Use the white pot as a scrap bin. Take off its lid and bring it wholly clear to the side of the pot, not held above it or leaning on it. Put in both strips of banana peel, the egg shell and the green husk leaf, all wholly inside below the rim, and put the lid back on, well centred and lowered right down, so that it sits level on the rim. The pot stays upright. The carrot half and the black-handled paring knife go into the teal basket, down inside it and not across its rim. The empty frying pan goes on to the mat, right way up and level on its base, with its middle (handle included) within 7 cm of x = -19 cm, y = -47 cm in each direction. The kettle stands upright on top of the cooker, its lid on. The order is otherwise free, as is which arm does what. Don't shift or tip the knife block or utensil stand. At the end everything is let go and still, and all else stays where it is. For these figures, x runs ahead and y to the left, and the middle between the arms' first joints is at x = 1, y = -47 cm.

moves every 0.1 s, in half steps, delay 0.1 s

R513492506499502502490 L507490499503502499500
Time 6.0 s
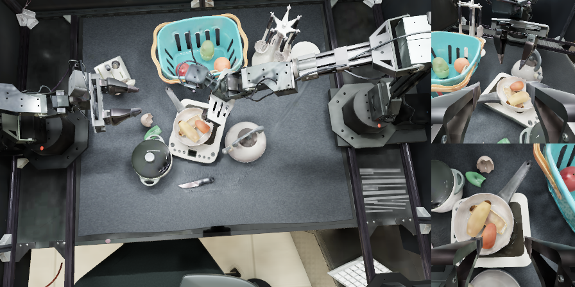C578 R492709320453588501471486405054 L452688321596525514482516597053

R524484514497506505491 L512480499
R533470520496508509487 L523462498506502496500
R535458523494510513492 L535442497507504494500
R531460519495508511495 L550426488511508496500
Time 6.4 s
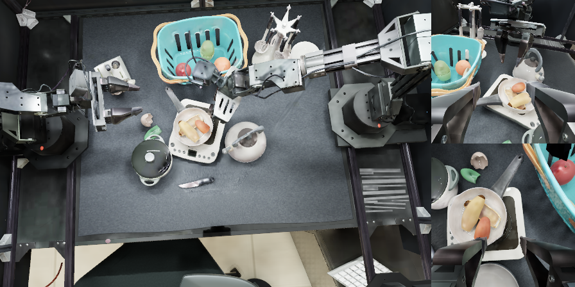C578 R497708323453588502468485407040 L454685321596525514482512598053

R523466513495506511500 L561416485515510501500
R513478506498502508500 L564434482515512511500
R504482502 L560456482512510521500
R498488499 L549504481511510543500
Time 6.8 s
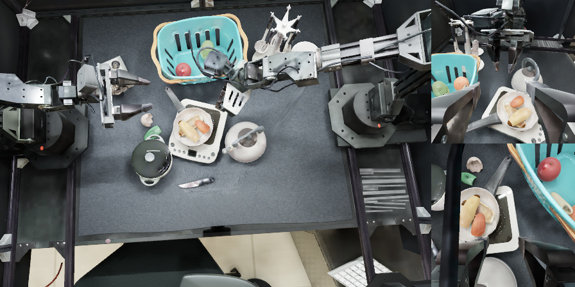C578 R502705325450587501465481408038 L463676320595530512487503599053

R496488498 L538540480510510558500
R496488498 L515576478508510572494
R496488498 L496594476503510581494
R498490499 L478582472502514585495
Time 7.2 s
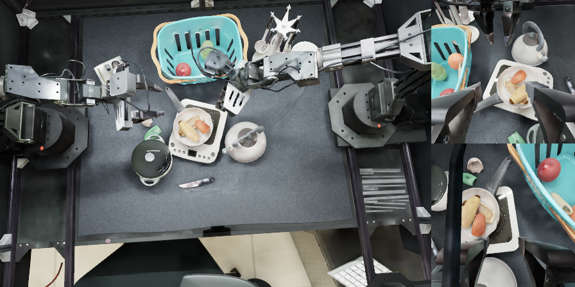C578 R501704325449586501465481408038 L467688318576564510493494600050

R498494499 L467566467500516584500
L467532462498518574500
L471508459497520567500
L480486462497520554500
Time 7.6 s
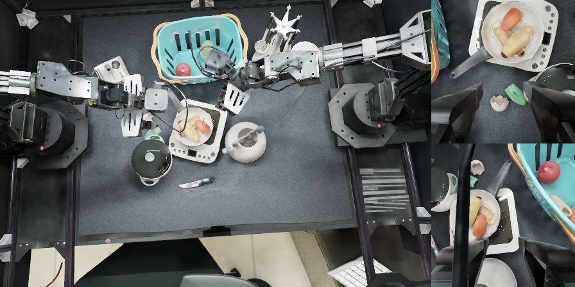C578 R501704325448586501465481408038 L459702314534594505505493600047

L486472464497520543500
L495472469498518528500
L501476470499518521500
L508494460498522514500
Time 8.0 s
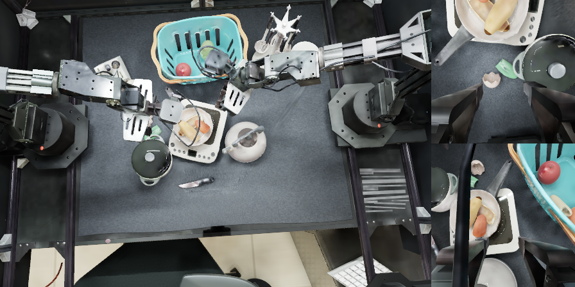C578 R501704325448586501466481408038 L456701310506600502517497599047

L512510451498528510500
L510514452498522504500
L506512459498512499500
L507500472498504495500
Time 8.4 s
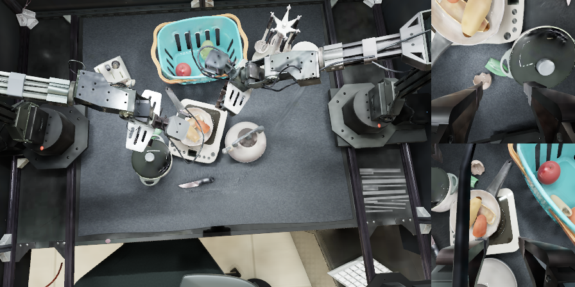C578 R501704325448586501466481408038 L456705304498600501529500596047

L504494482
L501492489
L498492490
L501492489
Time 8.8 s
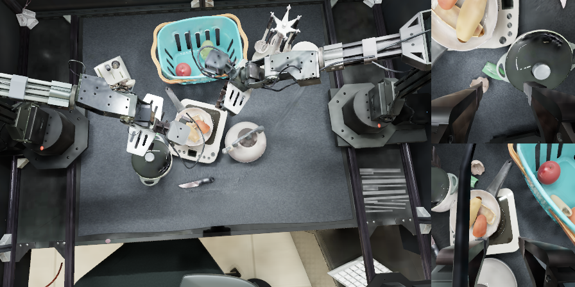C578 R501704325448586501466481408038 L457706302499600501530500595047

L501490489
L500490491
L500492496
L501494498
hold
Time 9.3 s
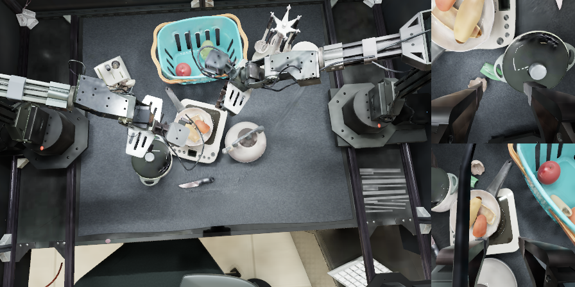C578 R501704325448586501466481408038 L457705301500600500530500595047

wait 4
L495502482
L490504466499502497500
L482514445
L476526433
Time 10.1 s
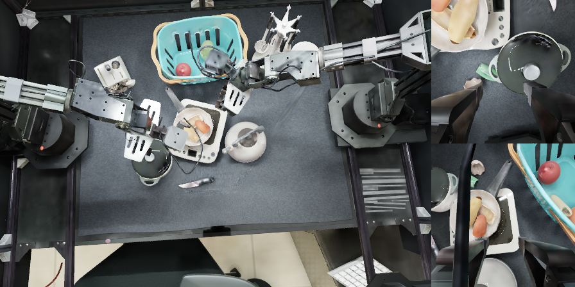C578 R501704325448586501466481408038 L456705297501600500530500595047

L481538447499502502500
L486546464
L493548486
L497546496
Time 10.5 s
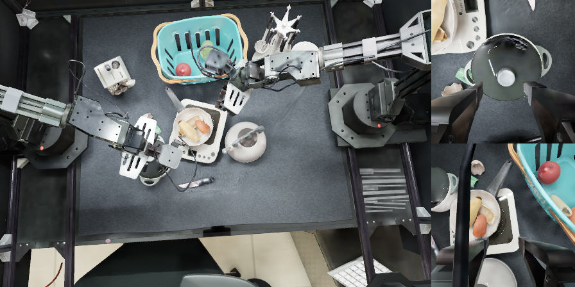C578 R501704325448586501466481408038 L453711288502600499531500595047

L496538498
L496532500
L496526500
L497520501
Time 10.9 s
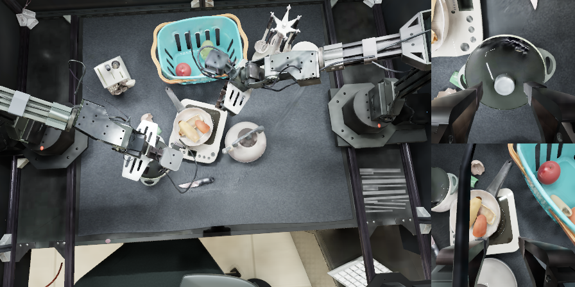C578 R501704325448586501466481408038 L453716288502600499531500595047

L497516501
L497512501
L497510501
L496510503
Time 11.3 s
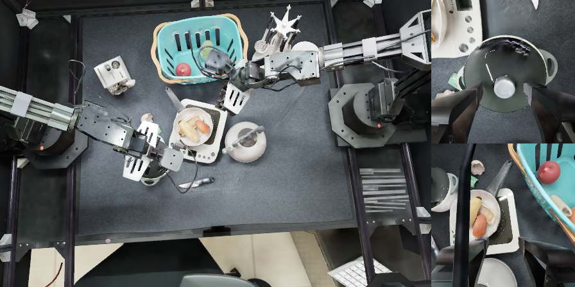C578 R501704325448586501466481408038 L453717288502600499531500595047

L496508503
L495508502
L497506501
L497504501
hold
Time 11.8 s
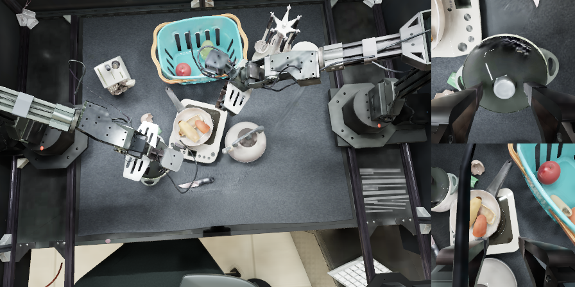C578 R501704325448586501466481408038 L453718288501600499531501595047

hold
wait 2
L502500501502500501460
L501500498502500501460
L500500500500500500467
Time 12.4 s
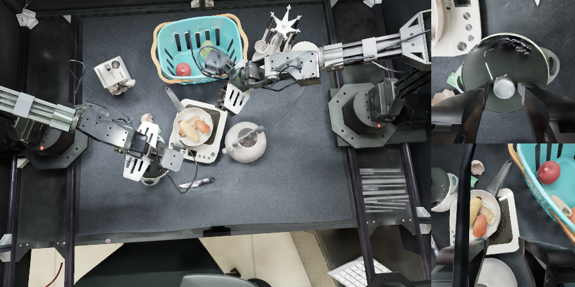C578 R501704325448586501466481408038 L452718288500600499531500595028

L502500501500500500476
L502500501500500500476
L502500501500498500476
R498500495498504490500 L507470499
R498500486498506481500 L514442498500498496490
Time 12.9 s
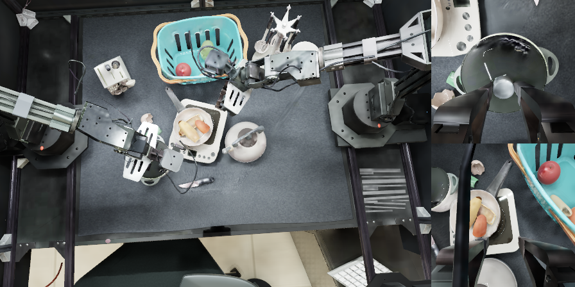C578 R501703325449586501465481408038 L452718288500600500531500595024

R494500471497512465500 L507424494499500493490
R492502456496514454500 L499418493497504492490
R491502449494516446500 L461444479499510493490
R492504447495516445500 L429466468500518496490
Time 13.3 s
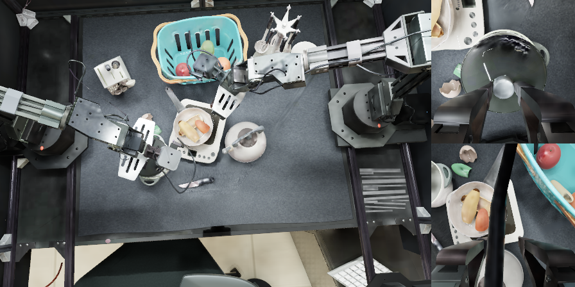C578 R501703321469595502454487412038 L451708288500600500532500595024

R490512455498516453500 L387496453500526496490
R487520458500514458500 L364514446500532496490
R482528472501508474500 L369540449499534497490
R480532482500502487500 L380560454500534500490
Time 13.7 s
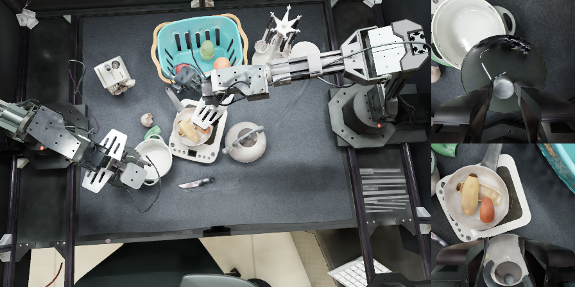C578 R499706315496600503444500417038 L432708279502600500546499589024

R485520489 L416582471500526504490
R493508492 L445592480500522504490
R496500494 L472582493500510504490
R498500495 L484566497501506503490
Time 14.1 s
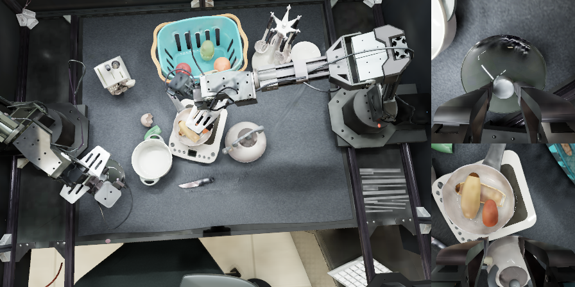C578 R497709313500600502444502417038 L418721274501600500560499580024

R498500495 L491550500
R498498495 L494540499
L496528500
L495522502
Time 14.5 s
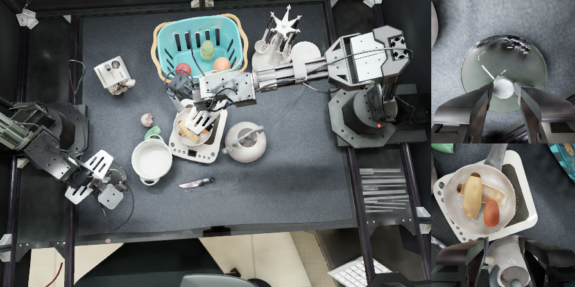C578 R497709313500600502444502417038 L417729274500600500561499579024

L496514500
L496508500
L495504502
L495504502
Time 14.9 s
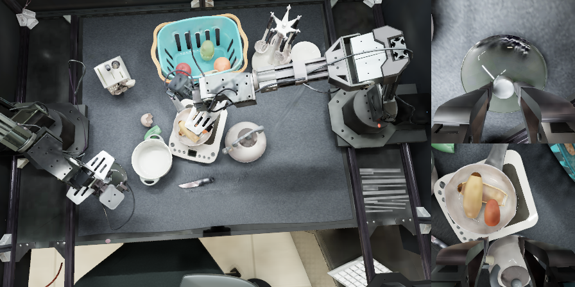C578 R497709313500600502444502417038 L417731273500600500561499579024

L495504502
L497502501
hold
hold
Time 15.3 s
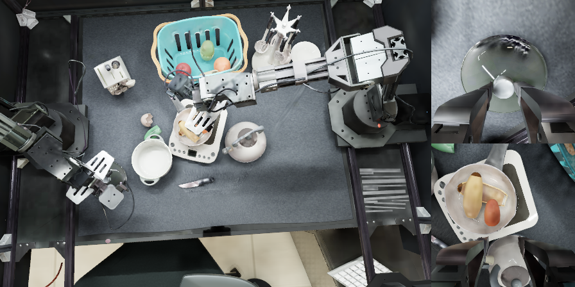C578 R497709313500600502444502417038 L417732274500600500561500579024

R485512499 L498500499500502500522
R468524498 L500500500500502500522
R461540497 L500500500498500499518
R460548496 L500500500
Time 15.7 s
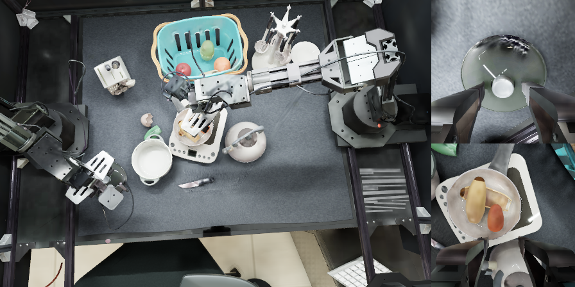C578 R493712312501600502444502417038 L417732274500600500562500579043

R478550500 L508472497
R493546501501502498500 L513444495495500496500
R501538503 L529420500494502490492
R507536503 L541412506493504488492
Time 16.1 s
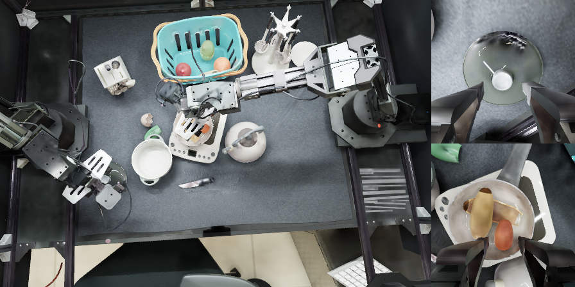C578 R489719312500600502443502418038 L416727274500600500563500578043

R503522504 L568426524493508483500
R499514502500500500500 L588444538494512480500
R499506502 L594460540493510477500
R502504501 L593468533492508474500
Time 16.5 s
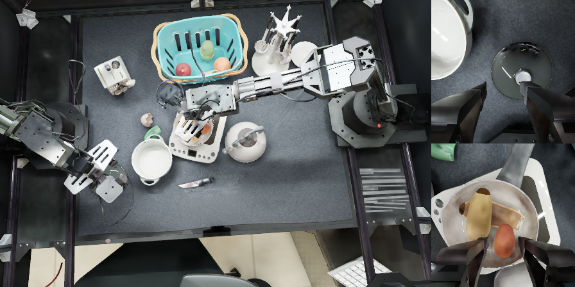C578 R489723312501600502443502418038 L426717279508600496569497573038

L577474524492506479500
R504502502 L561478516494504484500
R504502502 L538486509498500490500
R504502502 L526488501496498494500
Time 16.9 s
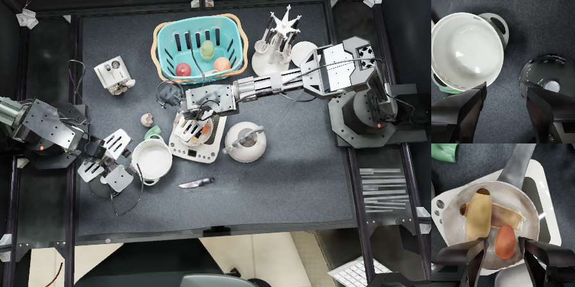C578 R489723312500600502443502418038 L437714283517598493572492569038

R504502502 L519490498
L516490499
L514490498
L514490498
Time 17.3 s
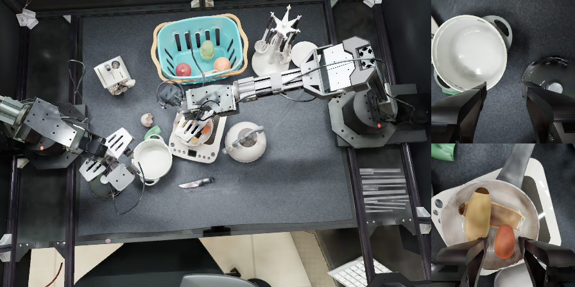C578 R489723312501600502443502418038 L438714283518598492572492569038

L511492501
L506494501
hold
hold
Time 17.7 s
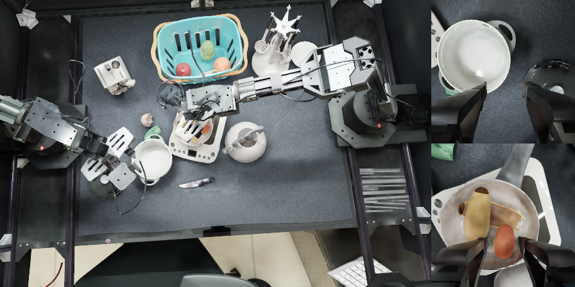C578 R489723312501600502443502418038 L439713283519598492571492570038

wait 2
R499500502500500500494
R500500500500500500494
R500498500502500501488
R500500500500500500488
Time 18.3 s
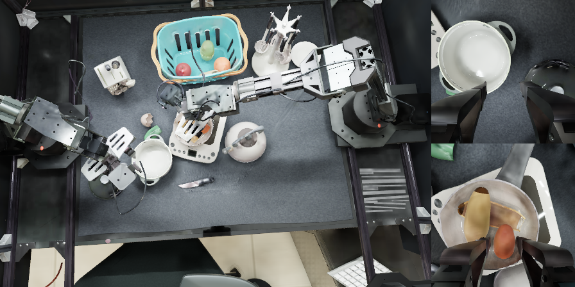C578 R489723312501600503443503418031 L439713283519598492571492570038

R500500500500500500488
R500500500500500500488
R500500500500500500494
R500500500500500500494
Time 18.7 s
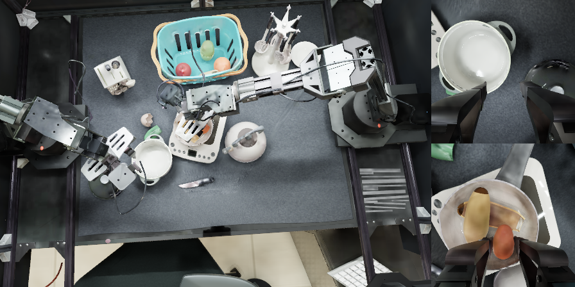C578 R489723312501600503443503418026 L439713283519598492571492570038

R500484500500500500494
R500470500500500500504
R498454499
R493440501
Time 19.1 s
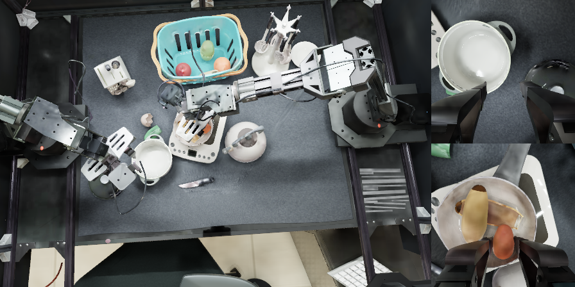C578 R490723312503600503443504418026 L439713283519598492571492570038

R491448500499500506500
R491464500499500506500
R491476500499500506500
R490476498499498506500
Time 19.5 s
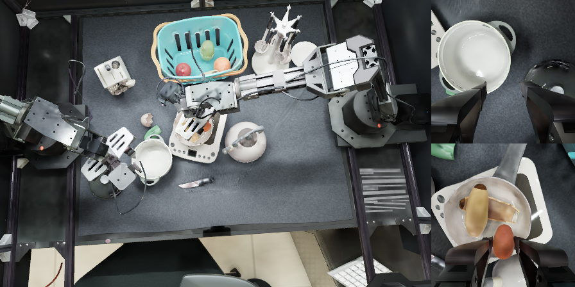C578 R490718312503600503443504418026 L439713283519598492571492570038

R491478500
R491478500499500506500
R495484497
R496492498
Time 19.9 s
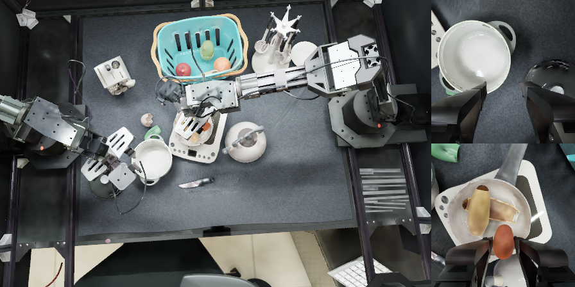C578 R490716312501600503443503418026 L439713283519598492571492570038

R497496501
hold
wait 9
R497486516502490501500 L511496505498502499500
R493468534503478504500 L521494512496506500500
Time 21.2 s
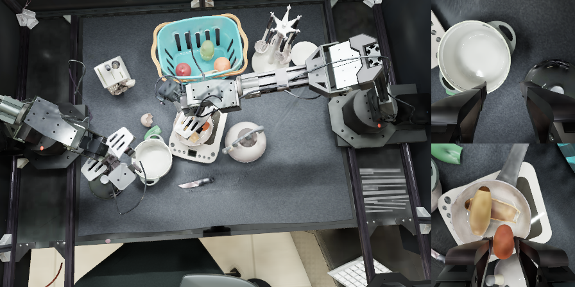C578 R489715312500600503444502417026 L439713283519598492571492570038

R487440565506460507500 L543488527487508500500
R483420587506448510500 L555484537482510500500
R479410610512434512500 L570482549478512500500
R477408622514426513500 L576480550475514501500
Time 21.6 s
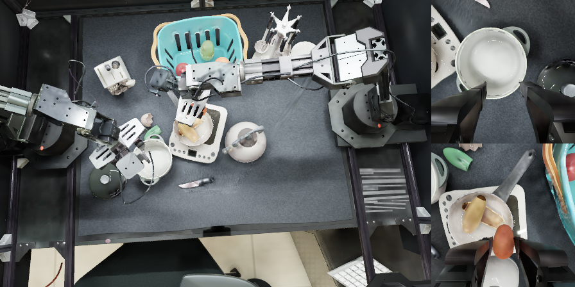C578 R487705323494600505471503404026 L447710289519597483577496564038

R473424636518422513500 L574492544478510500500
R473442645520422514500 L572500539480508499500
R471482650523422511500 L555508524487504500500
R469512654525424512500 L541512515493502501500
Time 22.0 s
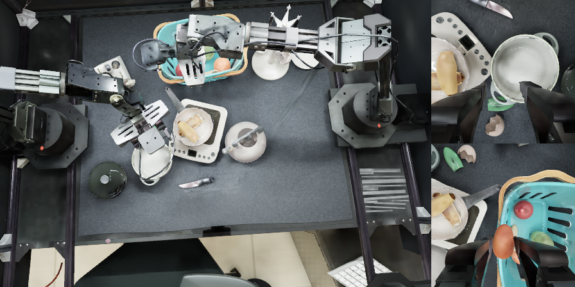C578 R482692347482598510523514404026 L459709297517594471581503558038

R474546634523436509500 L521510503
R481578615520446505500 L510504498
R490614577513462500500 L504500497
R496640547506476496500 L502498496
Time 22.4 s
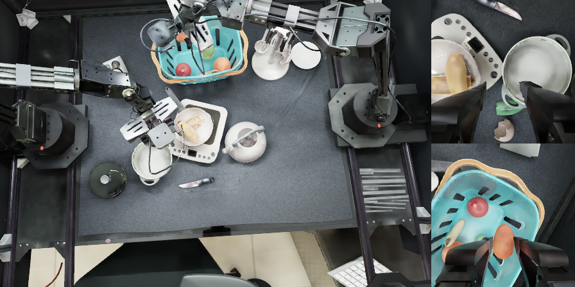C578 R477696371469594516558532425026 L463711299516594469582505558038

R499646520500488496500 L504498497
R504644506498496495500 L501498498
R507624499 L501498498
R511608496496500494500
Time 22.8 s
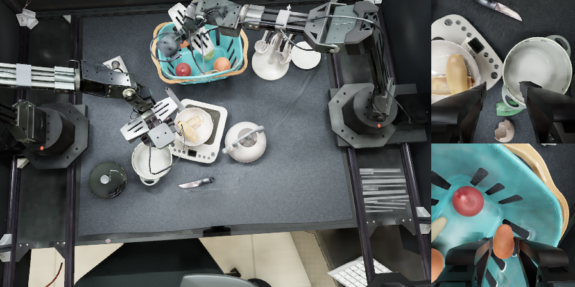C578 R476715376467593517564535431026 L463711298516594469582505557038

R511584496496500494500
R511570496496502494500
R505544494497502496500
R500528491498500499500
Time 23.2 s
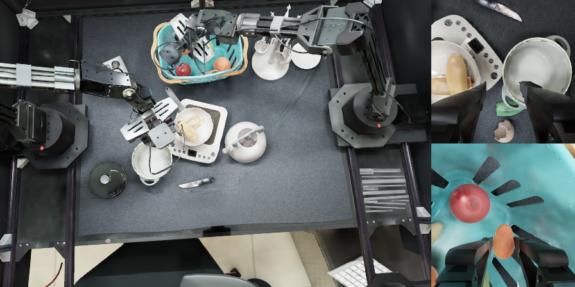C578 R475725375467593517564535432026 L463711298516593468582505558038

R501522494
R504524491
R507526490
R508526493
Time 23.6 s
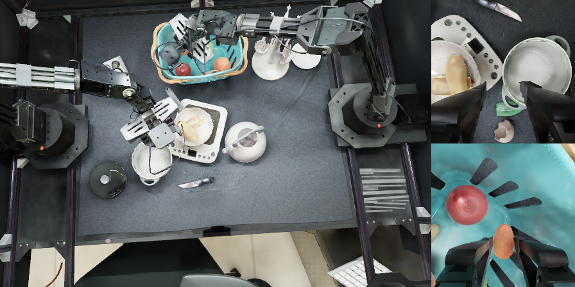C578 R474725376466592517564536432026 L463711298516593468582505557038

R508526493
R508526493
R508522493
R504516495
R502510496
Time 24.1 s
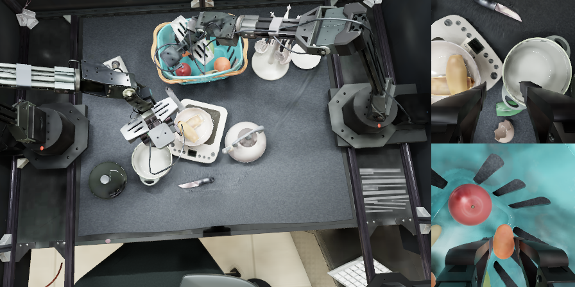C578 R475727375467593516564535432026 L463711298516593468582505557038

R502504496
hold
hold
hold
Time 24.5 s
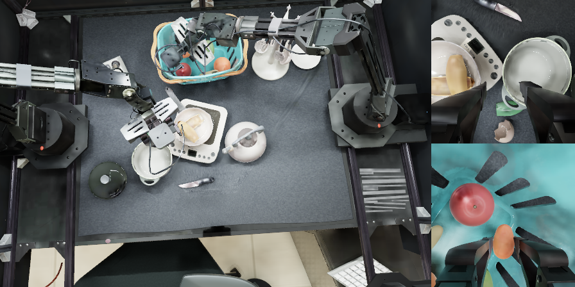C578 R476728375468593516564534431026 L463711298516593468582505557038

hold
R498498499500500500515
R498498499500500500515
R499498502500500500510
R499496502
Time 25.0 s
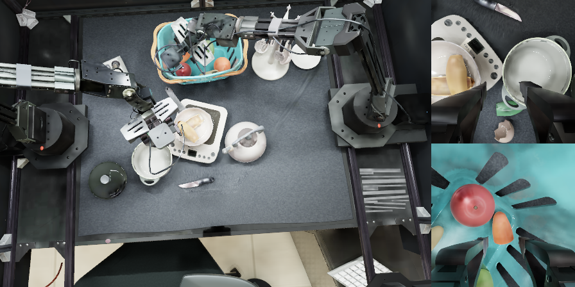C578 R476728375468593516564534431039 L463711298516593468582505557038

R497466501501500503500
R498436499502500505500
R501400498502500505500
R502372496503500508500
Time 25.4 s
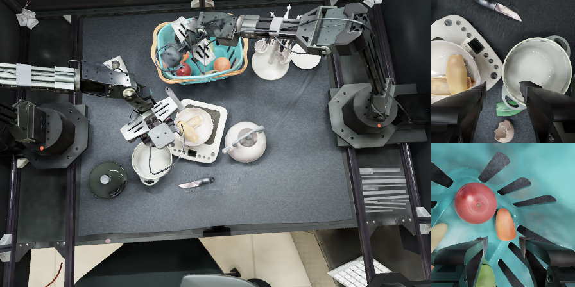C578 R477725374469594516564533431040 L463711298516593468582505557038

R521376483502498505500 L520504509
R535386472500496504500 L540510519500498500500
R566396450497490505505 L569520533
R592406433498488508505 L586526543
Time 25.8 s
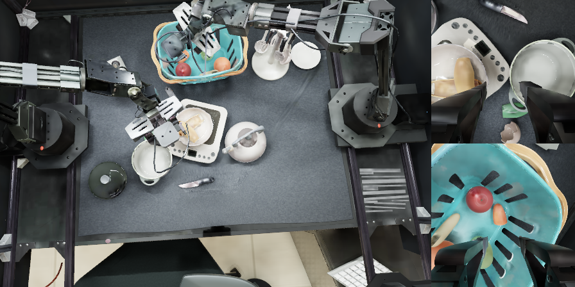C578 R481706371467593515564534431041 L468711300517593469582504557038

R608422423499488511505 L580534541499496502500
R614438415498486513500 L568538534
R617464412500486513500 L538544514
R622486412499486515500 L516548499
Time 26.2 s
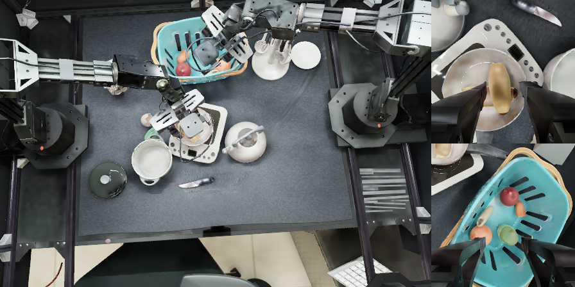C578 R500694357461591512567537436046 L480717306517593469581505559038

R611510416502486514500 L503544493
R601522426502488514500 L499540493
R585532438504490511500 L496530494
R570532451503494508500 L497522496
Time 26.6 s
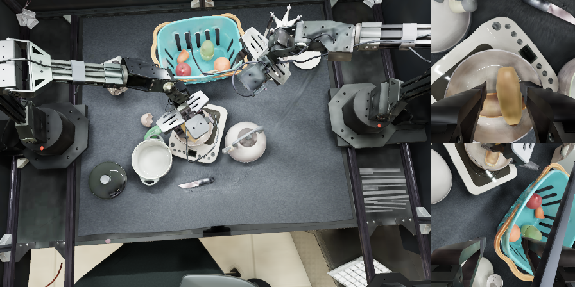C578 R519693342451587509568544442046 L483722307519593469580504560038

R550530464502494505500 L497514496
R537526473 L497510496
R521520488 L497506496
R509514495 L499504497
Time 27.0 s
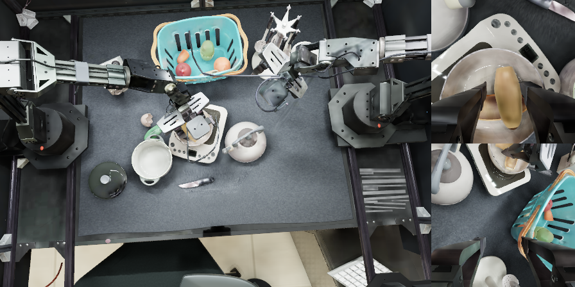C578 R527696336447584508568548444046 L483724307518593469580505559038

R504512500 L497506496
R502512501 L498506495
R502512501 L499504497
R500512500 L499504497
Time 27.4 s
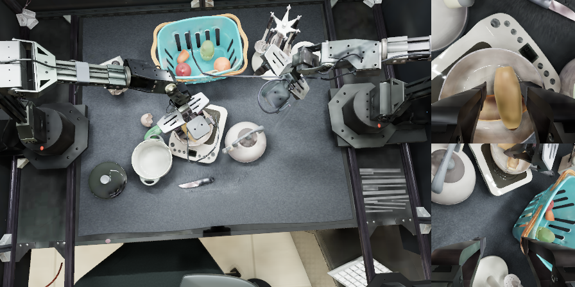C578 R528697335447584508568548444046 L483724307517593469580505559038

R500510500
R501510503
R500506500
hold
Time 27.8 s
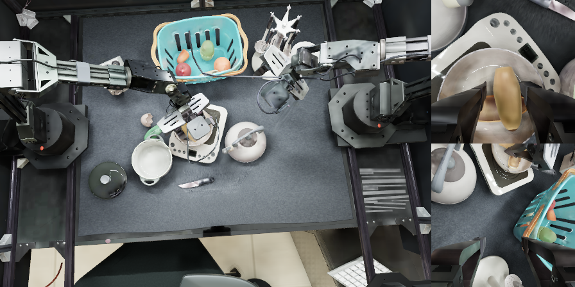C578 R528698335447585508568548444046 L483725306517593469580505559038

hold
hold
hold
L500498500500500500462
L500498500500500500462
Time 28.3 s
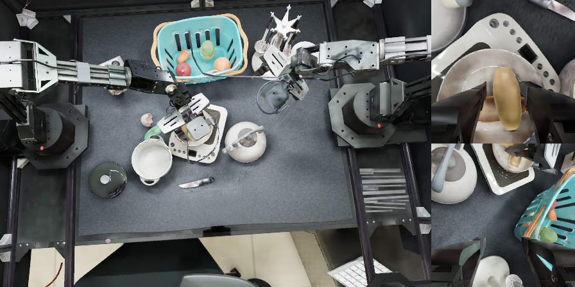C578 R528698335448585508568547444046 L483725306517593469581505559032

L499500502500500500475
L500500500500500500475
L499500502500500500475
L504478500499498497490
L509456500501498494490
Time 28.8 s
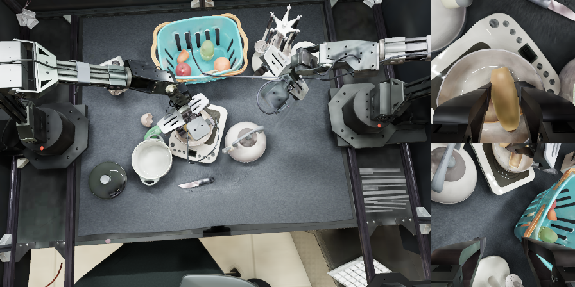C578 R528698335448585508568547444046 L483725306517593469581505559025

L511436496503496495490
L510424494503492495490
L508414479504476500490
L507404470506460501490
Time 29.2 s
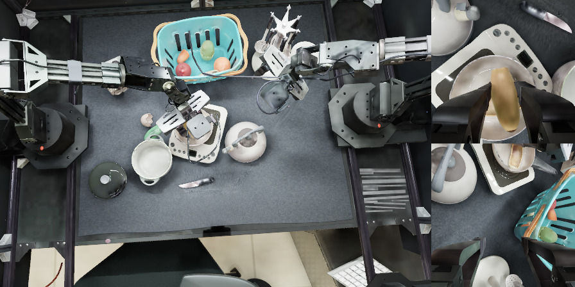C578 R528698335448585508568547444046 L484716305519594470578505563025

L491422463507446503490
L476444462507436503490
L458472467507430503490
L448490469505430503490
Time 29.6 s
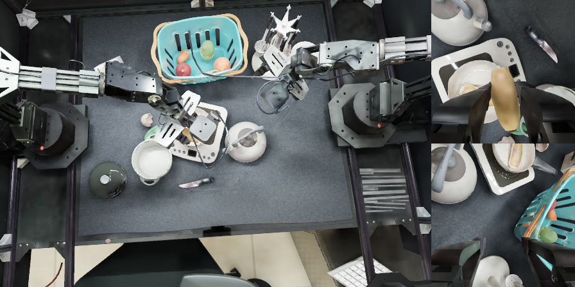C578 R528698335448585508568547444046 L482704299524595481549505587025

L441504474504430500490
L439510480504430500490
L439518484505432498490
L441524485504436495490
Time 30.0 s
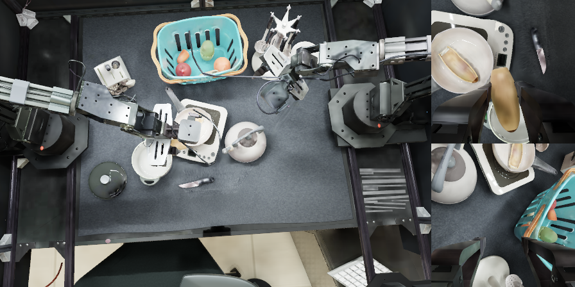C578 R528698335448585508568547444046 L473704293529596495504504600025

L443530489505438494490
L444536491503440493490
L449548496505446494490
L454556498507454494490
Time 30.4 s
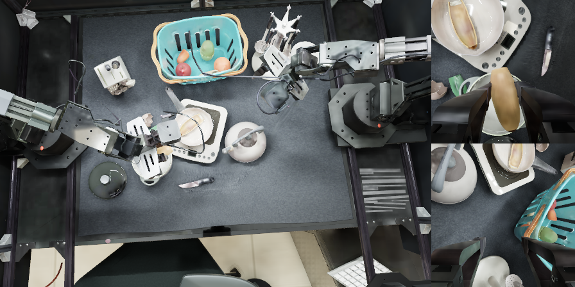C578 R528698335448585508568547444046 L463709290531595508462505593025

L464564501506466496490
L472570502506474496490
L481576507504486500490
L489578508
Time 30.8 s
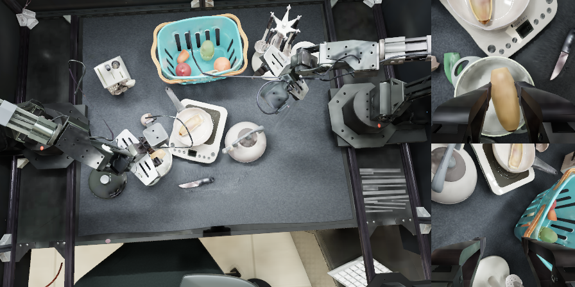C578 R528698335448585508568547444046 L458718288532593516442506581025

L493566510
L493552510
L492540512
L491532514
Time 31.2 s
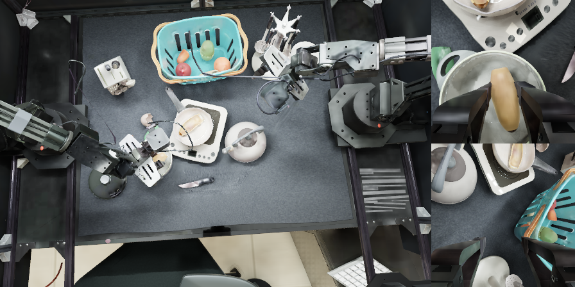C578 R528698335448585508568547444046 L458728288532593516442506581025

L491520514
L491514514
L491512514
L492512512
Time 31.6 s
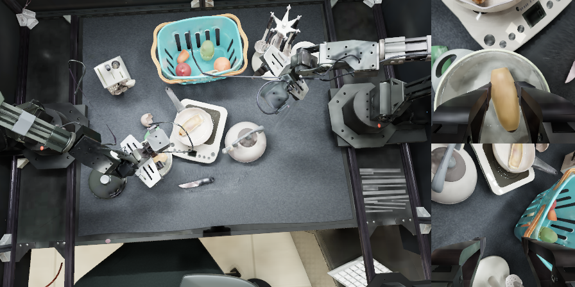C578 R528698335448585508568547444046 L458730288533593516443506582025

L491512514
L492510512
L493508510
L497504507
L497504505
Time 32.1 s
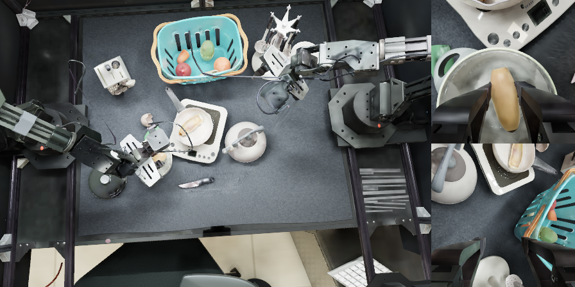C578 R528698335448585508568547444046 L457731289532593517442505582025

hold
hold
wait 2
L500498500501498498514
L501498498501498498514
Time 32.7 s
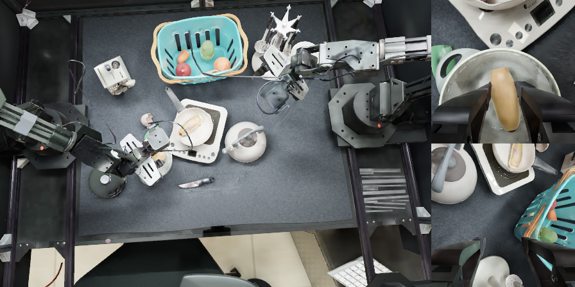C578 R528698335448585508568547444046 L457731290531593518442504581026

L500498496500502500511
L500496496
L502470490499502497500
L504446487
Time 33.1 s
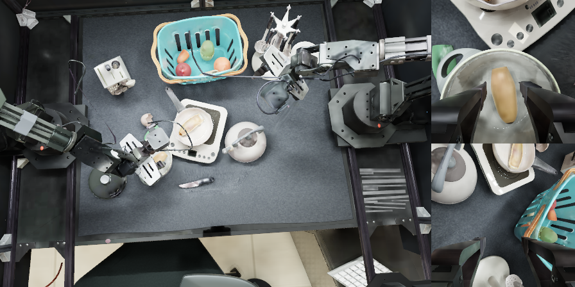C578 R528698335448585508568547444046 L457731290531593518441504581037

L507416490497508501500
L511400492496514509500
L528416493492518521500
L545436495492520531500
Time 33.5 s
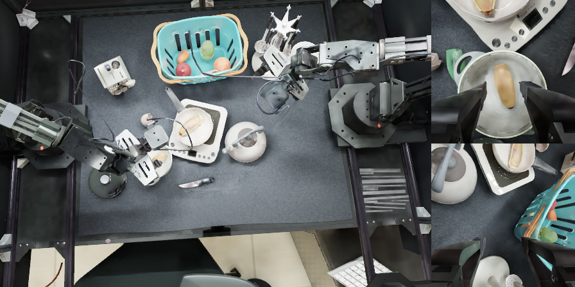C578 R528698335448585508568547444046 L456719289527595516447500585037

L582464481486524538493
L609482467485528541493
L617498463482528538500
L614506461480526533504
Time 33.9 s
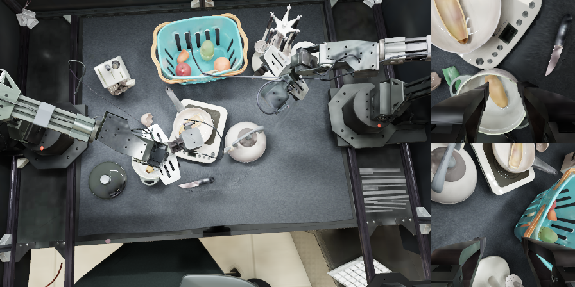C578 R528698335448585508568547444046 L469715287503600508463494593032

L595514463483520523500
L579516464485514517500
L556516467492508507500
L540516472495504502500
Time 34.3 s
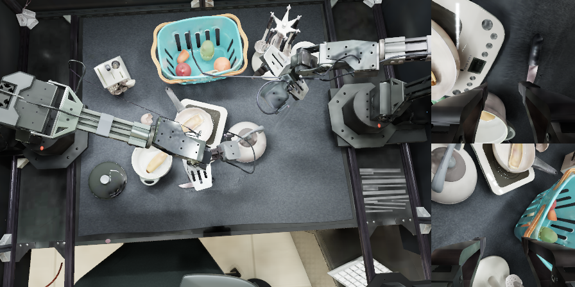C578 R528698335448585508568547444046 L483721282486599500475497597035

L525504481495504496500
L518490486496504494500
L514482489498502495500
L514480489498502495500
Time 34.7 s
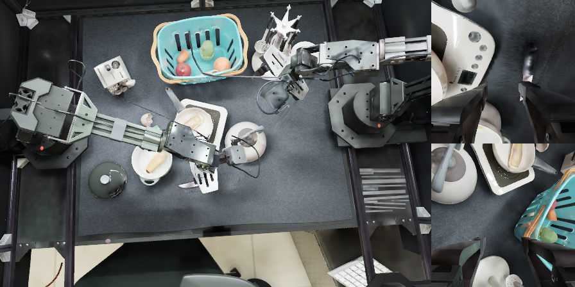C578 R528698335448585508568547444046 L485725280484599499476497597035

L512480488498502495500
L511480490497502492500
L511482492498502495500
L508484493
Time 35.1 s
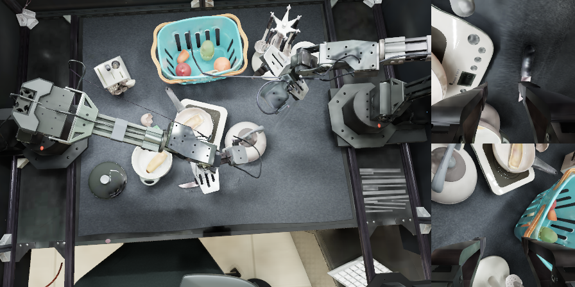C578 R528698335448585508568547444046 L487724280484599498476498597035

L504486495
L500490496
L502492496
L501494498
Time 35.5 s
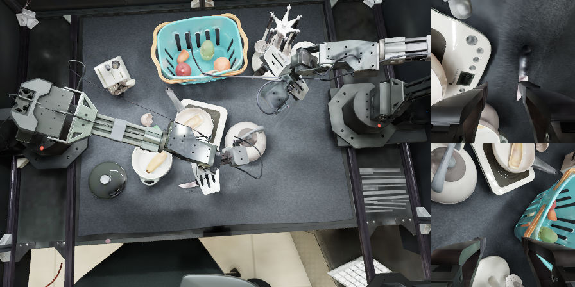C578 R528698335448585508568547444046 L487723279485599498477498597035

hold
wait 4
L507514486
L514528471
L516548461
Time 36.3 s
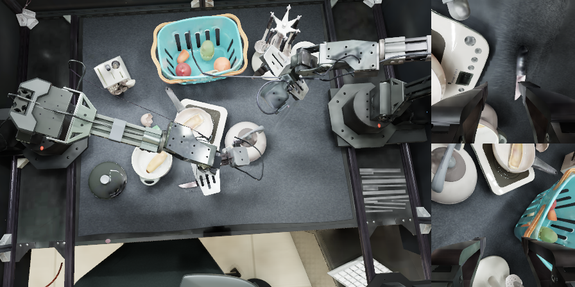C578 R528698335448585508568547444046 L488722278487599498477499597035

L512568461
L502570477
L493568492502496505500
L490556502502496505500
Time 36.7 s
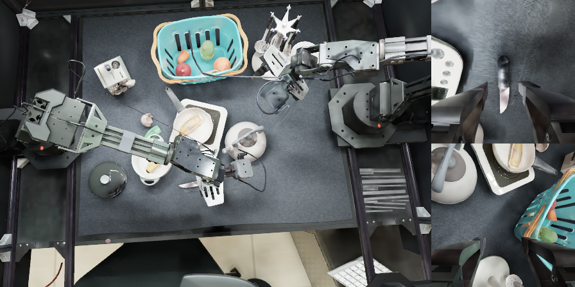C578 R528698335448585508568547444046 L491730272488599497478500598035

L484554506504496506500
L488542506502496505500
L491536505
L491530505502498505500
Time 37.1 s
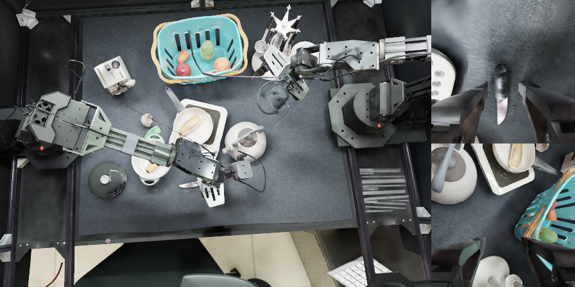C578 R528698335448585508568547444046 L491734272489599497477500597035

L490526502
L491522505
L488524506502498505500
L488524506502498505500
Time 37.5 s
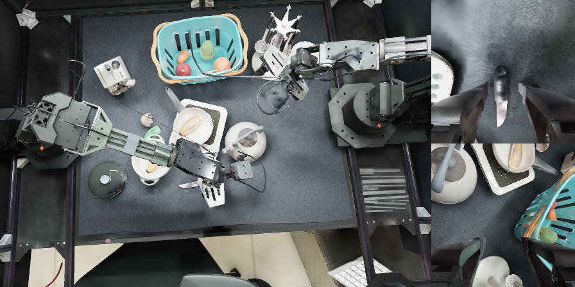C578 R528698335448585508568547444046 L491735271489599497477500597035

L488522506502498505500
L488518506502498505500
L491514505
L492512503
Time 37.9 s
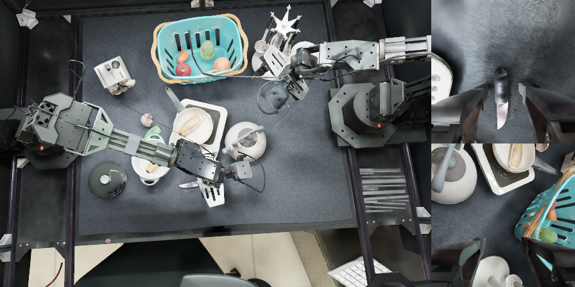C578 R528698335448585508568547444046 L491736272488599497477500597035

L492512503
L492512503
L492512503
L492512503500498504465
L492512503500500504465
L493512506503500504479
L494512508503500504485
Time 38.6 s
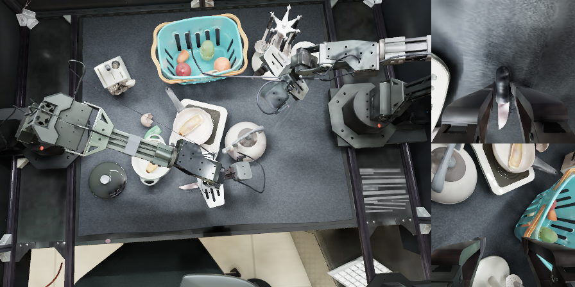C578 R528698335448585508568547444046 L491736271488599496477501597015

L494510508503500504485
L494510508503500504485
L494496508
L494480508
L497464507
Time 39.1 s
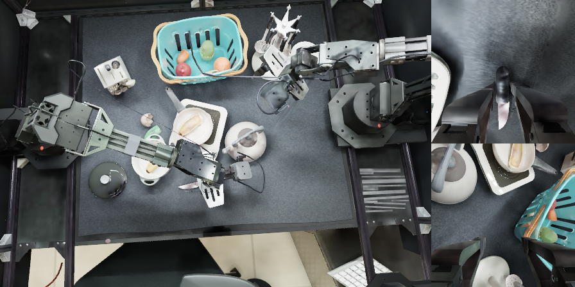C578 R528698335448585508568547444046 L490736271487599497477499597015

L503452504
L511452501
L516460499497498492490
L516470499497498492490
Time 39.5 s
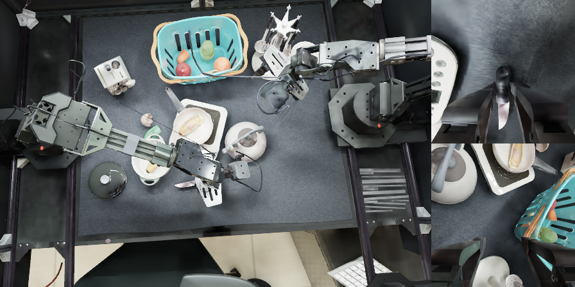C578 R528698335448585508568547444046 L488733272483598499477497597015

L516470499497498492490
L516470499497498492490
L516472499497498492490
L512480499
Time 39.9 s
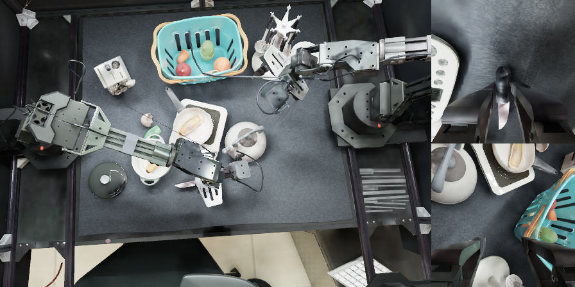C578 R528698335448585508568547444046 L489732272484599498477498597015

L507488499
L504494500
L502498501
L502498501
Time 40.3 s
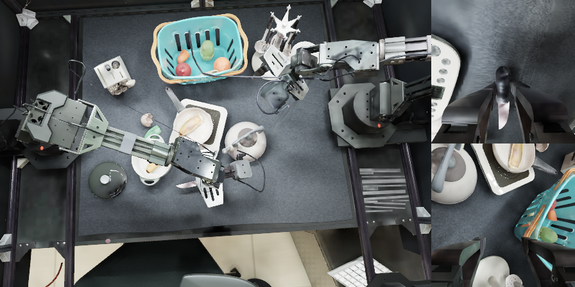C578 R528698335448585508568547444046 L490730272486599498477499597015

hold
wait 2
L494488526504486502490
L490474548508472502490
L483448583513450500490
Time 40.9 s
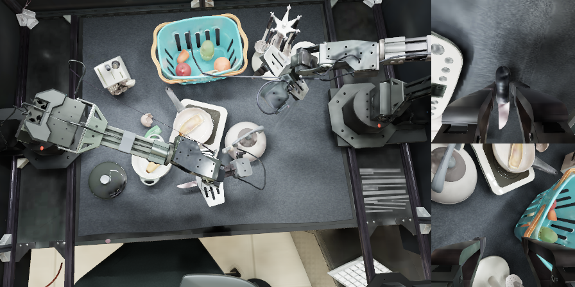C578 R528698335448585508568547444046 L490728273487599498472499596015

L478434607516434499490
L475420628519422498490
L474418638519416498490
L474420647517412497490
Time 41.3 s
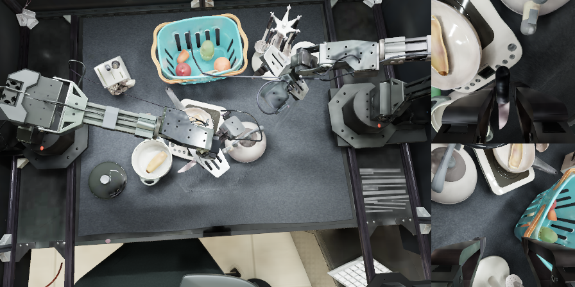C578 R528698335448585508568547444046 L488714291491600502433493574015

L475424650517412497490
L475436654516412499490
L477442655516412499490
R481504493496502498500 L480452659517410497490
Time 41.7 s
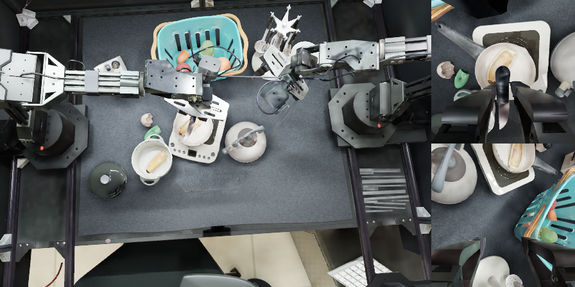C578 R528698335448585508568547444046 L485700318492599506404490525015

R465508485491504496500 L481462661516410499490
R427508472482508491500 L480474663519410498490
R396510462476510486500 L478488667520408501490
R372514452469512481500 L480522654521414501490
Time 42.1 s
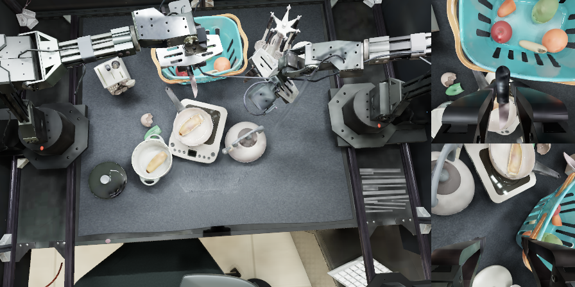C578 R520700332452588504568540439046 L481691347491599511406496466015

R359514446466514479500 L481546646523420502490
R363514448467516480500 L484590608518442504490
R372516448469514481500 L486620575513460506490
R394518456476510484500 L489638537507480508490
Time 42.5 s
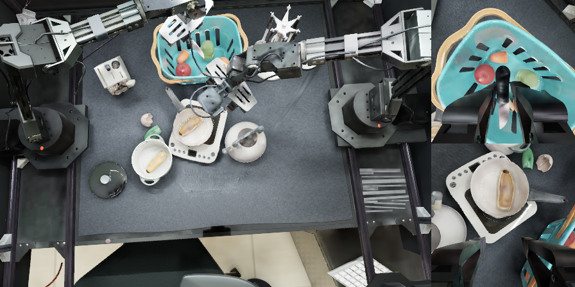C578 R497705324464593490566517427046 L478697371487597519432505427015

R416520462483508490500 L489644515502492510490
R444520473489504495500 L489630499500498509490
R465518481 L488616497498502508490
R478502490 L487592494498502508490
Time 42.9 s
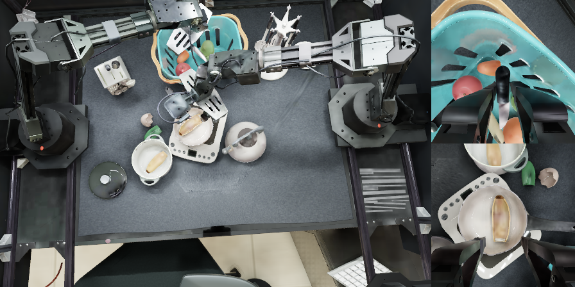C578 R484712318472594482564505423046 L478716375486597521438507422015

R487490496 L487574494498502510490
R490484498 L492548494499502506490
R493482497 L497532492500504504490
R493482497 L497524492
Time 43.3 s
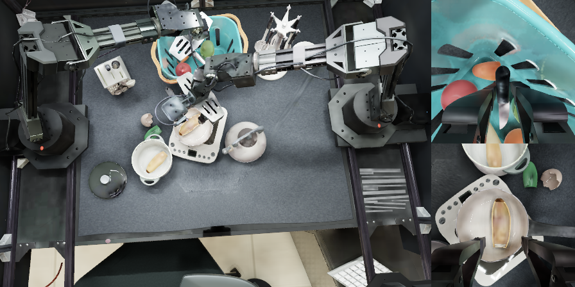C578 R483714318472594482564504423046 L479723375486597521438508422015

R493482497 L493522492499502506490
R494482499 L490522493498502508490
R496486498 L490524493498502508490
R498488499 L490522493498502508490
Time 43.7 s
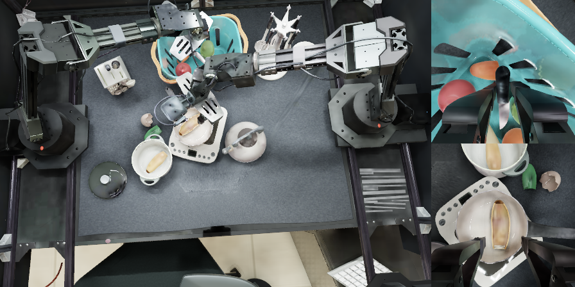C578 R483713317471594481564504423046 L479723375487597522438509422015

R498488499 L491524491497502507490
R499490502 L491520491497502505490
R499492502 L493514492
R499496502 L498508495
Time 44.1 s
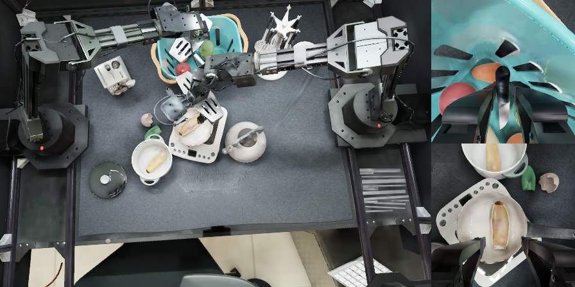C578 R482712317471594481564505423046 L478726375485597521438507422015

L500504496
L502502496
hold
hold
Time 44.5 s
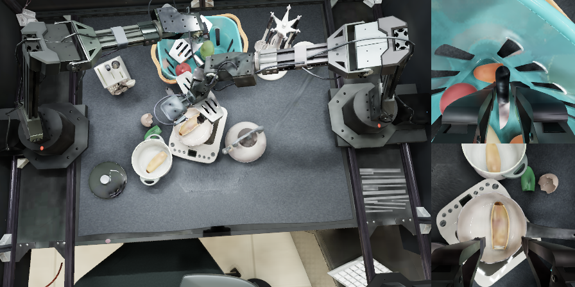C578 R482712317470594481564505423046 L478726374484597521437506422015

hold
hold
R494514493 L500498500500500500514
R487530485 L500498500500500500511
R483548479 L500498500500500500509
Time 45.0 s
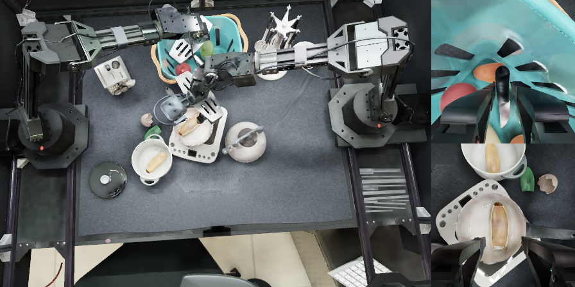C578 R482711317469593481563506423046 L478726374484597521437506423021

R486568478
R494570484501500494500 L506468501501500498500
R502566487499500493500 L512438499503500495500
R504556491499500493500 L513406500503502495500
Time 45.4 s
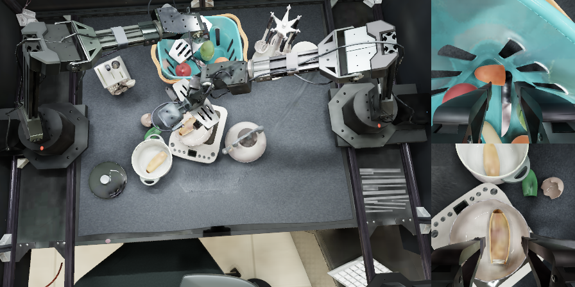C578 R479718315469593482563506423046 L477725374483596520437505422025

R506552492501500494500 L512384497501504494500
R503542493 L502398501495518497511
R501534494500498496500 L496416503488530501511
R503528495 L488432506480548504520
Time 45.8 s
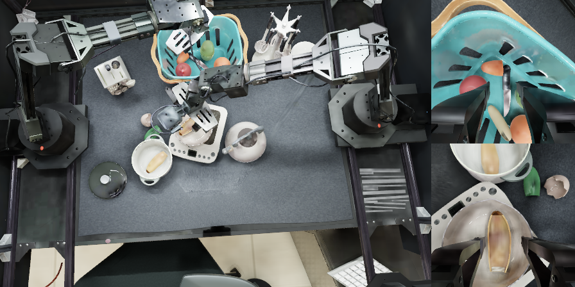C578 R478722314469593482563506422046 L478712373483597519431502428032

R503522495 L481438513474560503515
R503520495 L475440519470572499511
R504522495 L473442520469576496500
R504522495 L475444519470574493500
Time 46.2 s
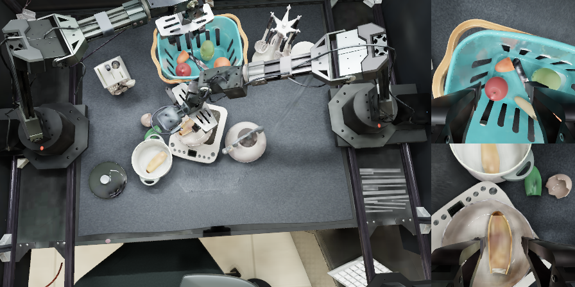C578 R478723314469593481563505422046 L474705372484598507407487465051

R503518495 L478448518473568492500
R503514495 L483452516478556490500
R504510497 L484456515483546490500
R501504498 L490460513487534490500
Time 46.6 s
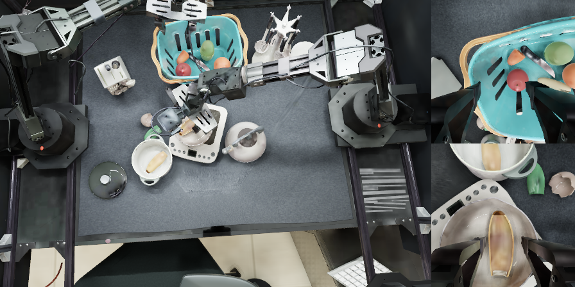C578 R478725314471594481563504423046 L470700374485599495402486510052

L492466512491524491500
L497472512497512492500
L501476512502502492500
L501478512503498493500
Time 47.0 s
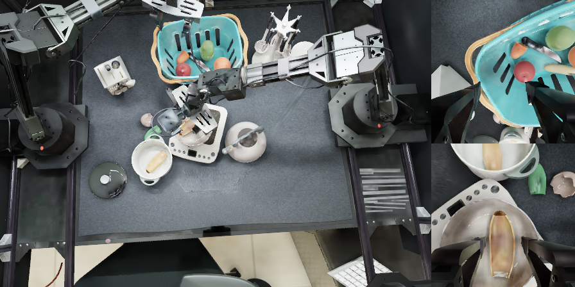C578 R478725313471594481563504423046 L468698374486599491404488526052

L501478512503498493500
L501478512503498493500
L501478512503498493500
L502482510503498495500
L501488507
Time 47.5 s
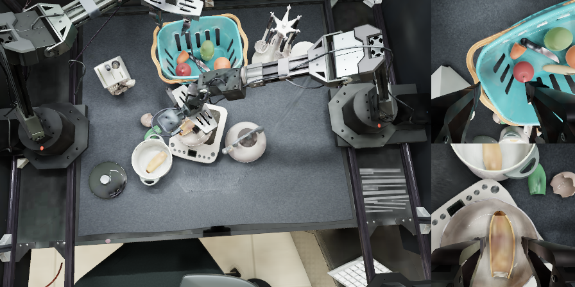C578 R478725313471594481563504423046 L469696375488599491404490525052

L502494501
hold
hold
hold
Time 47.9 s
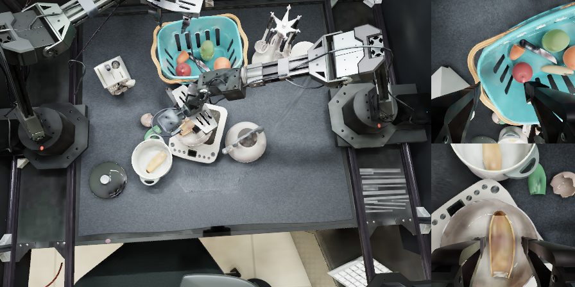C578 R478725313471594481563504423046 L469695375489599492404491525052

hold
R500500500500500500460
R500500500499500502460
R500500500500500500468
R502502501500500500474
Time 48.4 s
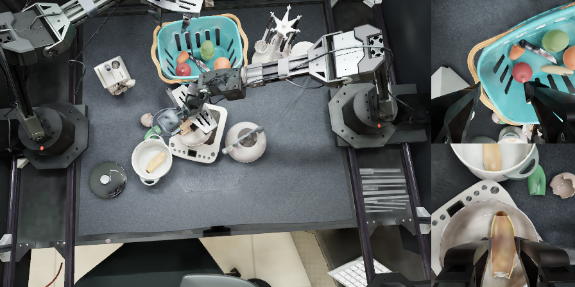C578 R478725313470594481564505423028 L469695375489599492404491525052

R504502502500500500474
R504502502500502500474
R511484501
R517466501
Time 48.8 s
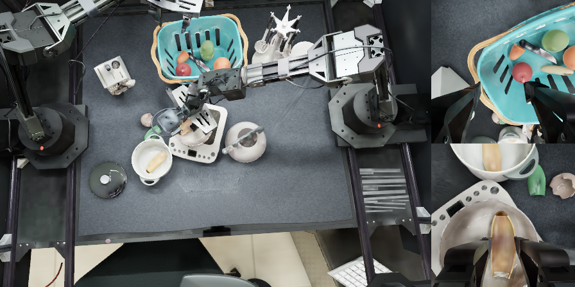C578 R478725313470594481564505423028 L469695375489599492404491525052

R517440493
R509418482
R496412454
R483410430
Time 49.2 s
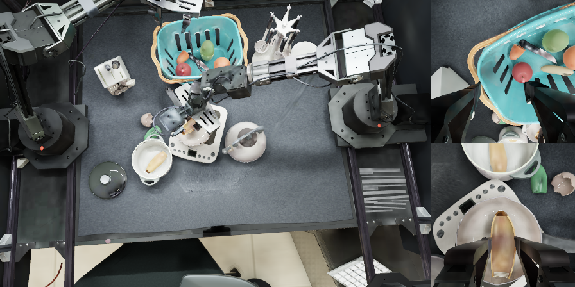C578 R481719312472594481563503422028 L469695375489599492404491525052

R450432410501500503490
R422452403
R401490411503500504490
R392508420504500506490
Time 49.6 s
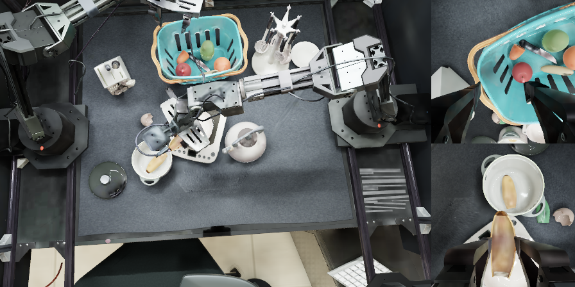C578 R471709296471594481563504422028 L469695375489599492404491525052

R405522444501500507490
R420530458501500507490
R443542480
R461556493
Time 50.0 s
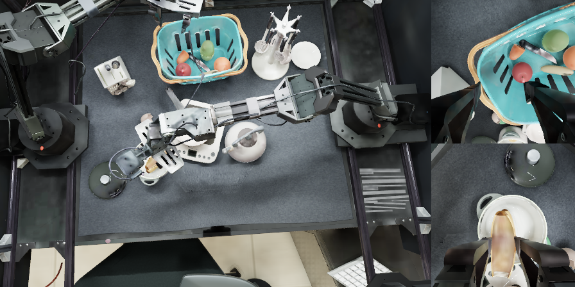C578 R456715286469593482564506423028 L469695375489599492404491525052

R483550499
R493542501499502502490
R493520501
R494510499
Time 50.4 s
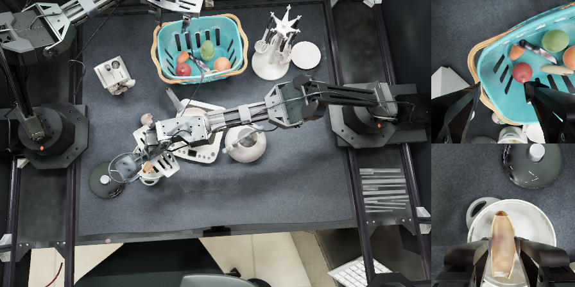C578 R453724285469593482563507423028 L469695375489599492404491525052

R493498501
R493490501
R495488502
R495488502
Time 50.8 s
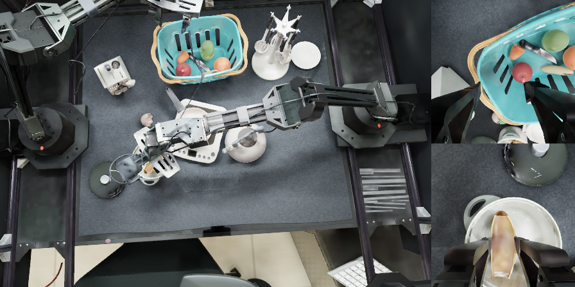C578 R453727285470594483563506423028 L469695375489599492404491525052

R495488502
R495488502
R495488502
R496490500
R497490501
R497492501
R497492501
R497492501
R499496502
R499496502
R499494502
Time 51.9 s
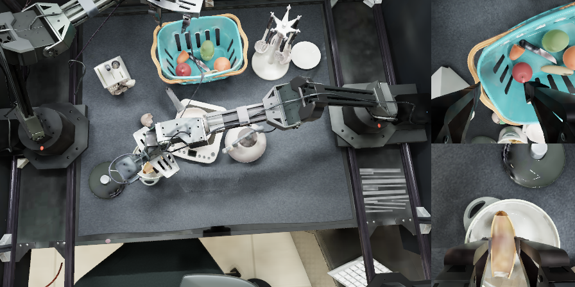C578 R452726285469593482563507423028 L469695375489599492404491525052

R499494502
R499496502
R500496500
R500496500
R500496500
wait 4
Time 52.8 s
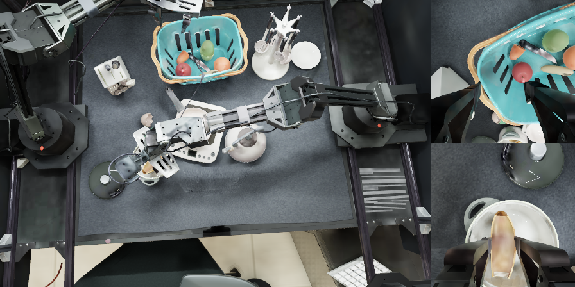C578 R452725285468593482563507423028 L469695375489599492403491525052

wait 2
R500500500501500503514
R497498501501500503514
R496498503499500502512
hold
R501468507499502502500
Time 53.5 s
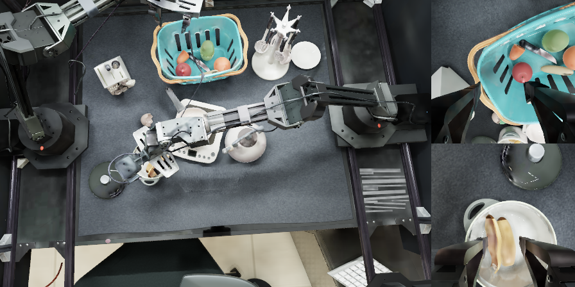C578 R452725285467593482563507423040 L469695375489599492403491525052

R500438513498504504500
R513422528497522496500
R524424542494538488500
R540444559494558480500
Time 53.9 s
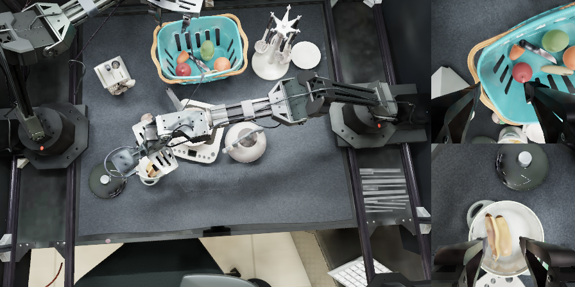C578 R453715287467593483556505417041 L469695375489599492403491525052

R552466567493572472500
R562482574495580473500
R567486574498582477500
R567486574500584482500
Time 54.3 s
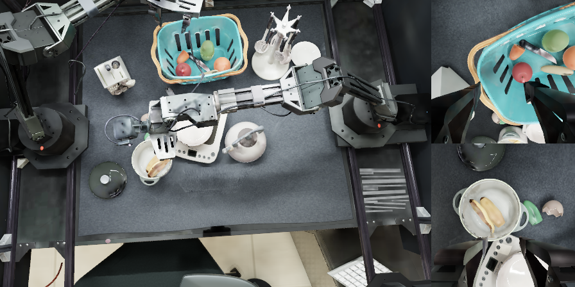C578 R463707298474596492512495401041 L469695375489599492404491525052

R569492573501584485500
R569496573502584486492
R568498572505584489492
R562506565507574490500
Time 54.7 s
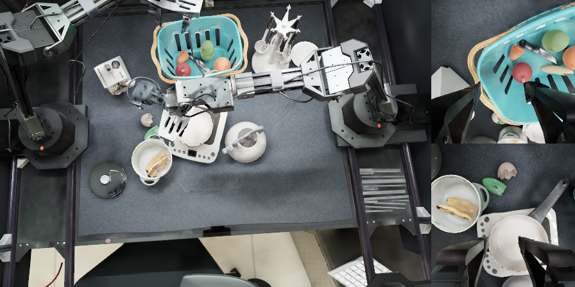C578 R475704310481598503457494410036 L469695375489599492403491525052

R556508560506564492504
R540516550507552494505
R529524547507544494500
R511534536507528494500
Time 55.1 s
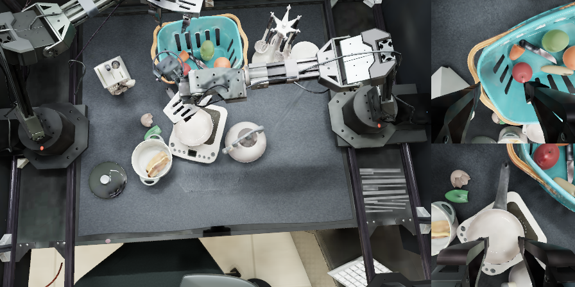C578 R483703319486598511425497434037 L469695375489599492403491525052

R500538529504516495500
R496534518504506495500
R498534513503502495500
R501534507503500493500
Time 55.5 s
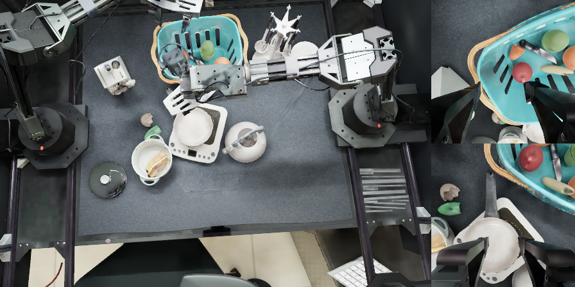C578 R483704323486598514418496442038 L469695375489599492403491525052

R502534505503500493500
R502534505503500493500
R503532504503500493500
R503524504503500495500
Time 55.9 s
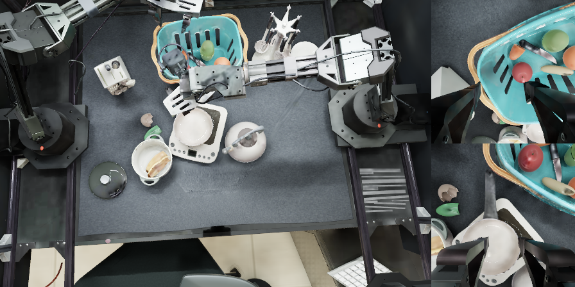C578 R483705323487598514418498443038 L469695375489599492403491525052

R502514501
R501508503
R502504501
hold
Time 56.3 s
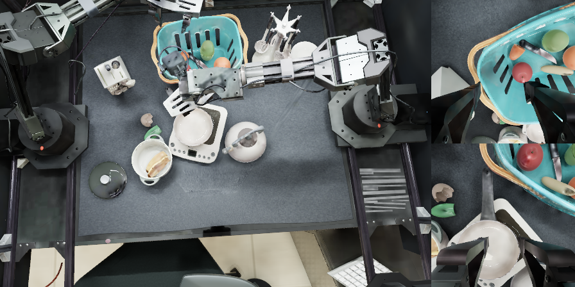C578 R483708324489598515418499443038 L469695375489599492403491525052

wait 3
R484508506
R469514510
R448524517
R435530525
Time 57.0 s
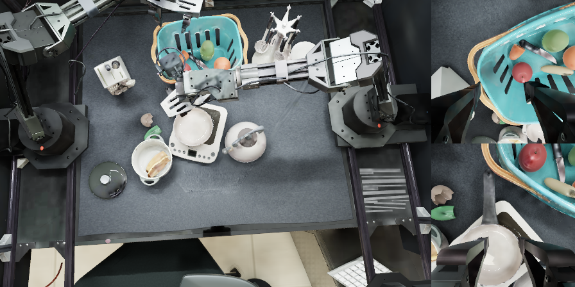C578 R480710324490598515418500443038 L469695375489599492403491525052

R446534521
R462536515
R481534507498500499500
R491532505
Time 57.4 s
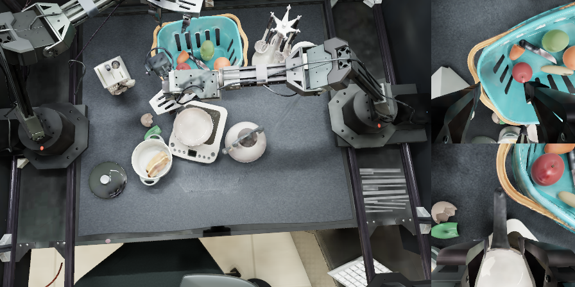C578 R473718328491598516417501444038 L469695375489599492403491525052

R493522501
R496520500
R496512500
R494506499499498502500
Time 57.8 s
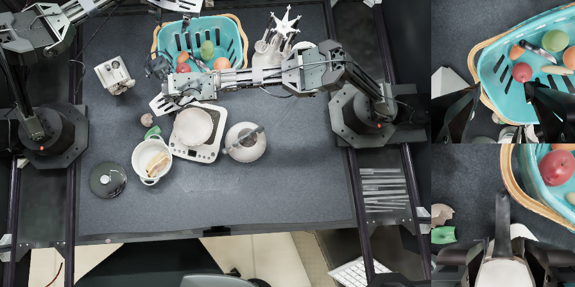C578 R472723328490598515417501444038 L469695375489599492403491525052

R494498499
R496496500
R496496500
R496494500
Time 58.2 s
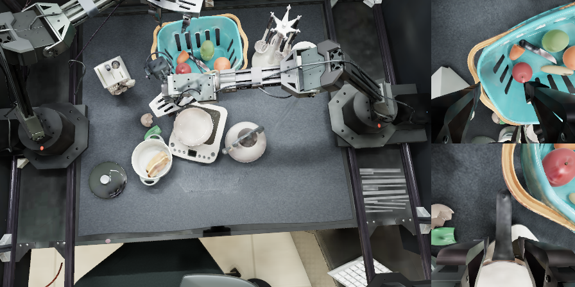C578 R471724328490598515417500444038 L469695375489599492403491525052

R496494500
R497494501
R496494498
R498496499
R498494499
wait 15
R500498500500500500463
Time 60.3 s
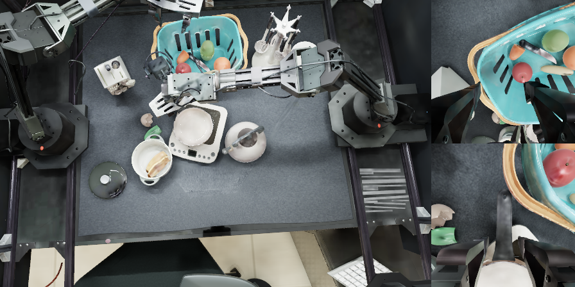C578 R471723328490598515418500443038 L469695375489599492403491525052

R498498499500500500463
R499498502500502500476
R500500500500500500481
R499500502500500500482
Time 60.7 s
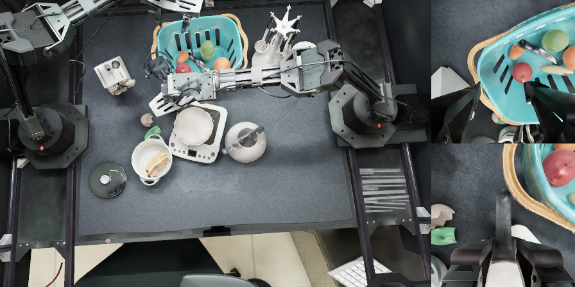C578 R471723328490598515418500443019 L469695375489599492403491525052

R500500500500500500482
R494468493501500503490 L494502488498514499500
R491436487501498507490 L486502478499526497500
R490432460500494504490 L475502455497546496500
R490444433499488502490 L472502433498564495500
R493460384500480500490 L469502417498580495500
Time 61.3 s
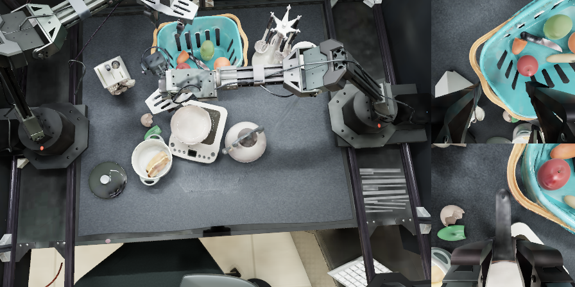C578 R470715327488598515418499443019 L466695371489599493410494543052

R495468352501474498490 L464504408497588496500
R512480331501466498490 L461508406496590498500
R528490329502460496490 L461512406496590498500
R550510340502444496490 L462514409496590498500
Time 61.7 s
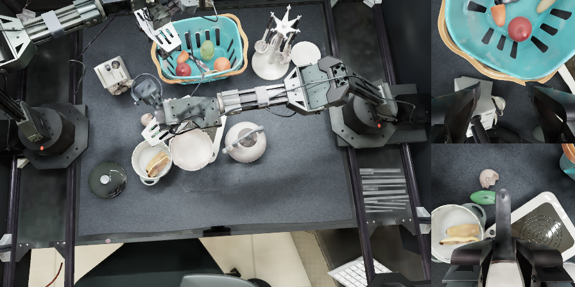C578 R470707303485598513428498430019 L459694357490599497446497584052

R568520348501432498490 L463516411496590500500
R574540372500426500490 L466526413495590502500
R575558389498426499490 L468532414494590504500
R560580420499442497490 L477540423496584505500
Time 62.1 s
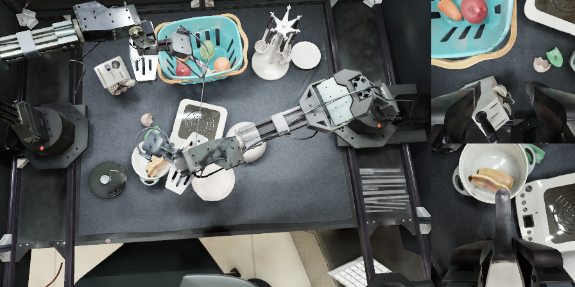C578 R480712278481598507463499407019 L453696342490600500500500600052

R547590443500456496490 L482546431496578505500
R529580467501474498490 L485556444496564505500
R521568479501484498490 L487560452496554505500
R514560489502492496490 L489558464496534505500
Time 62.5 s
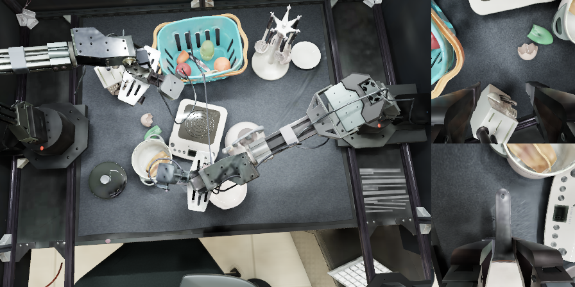C578 R486723269480598502487499401019 L451702331491600503545501589052

R515558492503494495490 L491552472496520505500
R514554498503496495490 L493536483497508505500
R513548502501498494490 L494526488497504505500
R511538501501498494490 L494522490497502505500
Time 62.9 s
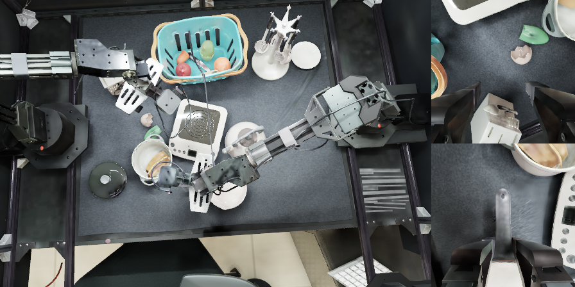C578 R486727268479598501489499401019 L450707328492600504555502584052

R513534500503500495490 L493520492497502505500
R511528501503500495490 L493520492497502507500
R510528502503500495490 L494518493497502507500
R513528502503500495490 L496514494
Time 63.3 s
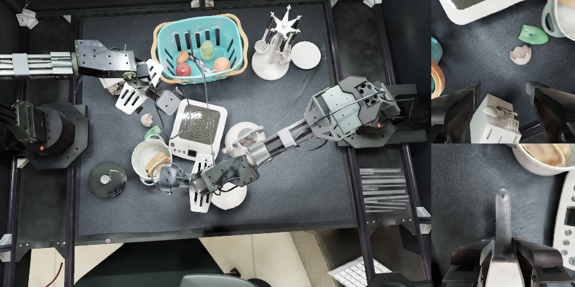C578 R486728268479598501490499401019 L450708328491600503555503583052

R513528502503500495490 L496510494
R509522500 L497504496
R505514498
R504506497
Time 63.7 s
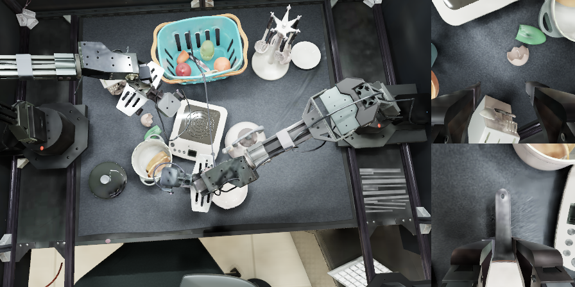C578 R487731269481598502490500401019 L450709327489599502555504583052

R504502497
hold
hold
hold
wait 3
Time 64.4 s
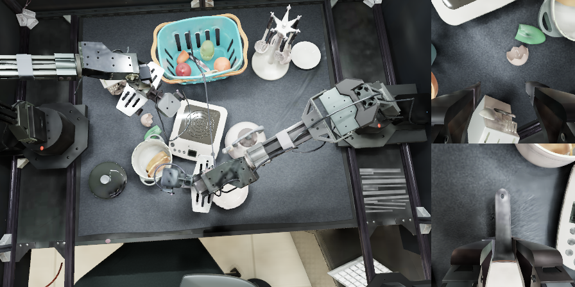C578 R488732268481598502490500401019 L449709327488599502555505583052

hold
R499500502500500500515 L497518492
R497500501500500500515 L496536485
R499498502500500500512 L491564472
R497496501 L487582463
R500466496499500502500 L489580468
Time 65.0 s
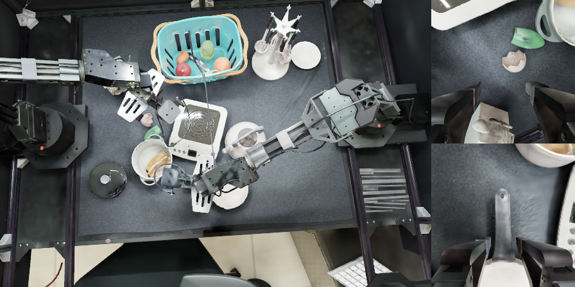C578 R488732268481598502490500401032 L448716324489599502556504583052

R498434490498498504500 L489572477
R515402492496490505500 L494558490
R532380493494484504500 L495548497
R564382515496468505495 L496536500
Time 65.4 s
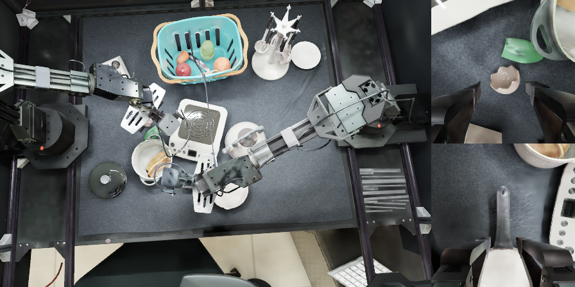C578 R490724268482598501493500400032 L447728320489599502557505582052

R589392536497456505495 L496528500
R600406559498448508500 L497522501
R602422573500446509500 L497518501
R588442575501454507500 L496512500
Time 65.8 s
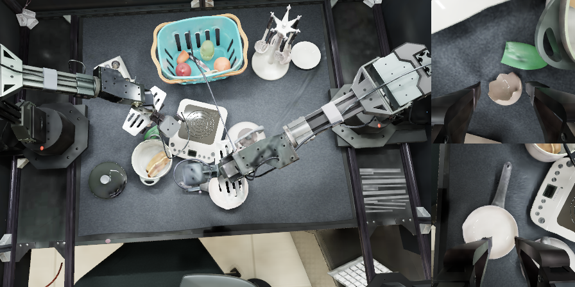C578 R506706274480598496523500403028 L447733320489599502557505582052

R574454573501464507500 L497506501
R554470554500474504500 L496504500
R538480540501482503500
R520490523499492502500
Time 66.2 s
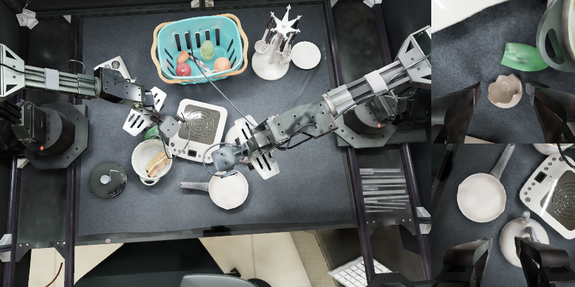C578 R518699285478597492545503411028 L447733320489599502557505582052

R507496512
R501500507
R497502505
R498502504
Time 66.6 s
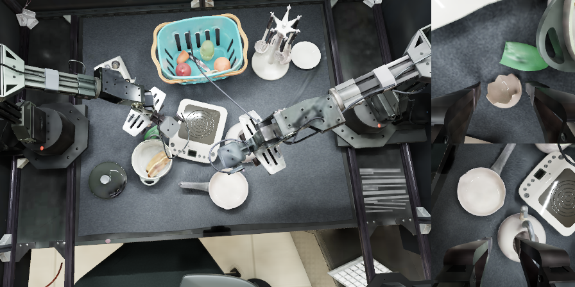C578 R520698287477597492547503412028 L447734320489599502556505583052

R498502504
R498502504
hold
hold
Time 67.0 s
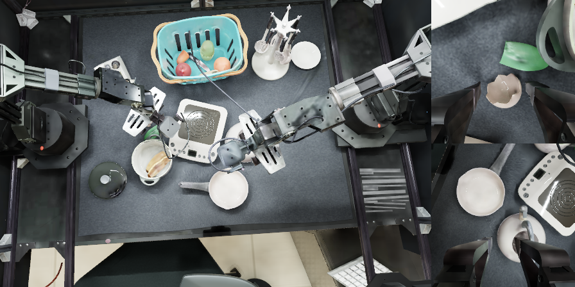C578 R520698287477597491547503412028 L446734320489599502556505583052

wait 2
L500500500500500500495
L500500500500500500495
L500500500500500500494
L502500501501500498494
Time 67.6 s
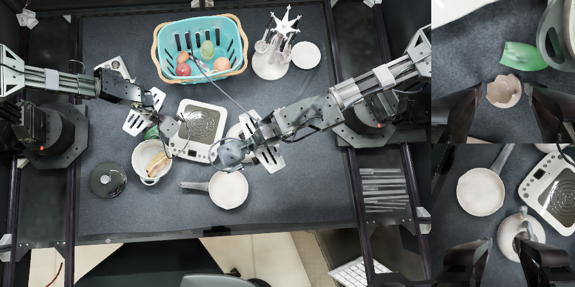C578 R520698287477597491547503412028 L446734320489599502556505583048

L500500500500500500494
L502500501500500500494
L502498501500500500494
L502500501500500500494
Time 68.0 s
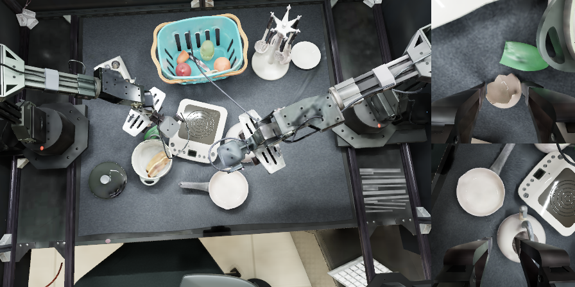C578 R520698287477597491547503412028 L446734320489599502556505583040

L502500501500500500494
L502500501500500500495
L502500501500500500495
L506472501502500496507
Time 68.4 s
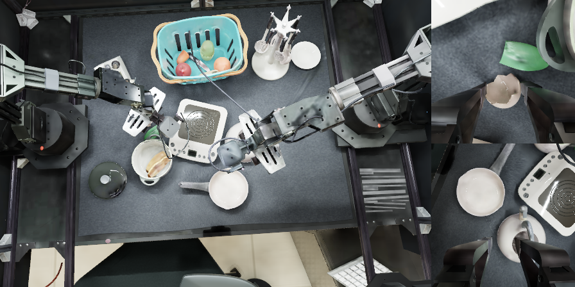C578 R520698287477597491547503412028 L446734320489599502556505583038

L513444502503502495500
L511408485506508496500
L508386469510516498500
L509394435513524504500
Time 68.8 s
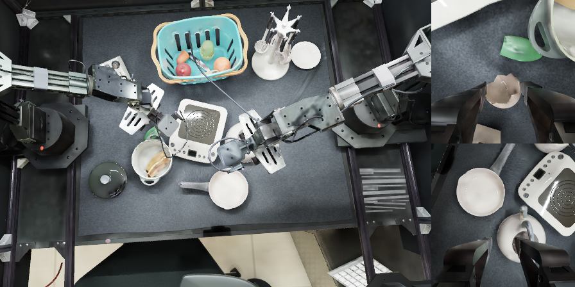C578 R520698287477597491547503412028 L446724319488599505558503582038

L512408410516530508500
L515446399517534510500
L517476399516532512500
L515520417515526511500
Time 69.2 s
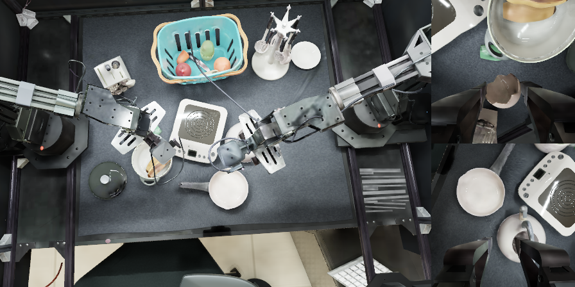C578 R520698287477597491547503412028 L448712304483597517571500570038

L512548433513524510500
L506562459507516508500
L503566475505510504500
L501552489
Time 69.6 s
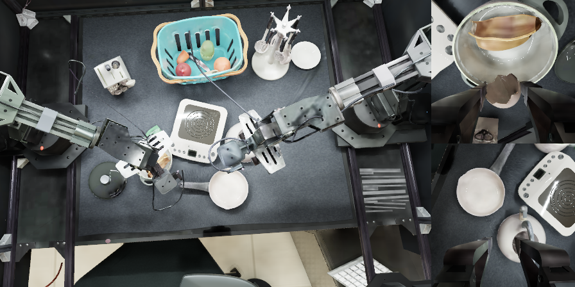C578 R520698287477597491547503412028 L449720294479594525580501561038

L498540495
L496526498
L496520498
L496512498
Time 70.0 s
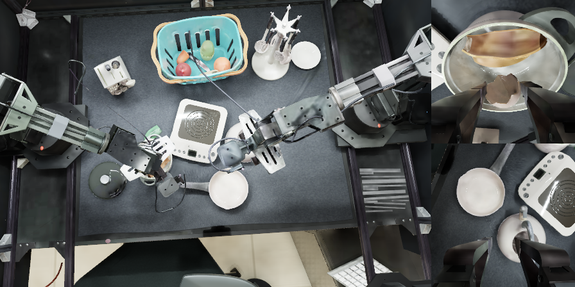C578 R520698287477597491547503412028 L449727293479594526580501560038

L496506500
L496502500
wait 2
L496500498
hold
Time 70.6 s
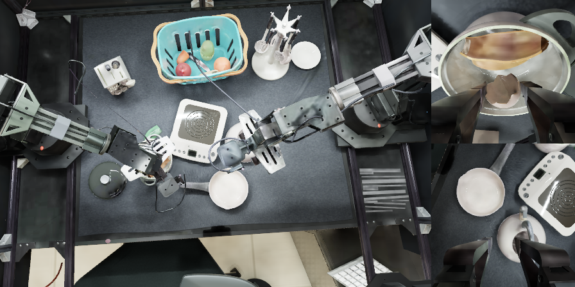C578 R520698287477597491547503412028 L449728293479594526580501560038

hold
hold
hold
L500498500500500500514
L502498501500500500510
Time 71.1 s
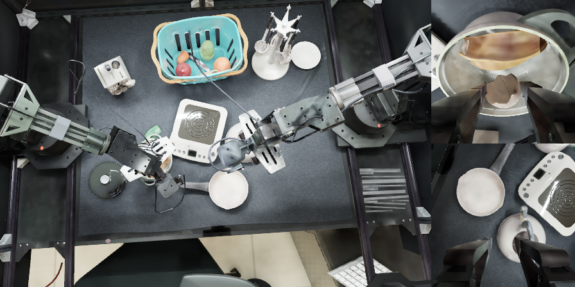C578 R520698287477597491547503412028 L449728293479594526580501560040

L504498500500500500505
L504498500
L511472496497502496500
L518446491496502494500
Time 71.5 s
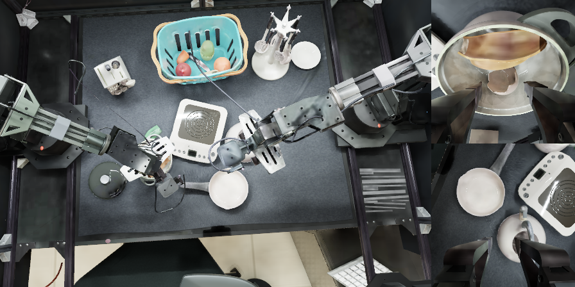C578 R520698287477597491547503412028 L448728293479594527580502560049

L522422495487512498500
L523412502479524501500
L521424517467538509500
L523436531457546511500
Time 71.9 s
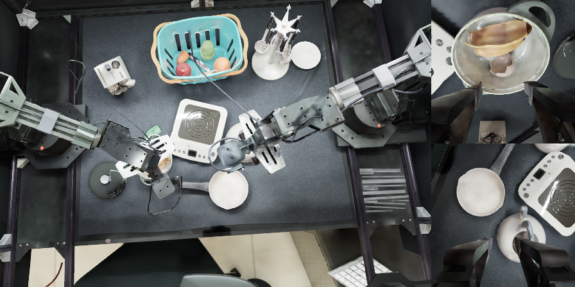C578 R520698287477597491547503412028 L450717292479595522587508549049

L524456542451552510500
L529468547447554508500
L532478553447554504500
L536482555445554500500
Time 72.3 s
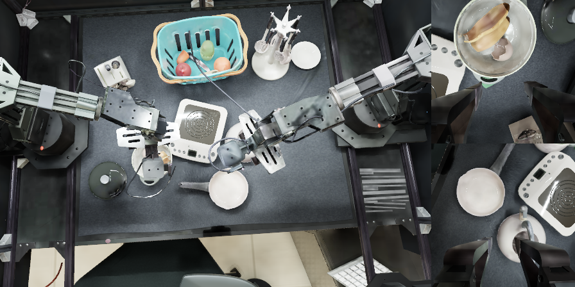C578 R520698287477597491547503412028 L452711299475597502596525510049

L537490557444554498500
L535492561443554495500
L533496556446548492500
L530500550449544491500
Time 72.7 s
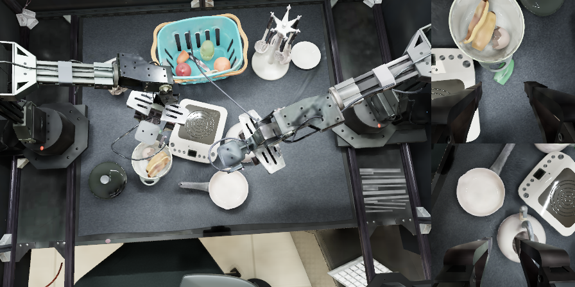C578 R520698287477597491547503412028 L457710309471593479592521466049

L524506538459536489500
L516512532465528490500
L509520518477516491500
L502526510485508495500
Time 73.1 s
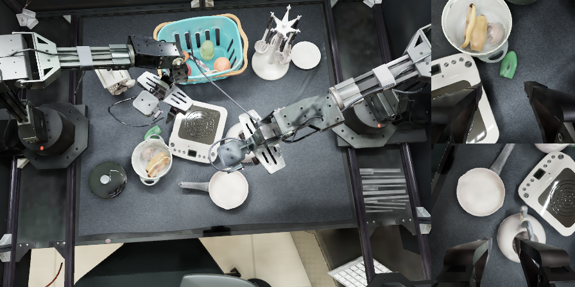C578 R520698287477597491547503412028 L459712315468588464582506443049

L502516505491504496500
L499508502
L499504502
hold
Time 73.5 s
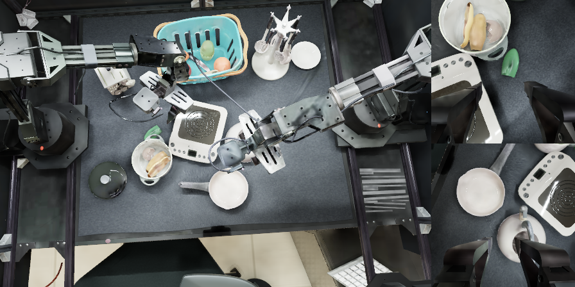C578 R520698287477597491547503412028 L460714316469587461580502440049

hold
hold
hold
hold
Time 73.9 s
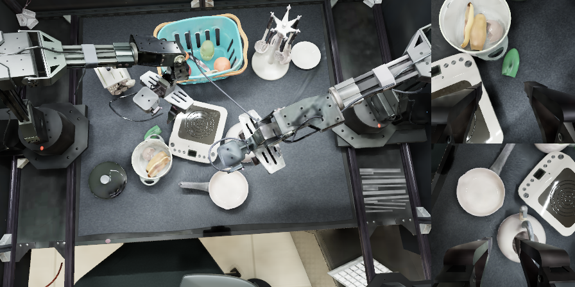C578 R520698287477597491547503412028 L460714316470587460580501440049

hold
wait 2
L491516496
L483532490
L475556483
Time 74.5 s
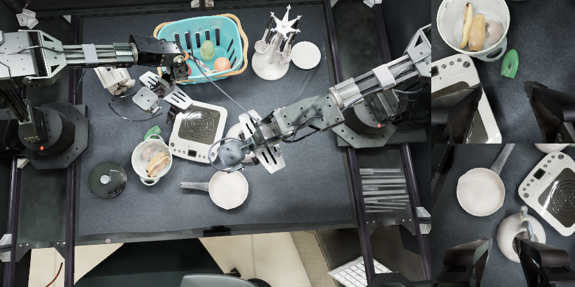C578 R520698287477597491547503412028 L458716316469586460580501440049

L467570480
L472570480
L478564481
L488550483
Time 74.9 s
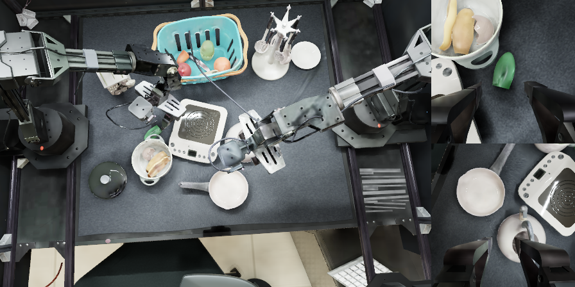C578 R520698287477597491547503412028 L453727314470586459581501441049

L494540484
L496532485
L497526488
L498520490
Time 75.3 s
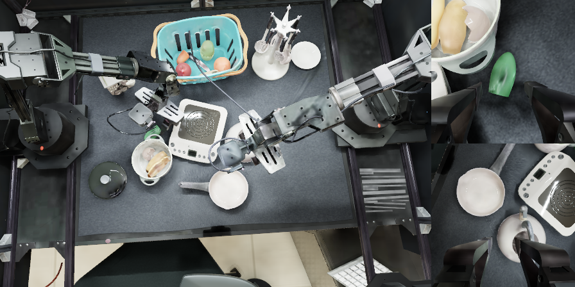C578 R520698287477597491547503412028 L452734312470586459581501441049

L498516495
L498510495
L498508495
L501508494
L500508496
L500506496
L501508494
L501508494
L501508494
L500508496
L501508494502502501460
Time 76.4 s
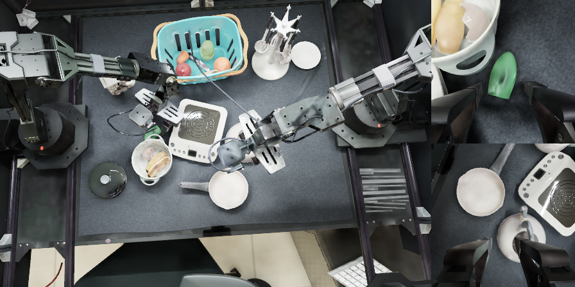C578 R520698287477597491547503412028 L452735312470586459581501441049

L501508494502502501460
L501508494500502500465
L503506493501502498476
L503506493501502498476
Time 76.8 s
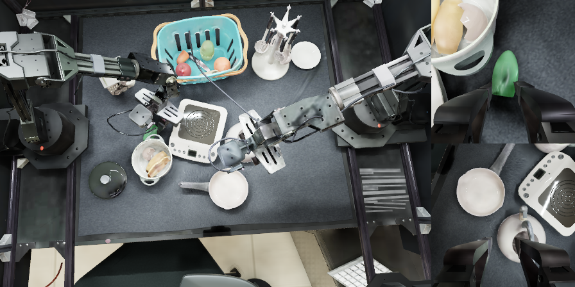C578 R520698287477597491547503412028 L451735312469586459581501441024

L503508493501502498476
R511486510503500493500 L507484499
R524476520508498484500 L509458504503502495490
R532460531509498477500 L508434520508506497490
R537450538509498476500 L510418536515510501490
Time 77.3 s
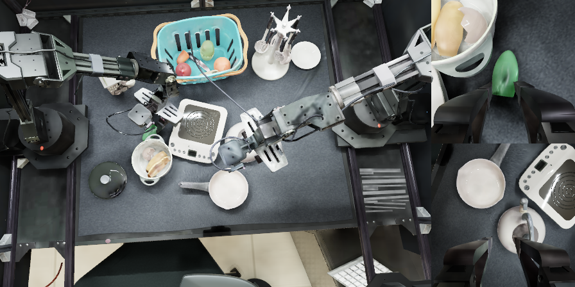C578 R523696289484599494548502412028 L451733312469586460580502440024

R529462536509500477500 L511418538521516503490
R520476532506500483500 L514418536522518504490
R504498524504500491500 L520420494516518499490
R491518520 L522420458509518495490
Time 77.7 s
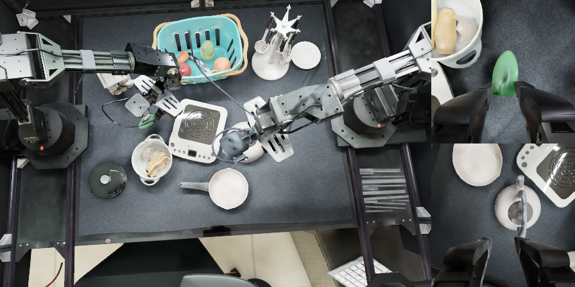C578 R529692295498600499548500412028 L451721318462588471575510434024

R490516513 L522440407502514486490
R494510508 L521458373497510479490
R498506504 L519482367495506478490
R501504503 L514500378494504480490
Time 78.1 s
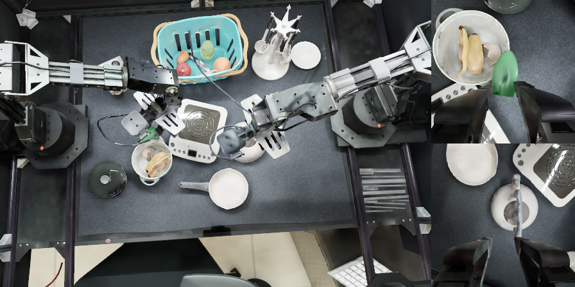C578 R528693297498600499548500412028 L455713302466591474570506429024

L509524411496502485490
L507540439496500489490
L504540469
L501536485
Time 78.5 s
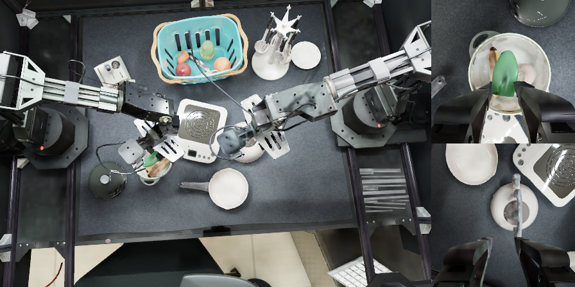C578 R528694297498600499548500412028 L456718287473592472568498427024

L500526496
L501518498
L501510498
hold
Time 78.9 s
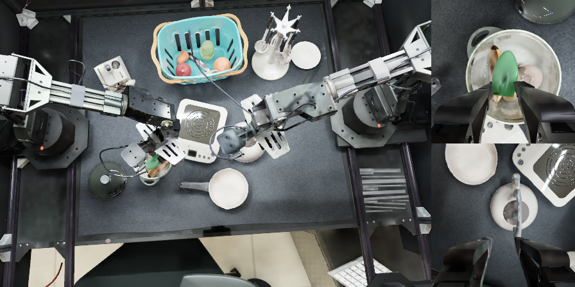C578 R528694297498600499548500412028 L457723287474592472569498428024

hold
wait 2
R484510510 L500498500500498500515
R470520521 L498498499500500500515
R467536528 L498498499500500500512
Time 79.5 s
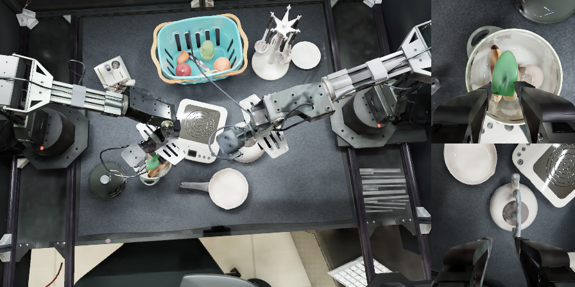C578 R527696298499600500549500413028 L457723287474592472569498428031

R467546528
R477546516 L505472503502498496500
R490542506 L512446503503496495500
R497534501 L499438502508486497500
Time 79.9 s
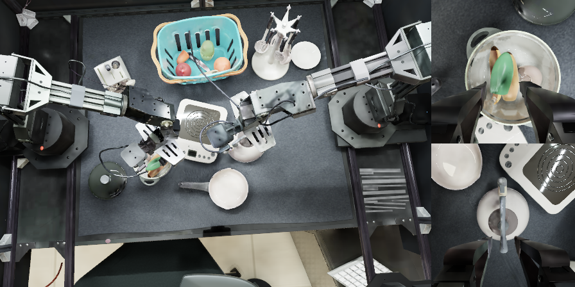C578 R522703303499600500548500412028 L456722287474592472570498428037

R500528500 L485442499511476501500
R501520498 L464458496519456502500
R501514498 L445472494524442505500
R501508498 L434486491529430505500
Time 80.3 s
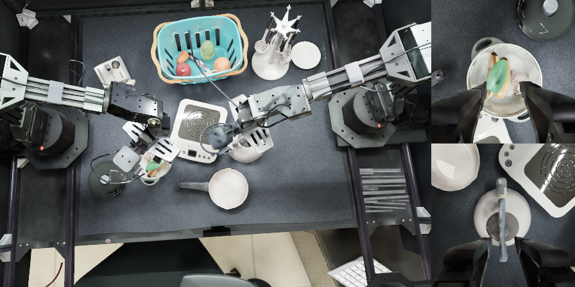C578 R522708303499600500548500412028 L452713286477594475583505445037

L429494491531422506500
L428498488530420503506
L429498486529420500506
L432500485526422497506
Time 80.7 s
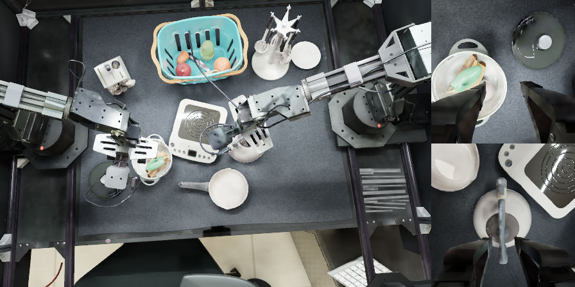C578 R522709303499600500548500412028 L439712284484597484599515495041

L435502487524424496500
L439504489520428494500
L442506488519430493500
L448508488517438493500
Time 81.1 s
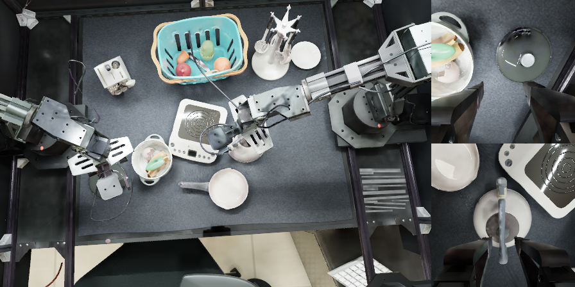C578 R522709303499600500548500412028 L427711281492599492588511545045

L455510487515446492500
L466516488511458492500
L474522490508466493500
L486530491506476496500
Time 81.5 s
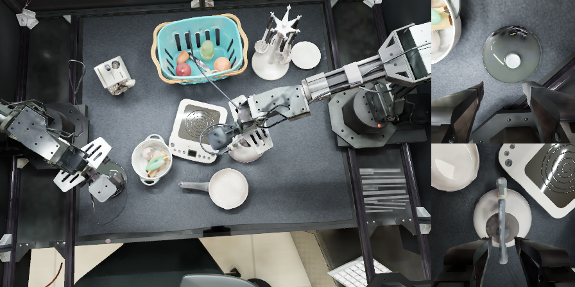C578 R522709303499600500548500412028 L418713278498600498568503573045

L495534491504486495500
L503524495504494497500
L503514499
L505506503
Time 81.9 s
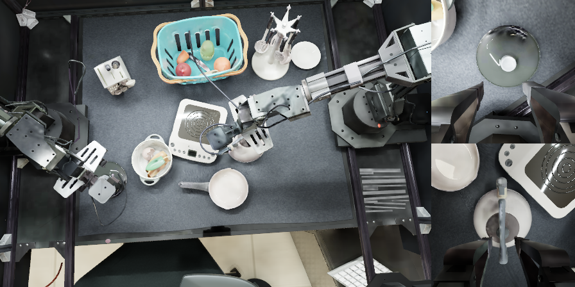C578 R522709303499600500548500412028 L416717277500600499562501579045

L504504502
L506504501
L506504501
L504502500
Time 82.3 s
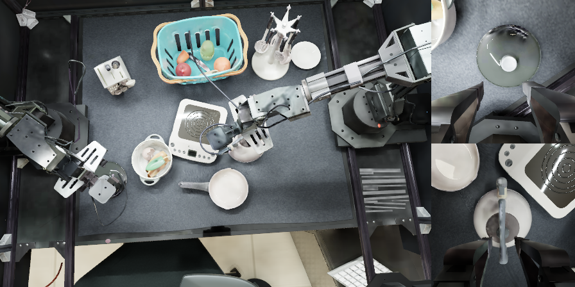C578 R522709303499600500548500412028 L416717277500600500562501579045

hold
hold
hold
R502500501500498500472
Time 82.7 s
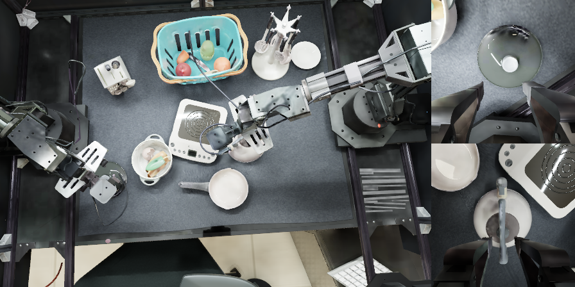C578 R522709303499600500548500412028 L416718277500600500562500579045

R500498500500498500472
R500498500500500500486
R502500501500500500494
R502500501500500500494
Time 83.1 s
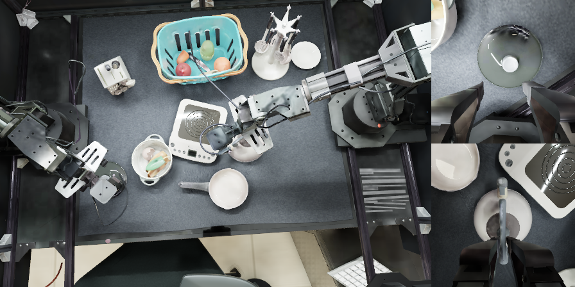C578 R522709303499600500548500412007 L416718277500600500562500579045

R500498500500500500494
R498470499499500502494
R494440499498500504494
R487412500499502506494
R486400502499506506494
R468414511498510504494
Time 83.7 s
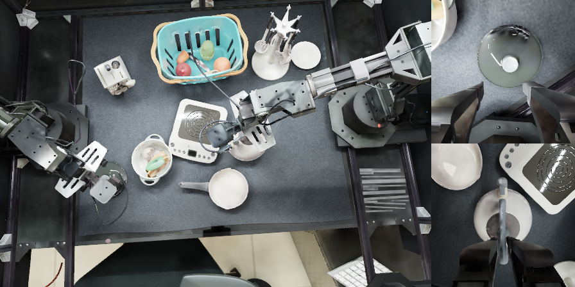C578 R522700303499600499548500412007 L416718277500600500562500579045

R450432521500514500494
R417460534500516500494
R393480540501518498494
R380498543500518500494
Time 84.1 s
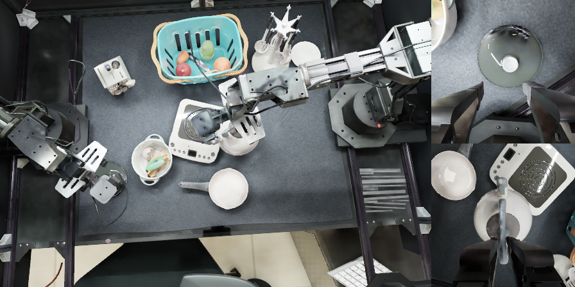C578 R512689306498600499542500409007 L416718277500600500562500579045

R378506542500516500494
R392516537499514502494
R407526533499512502494
R439534522500508500494
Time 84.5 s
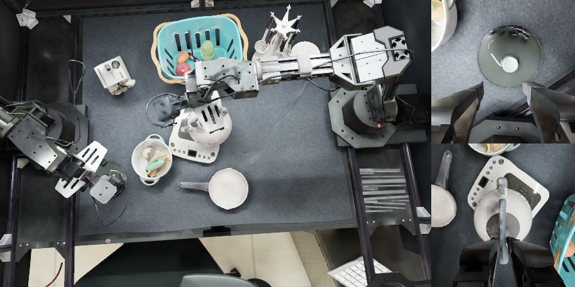C578 R493691312499600499535500406007 L417718277500600500562500579045

R464542514501506498494
R483536507
R489528504
R494522504
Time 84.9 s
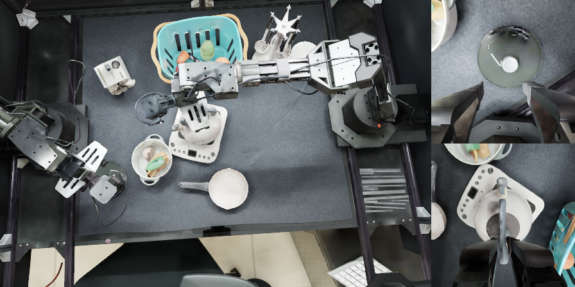C578 R487698314500600500533500405007 L417718277500600500562500579045

R496520503
R498514504
R498508504
R498504504
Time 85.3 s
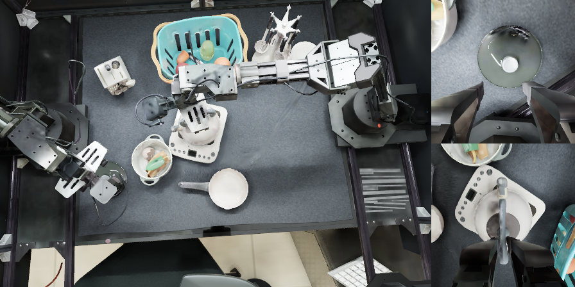C578 R486700314499600500533500405007 L417718277500600500562500579045

R498502504
R498502504
R498502504
hold
R499502502499502502517 L502516490
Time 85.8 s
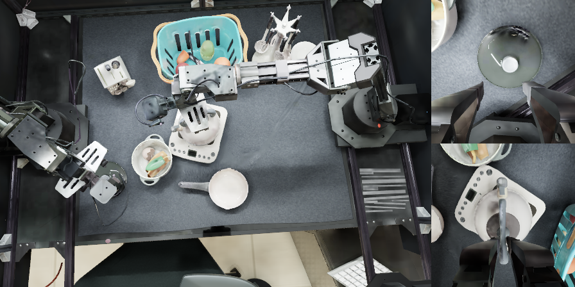C578 R486700314499600500532500405007 L417718277500600500562500579045

R497500501499500502517 L501530480
R496498503499500502513 L501544479
L496552485
R498470499 L493550497
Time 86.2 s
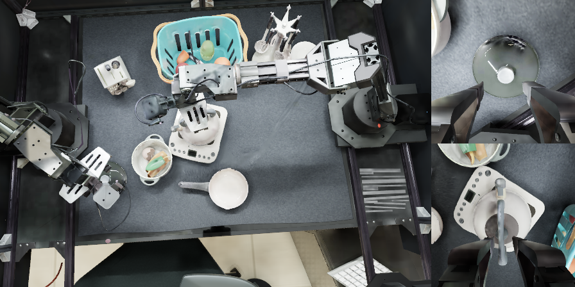C578 R486701315499600500531500405023 L418722273501600499562500578045

R498444499500500504500 L492546503
R500420500500502509500 L492538507
R504408500500504513500 L489532508
R512414503499508521500 L489526510
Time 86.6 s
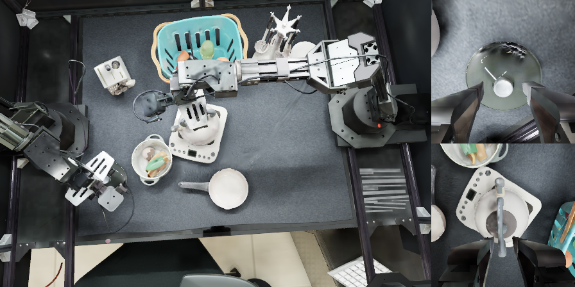C578 R486695315499600500530500405023 L419728272501600499562500578045

R516428508498512528500 L489522510
R515458520497516534500 L489516510
R512478535497520539500 L489512510
R509488542498518537500 L489508508
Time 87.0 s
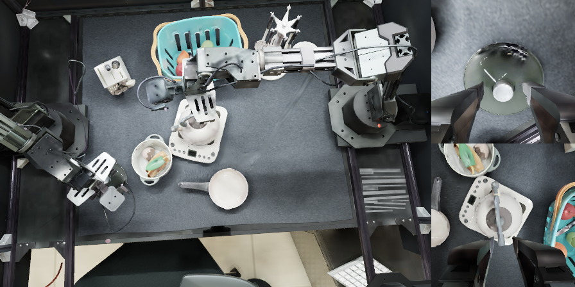C578 R488686317483599500522503403023 L419730272501600499562500579045

R504492542497514534500 L489508510
R504492533497510525500 L489508510
R501490525497508521500 L489508510
R501490512498504513500 L492506507
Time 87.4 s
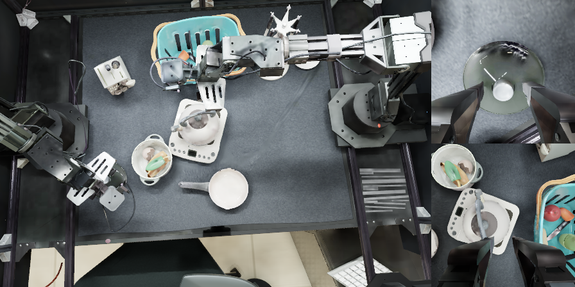C578 R489687324466594501513505401023 L418731273501600499562500579045

R501488503498502508500 L496504505
R503488499 L496502503
R503490499
R502488496
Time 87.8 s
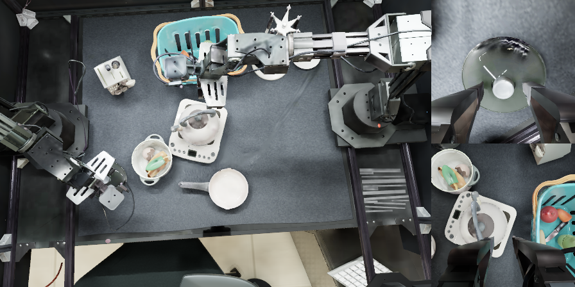C578 R489687325463593501511505401023 L417731273500600500562500579045

R501488498
R501490498
R501496498
hold
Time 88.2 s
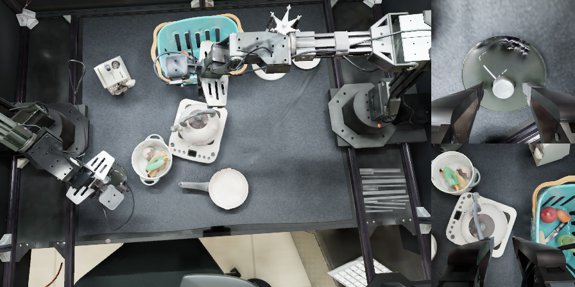C578 R489686325462593501511505401023 L417731273500600500562500579045

hold
hold
L501500498500500500460
L501500498500500500460
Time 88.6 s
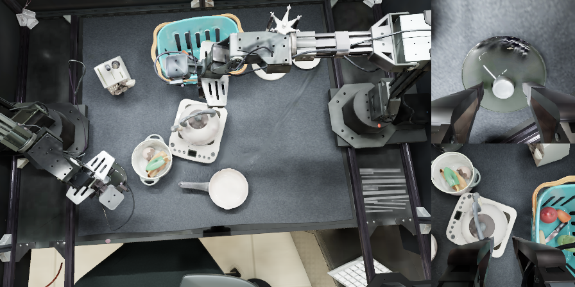C578 R489686325462593501511505401023 L417731273500600500562500579038

L501500498500500500469
L500500500500500500477
L500500500500500500477
L500500500500500500477
L506472496498500499490
L512444493495498496490
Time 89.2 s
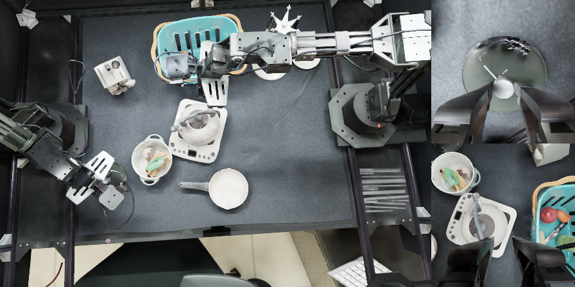C578 R489686325462592501511505401023 L417731273500600500562500579023

L521410497496492494490
L526390506498486495490
L554396521500478496490
L579410535500472496490
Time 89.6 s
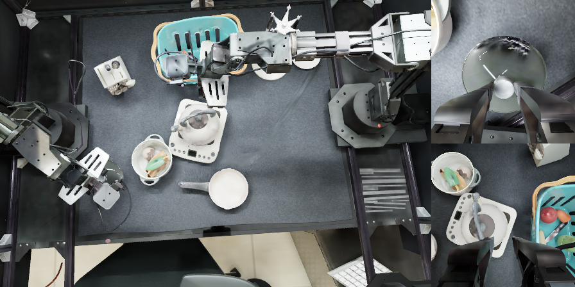C578 R489686325462592501511505401023 L419717274501600500559500581023

L610432548500468496490
L632448554499466497490
L628466552499470497490
L616478549499474497490
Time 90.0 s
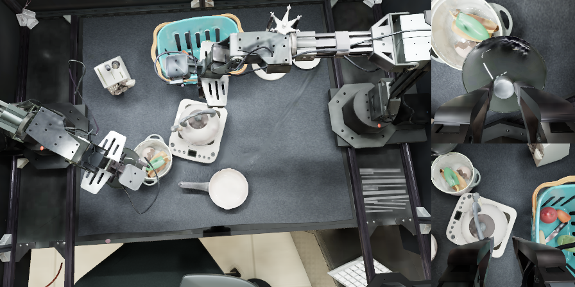C578 R489686325462592501511505401023 L437707281502600500542499591023

L590496534497482496490
L569512526497486496490
L545522517499492497490
L527526508
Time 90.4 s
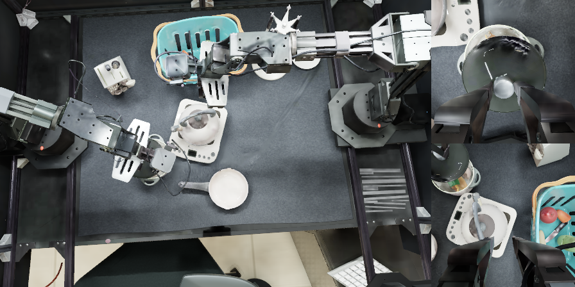C578 R489686325462592501511505401023 L450709287501600500532500595023

L516514503
L511504505
L506498507
L504498506
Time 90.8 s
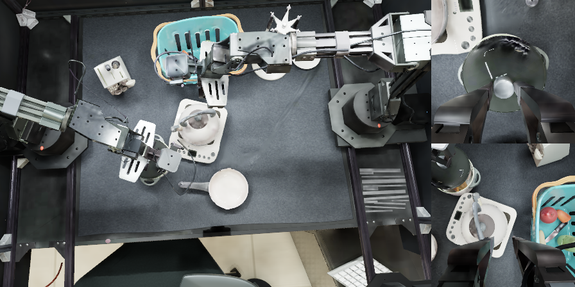C578 R489686325462592501511505401023 L452712287502600500531500595023

L503496508
L503496508
L504498506
L501498503
hold
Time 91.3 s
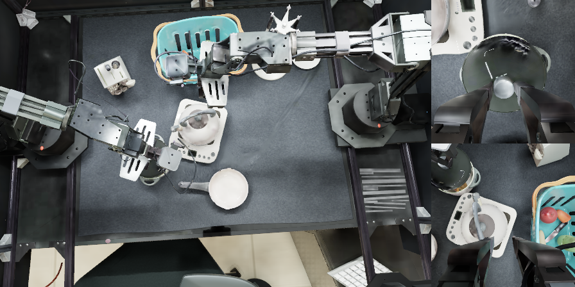C578 R489686325462592501511505401023 L453712288502600499531500595023

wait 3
L500502500
L499506502501498503490
L497512501
L497514501502500505490
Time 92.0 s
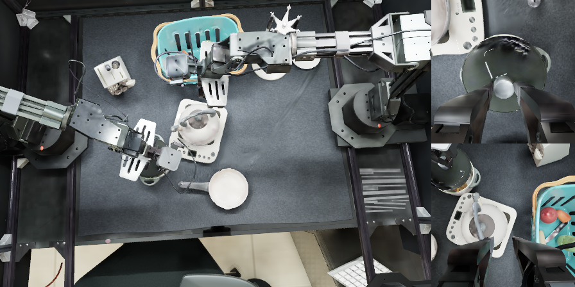C578 R489686325462592501511505401023 L453712288502600499531500595023

L497516501501500507490
L496518503501498507490
L497512501
L498508499
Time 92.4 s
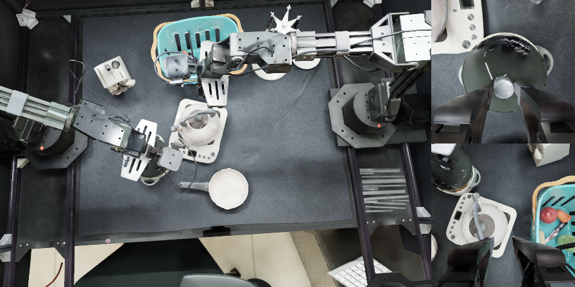C578 R489686325462592501511505401023 L452713288500600500531500595023

L498506499
L498506499
L498506499
L500504500
hold
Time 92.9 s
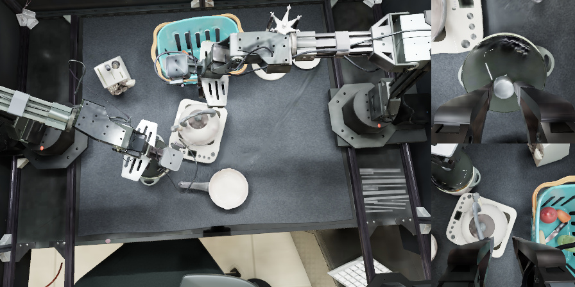C578 R489686325462592501511505401023 L452714288499600500531500595023

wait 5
L503504499
L501512498499500497490
L501510498
L500512500
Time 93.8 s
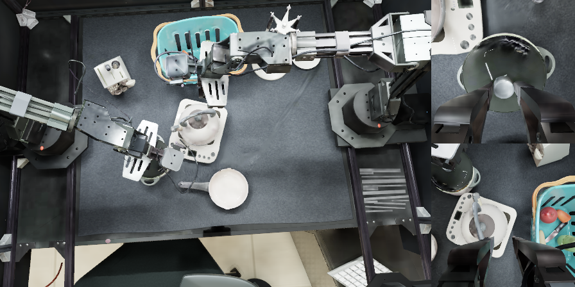C578 R489686325462592501511505401023 L453715288499600500530500595023

L497516501
L497512501
L497508501
L497504501
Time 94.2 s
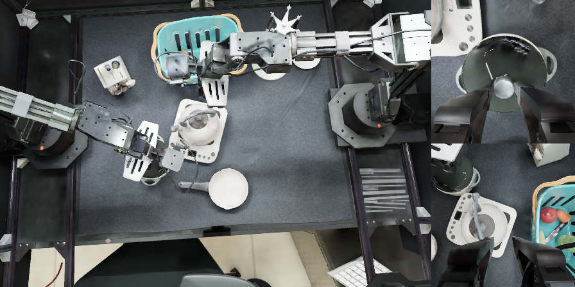C578 R489686325462592501511505401023 L453717288500600500530500595023

L496504500
L496504500
L496504503
hold
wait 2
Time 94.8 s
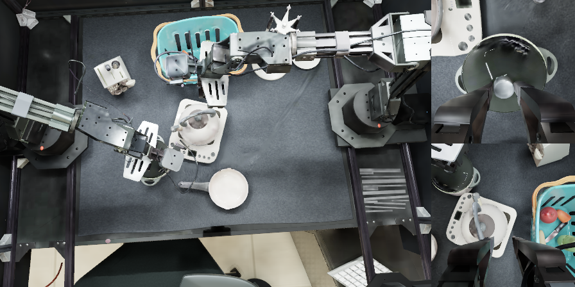C578 R489686325462592501511505401023 L452717288500600500530500595023

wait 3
L500500500500500500523
L500500500500500500523
L500500500500500500518
L500498500
L504472497500500496500
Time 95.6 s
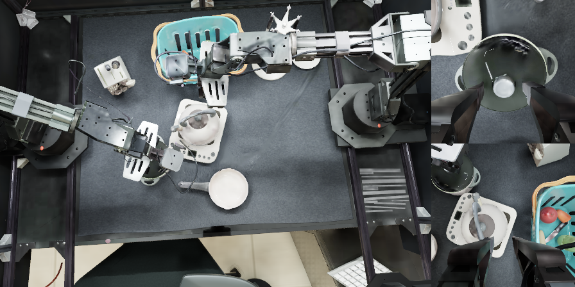C578 R489686325462592501511505401023 L452717288500600500530500595045

L508446497499502493500
L504428491497502488500
L501422485496504485500
L483442479491506476500
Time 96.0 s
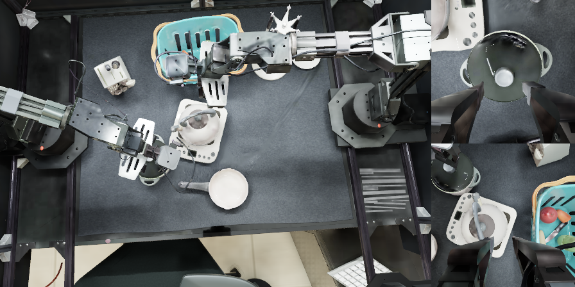C578 R489686325462592501511505401023 L451710288502600499530500595045

L469466472489508468500
L464488474489508468500
L463502476490508471500
L472504480491506476500
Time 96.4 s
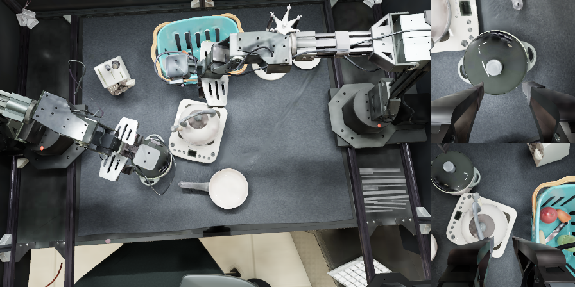C578 R489686325462592501511505401023 L447705285519598493534500594045

L480502482493504481500
L488500488496504489500
L494502493
L498502495
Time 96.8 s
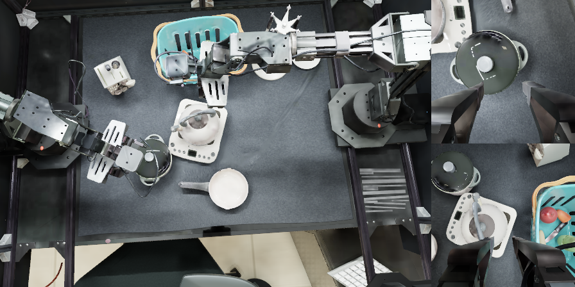C578 R489686325462592501511505401023 L444705283529595489535500594045

L498502495
L498502495
L499500493
L500500496
hold
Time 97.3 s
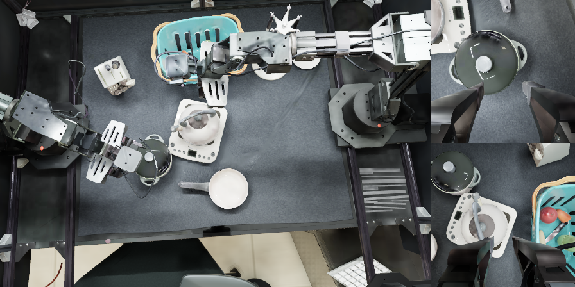C578 R489686325462592501511505401023 L443705283529595489536500593045

hold
hold
hold
hold
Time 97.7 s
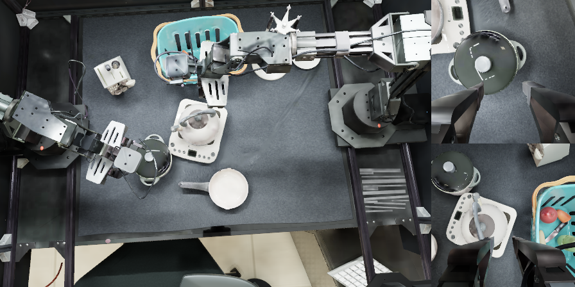C578 R489686325462592501511505401023 L443705282529595489536500593045

hold
hold
hold
hold
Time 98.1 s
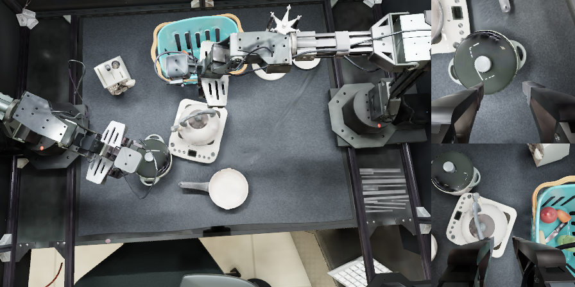C578 R489686325462592501511505401023 L443705282529595489536500593045

hold
hold
hold
hold
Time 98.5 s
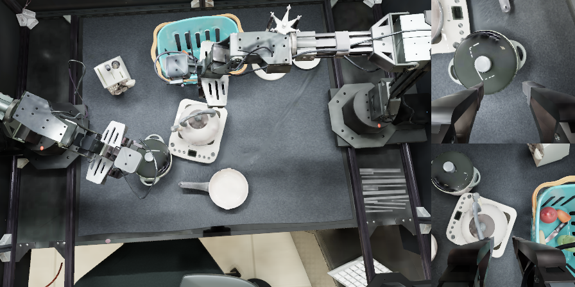C578 R489686325462592501511505401023 L443705282529595489536500593045

done
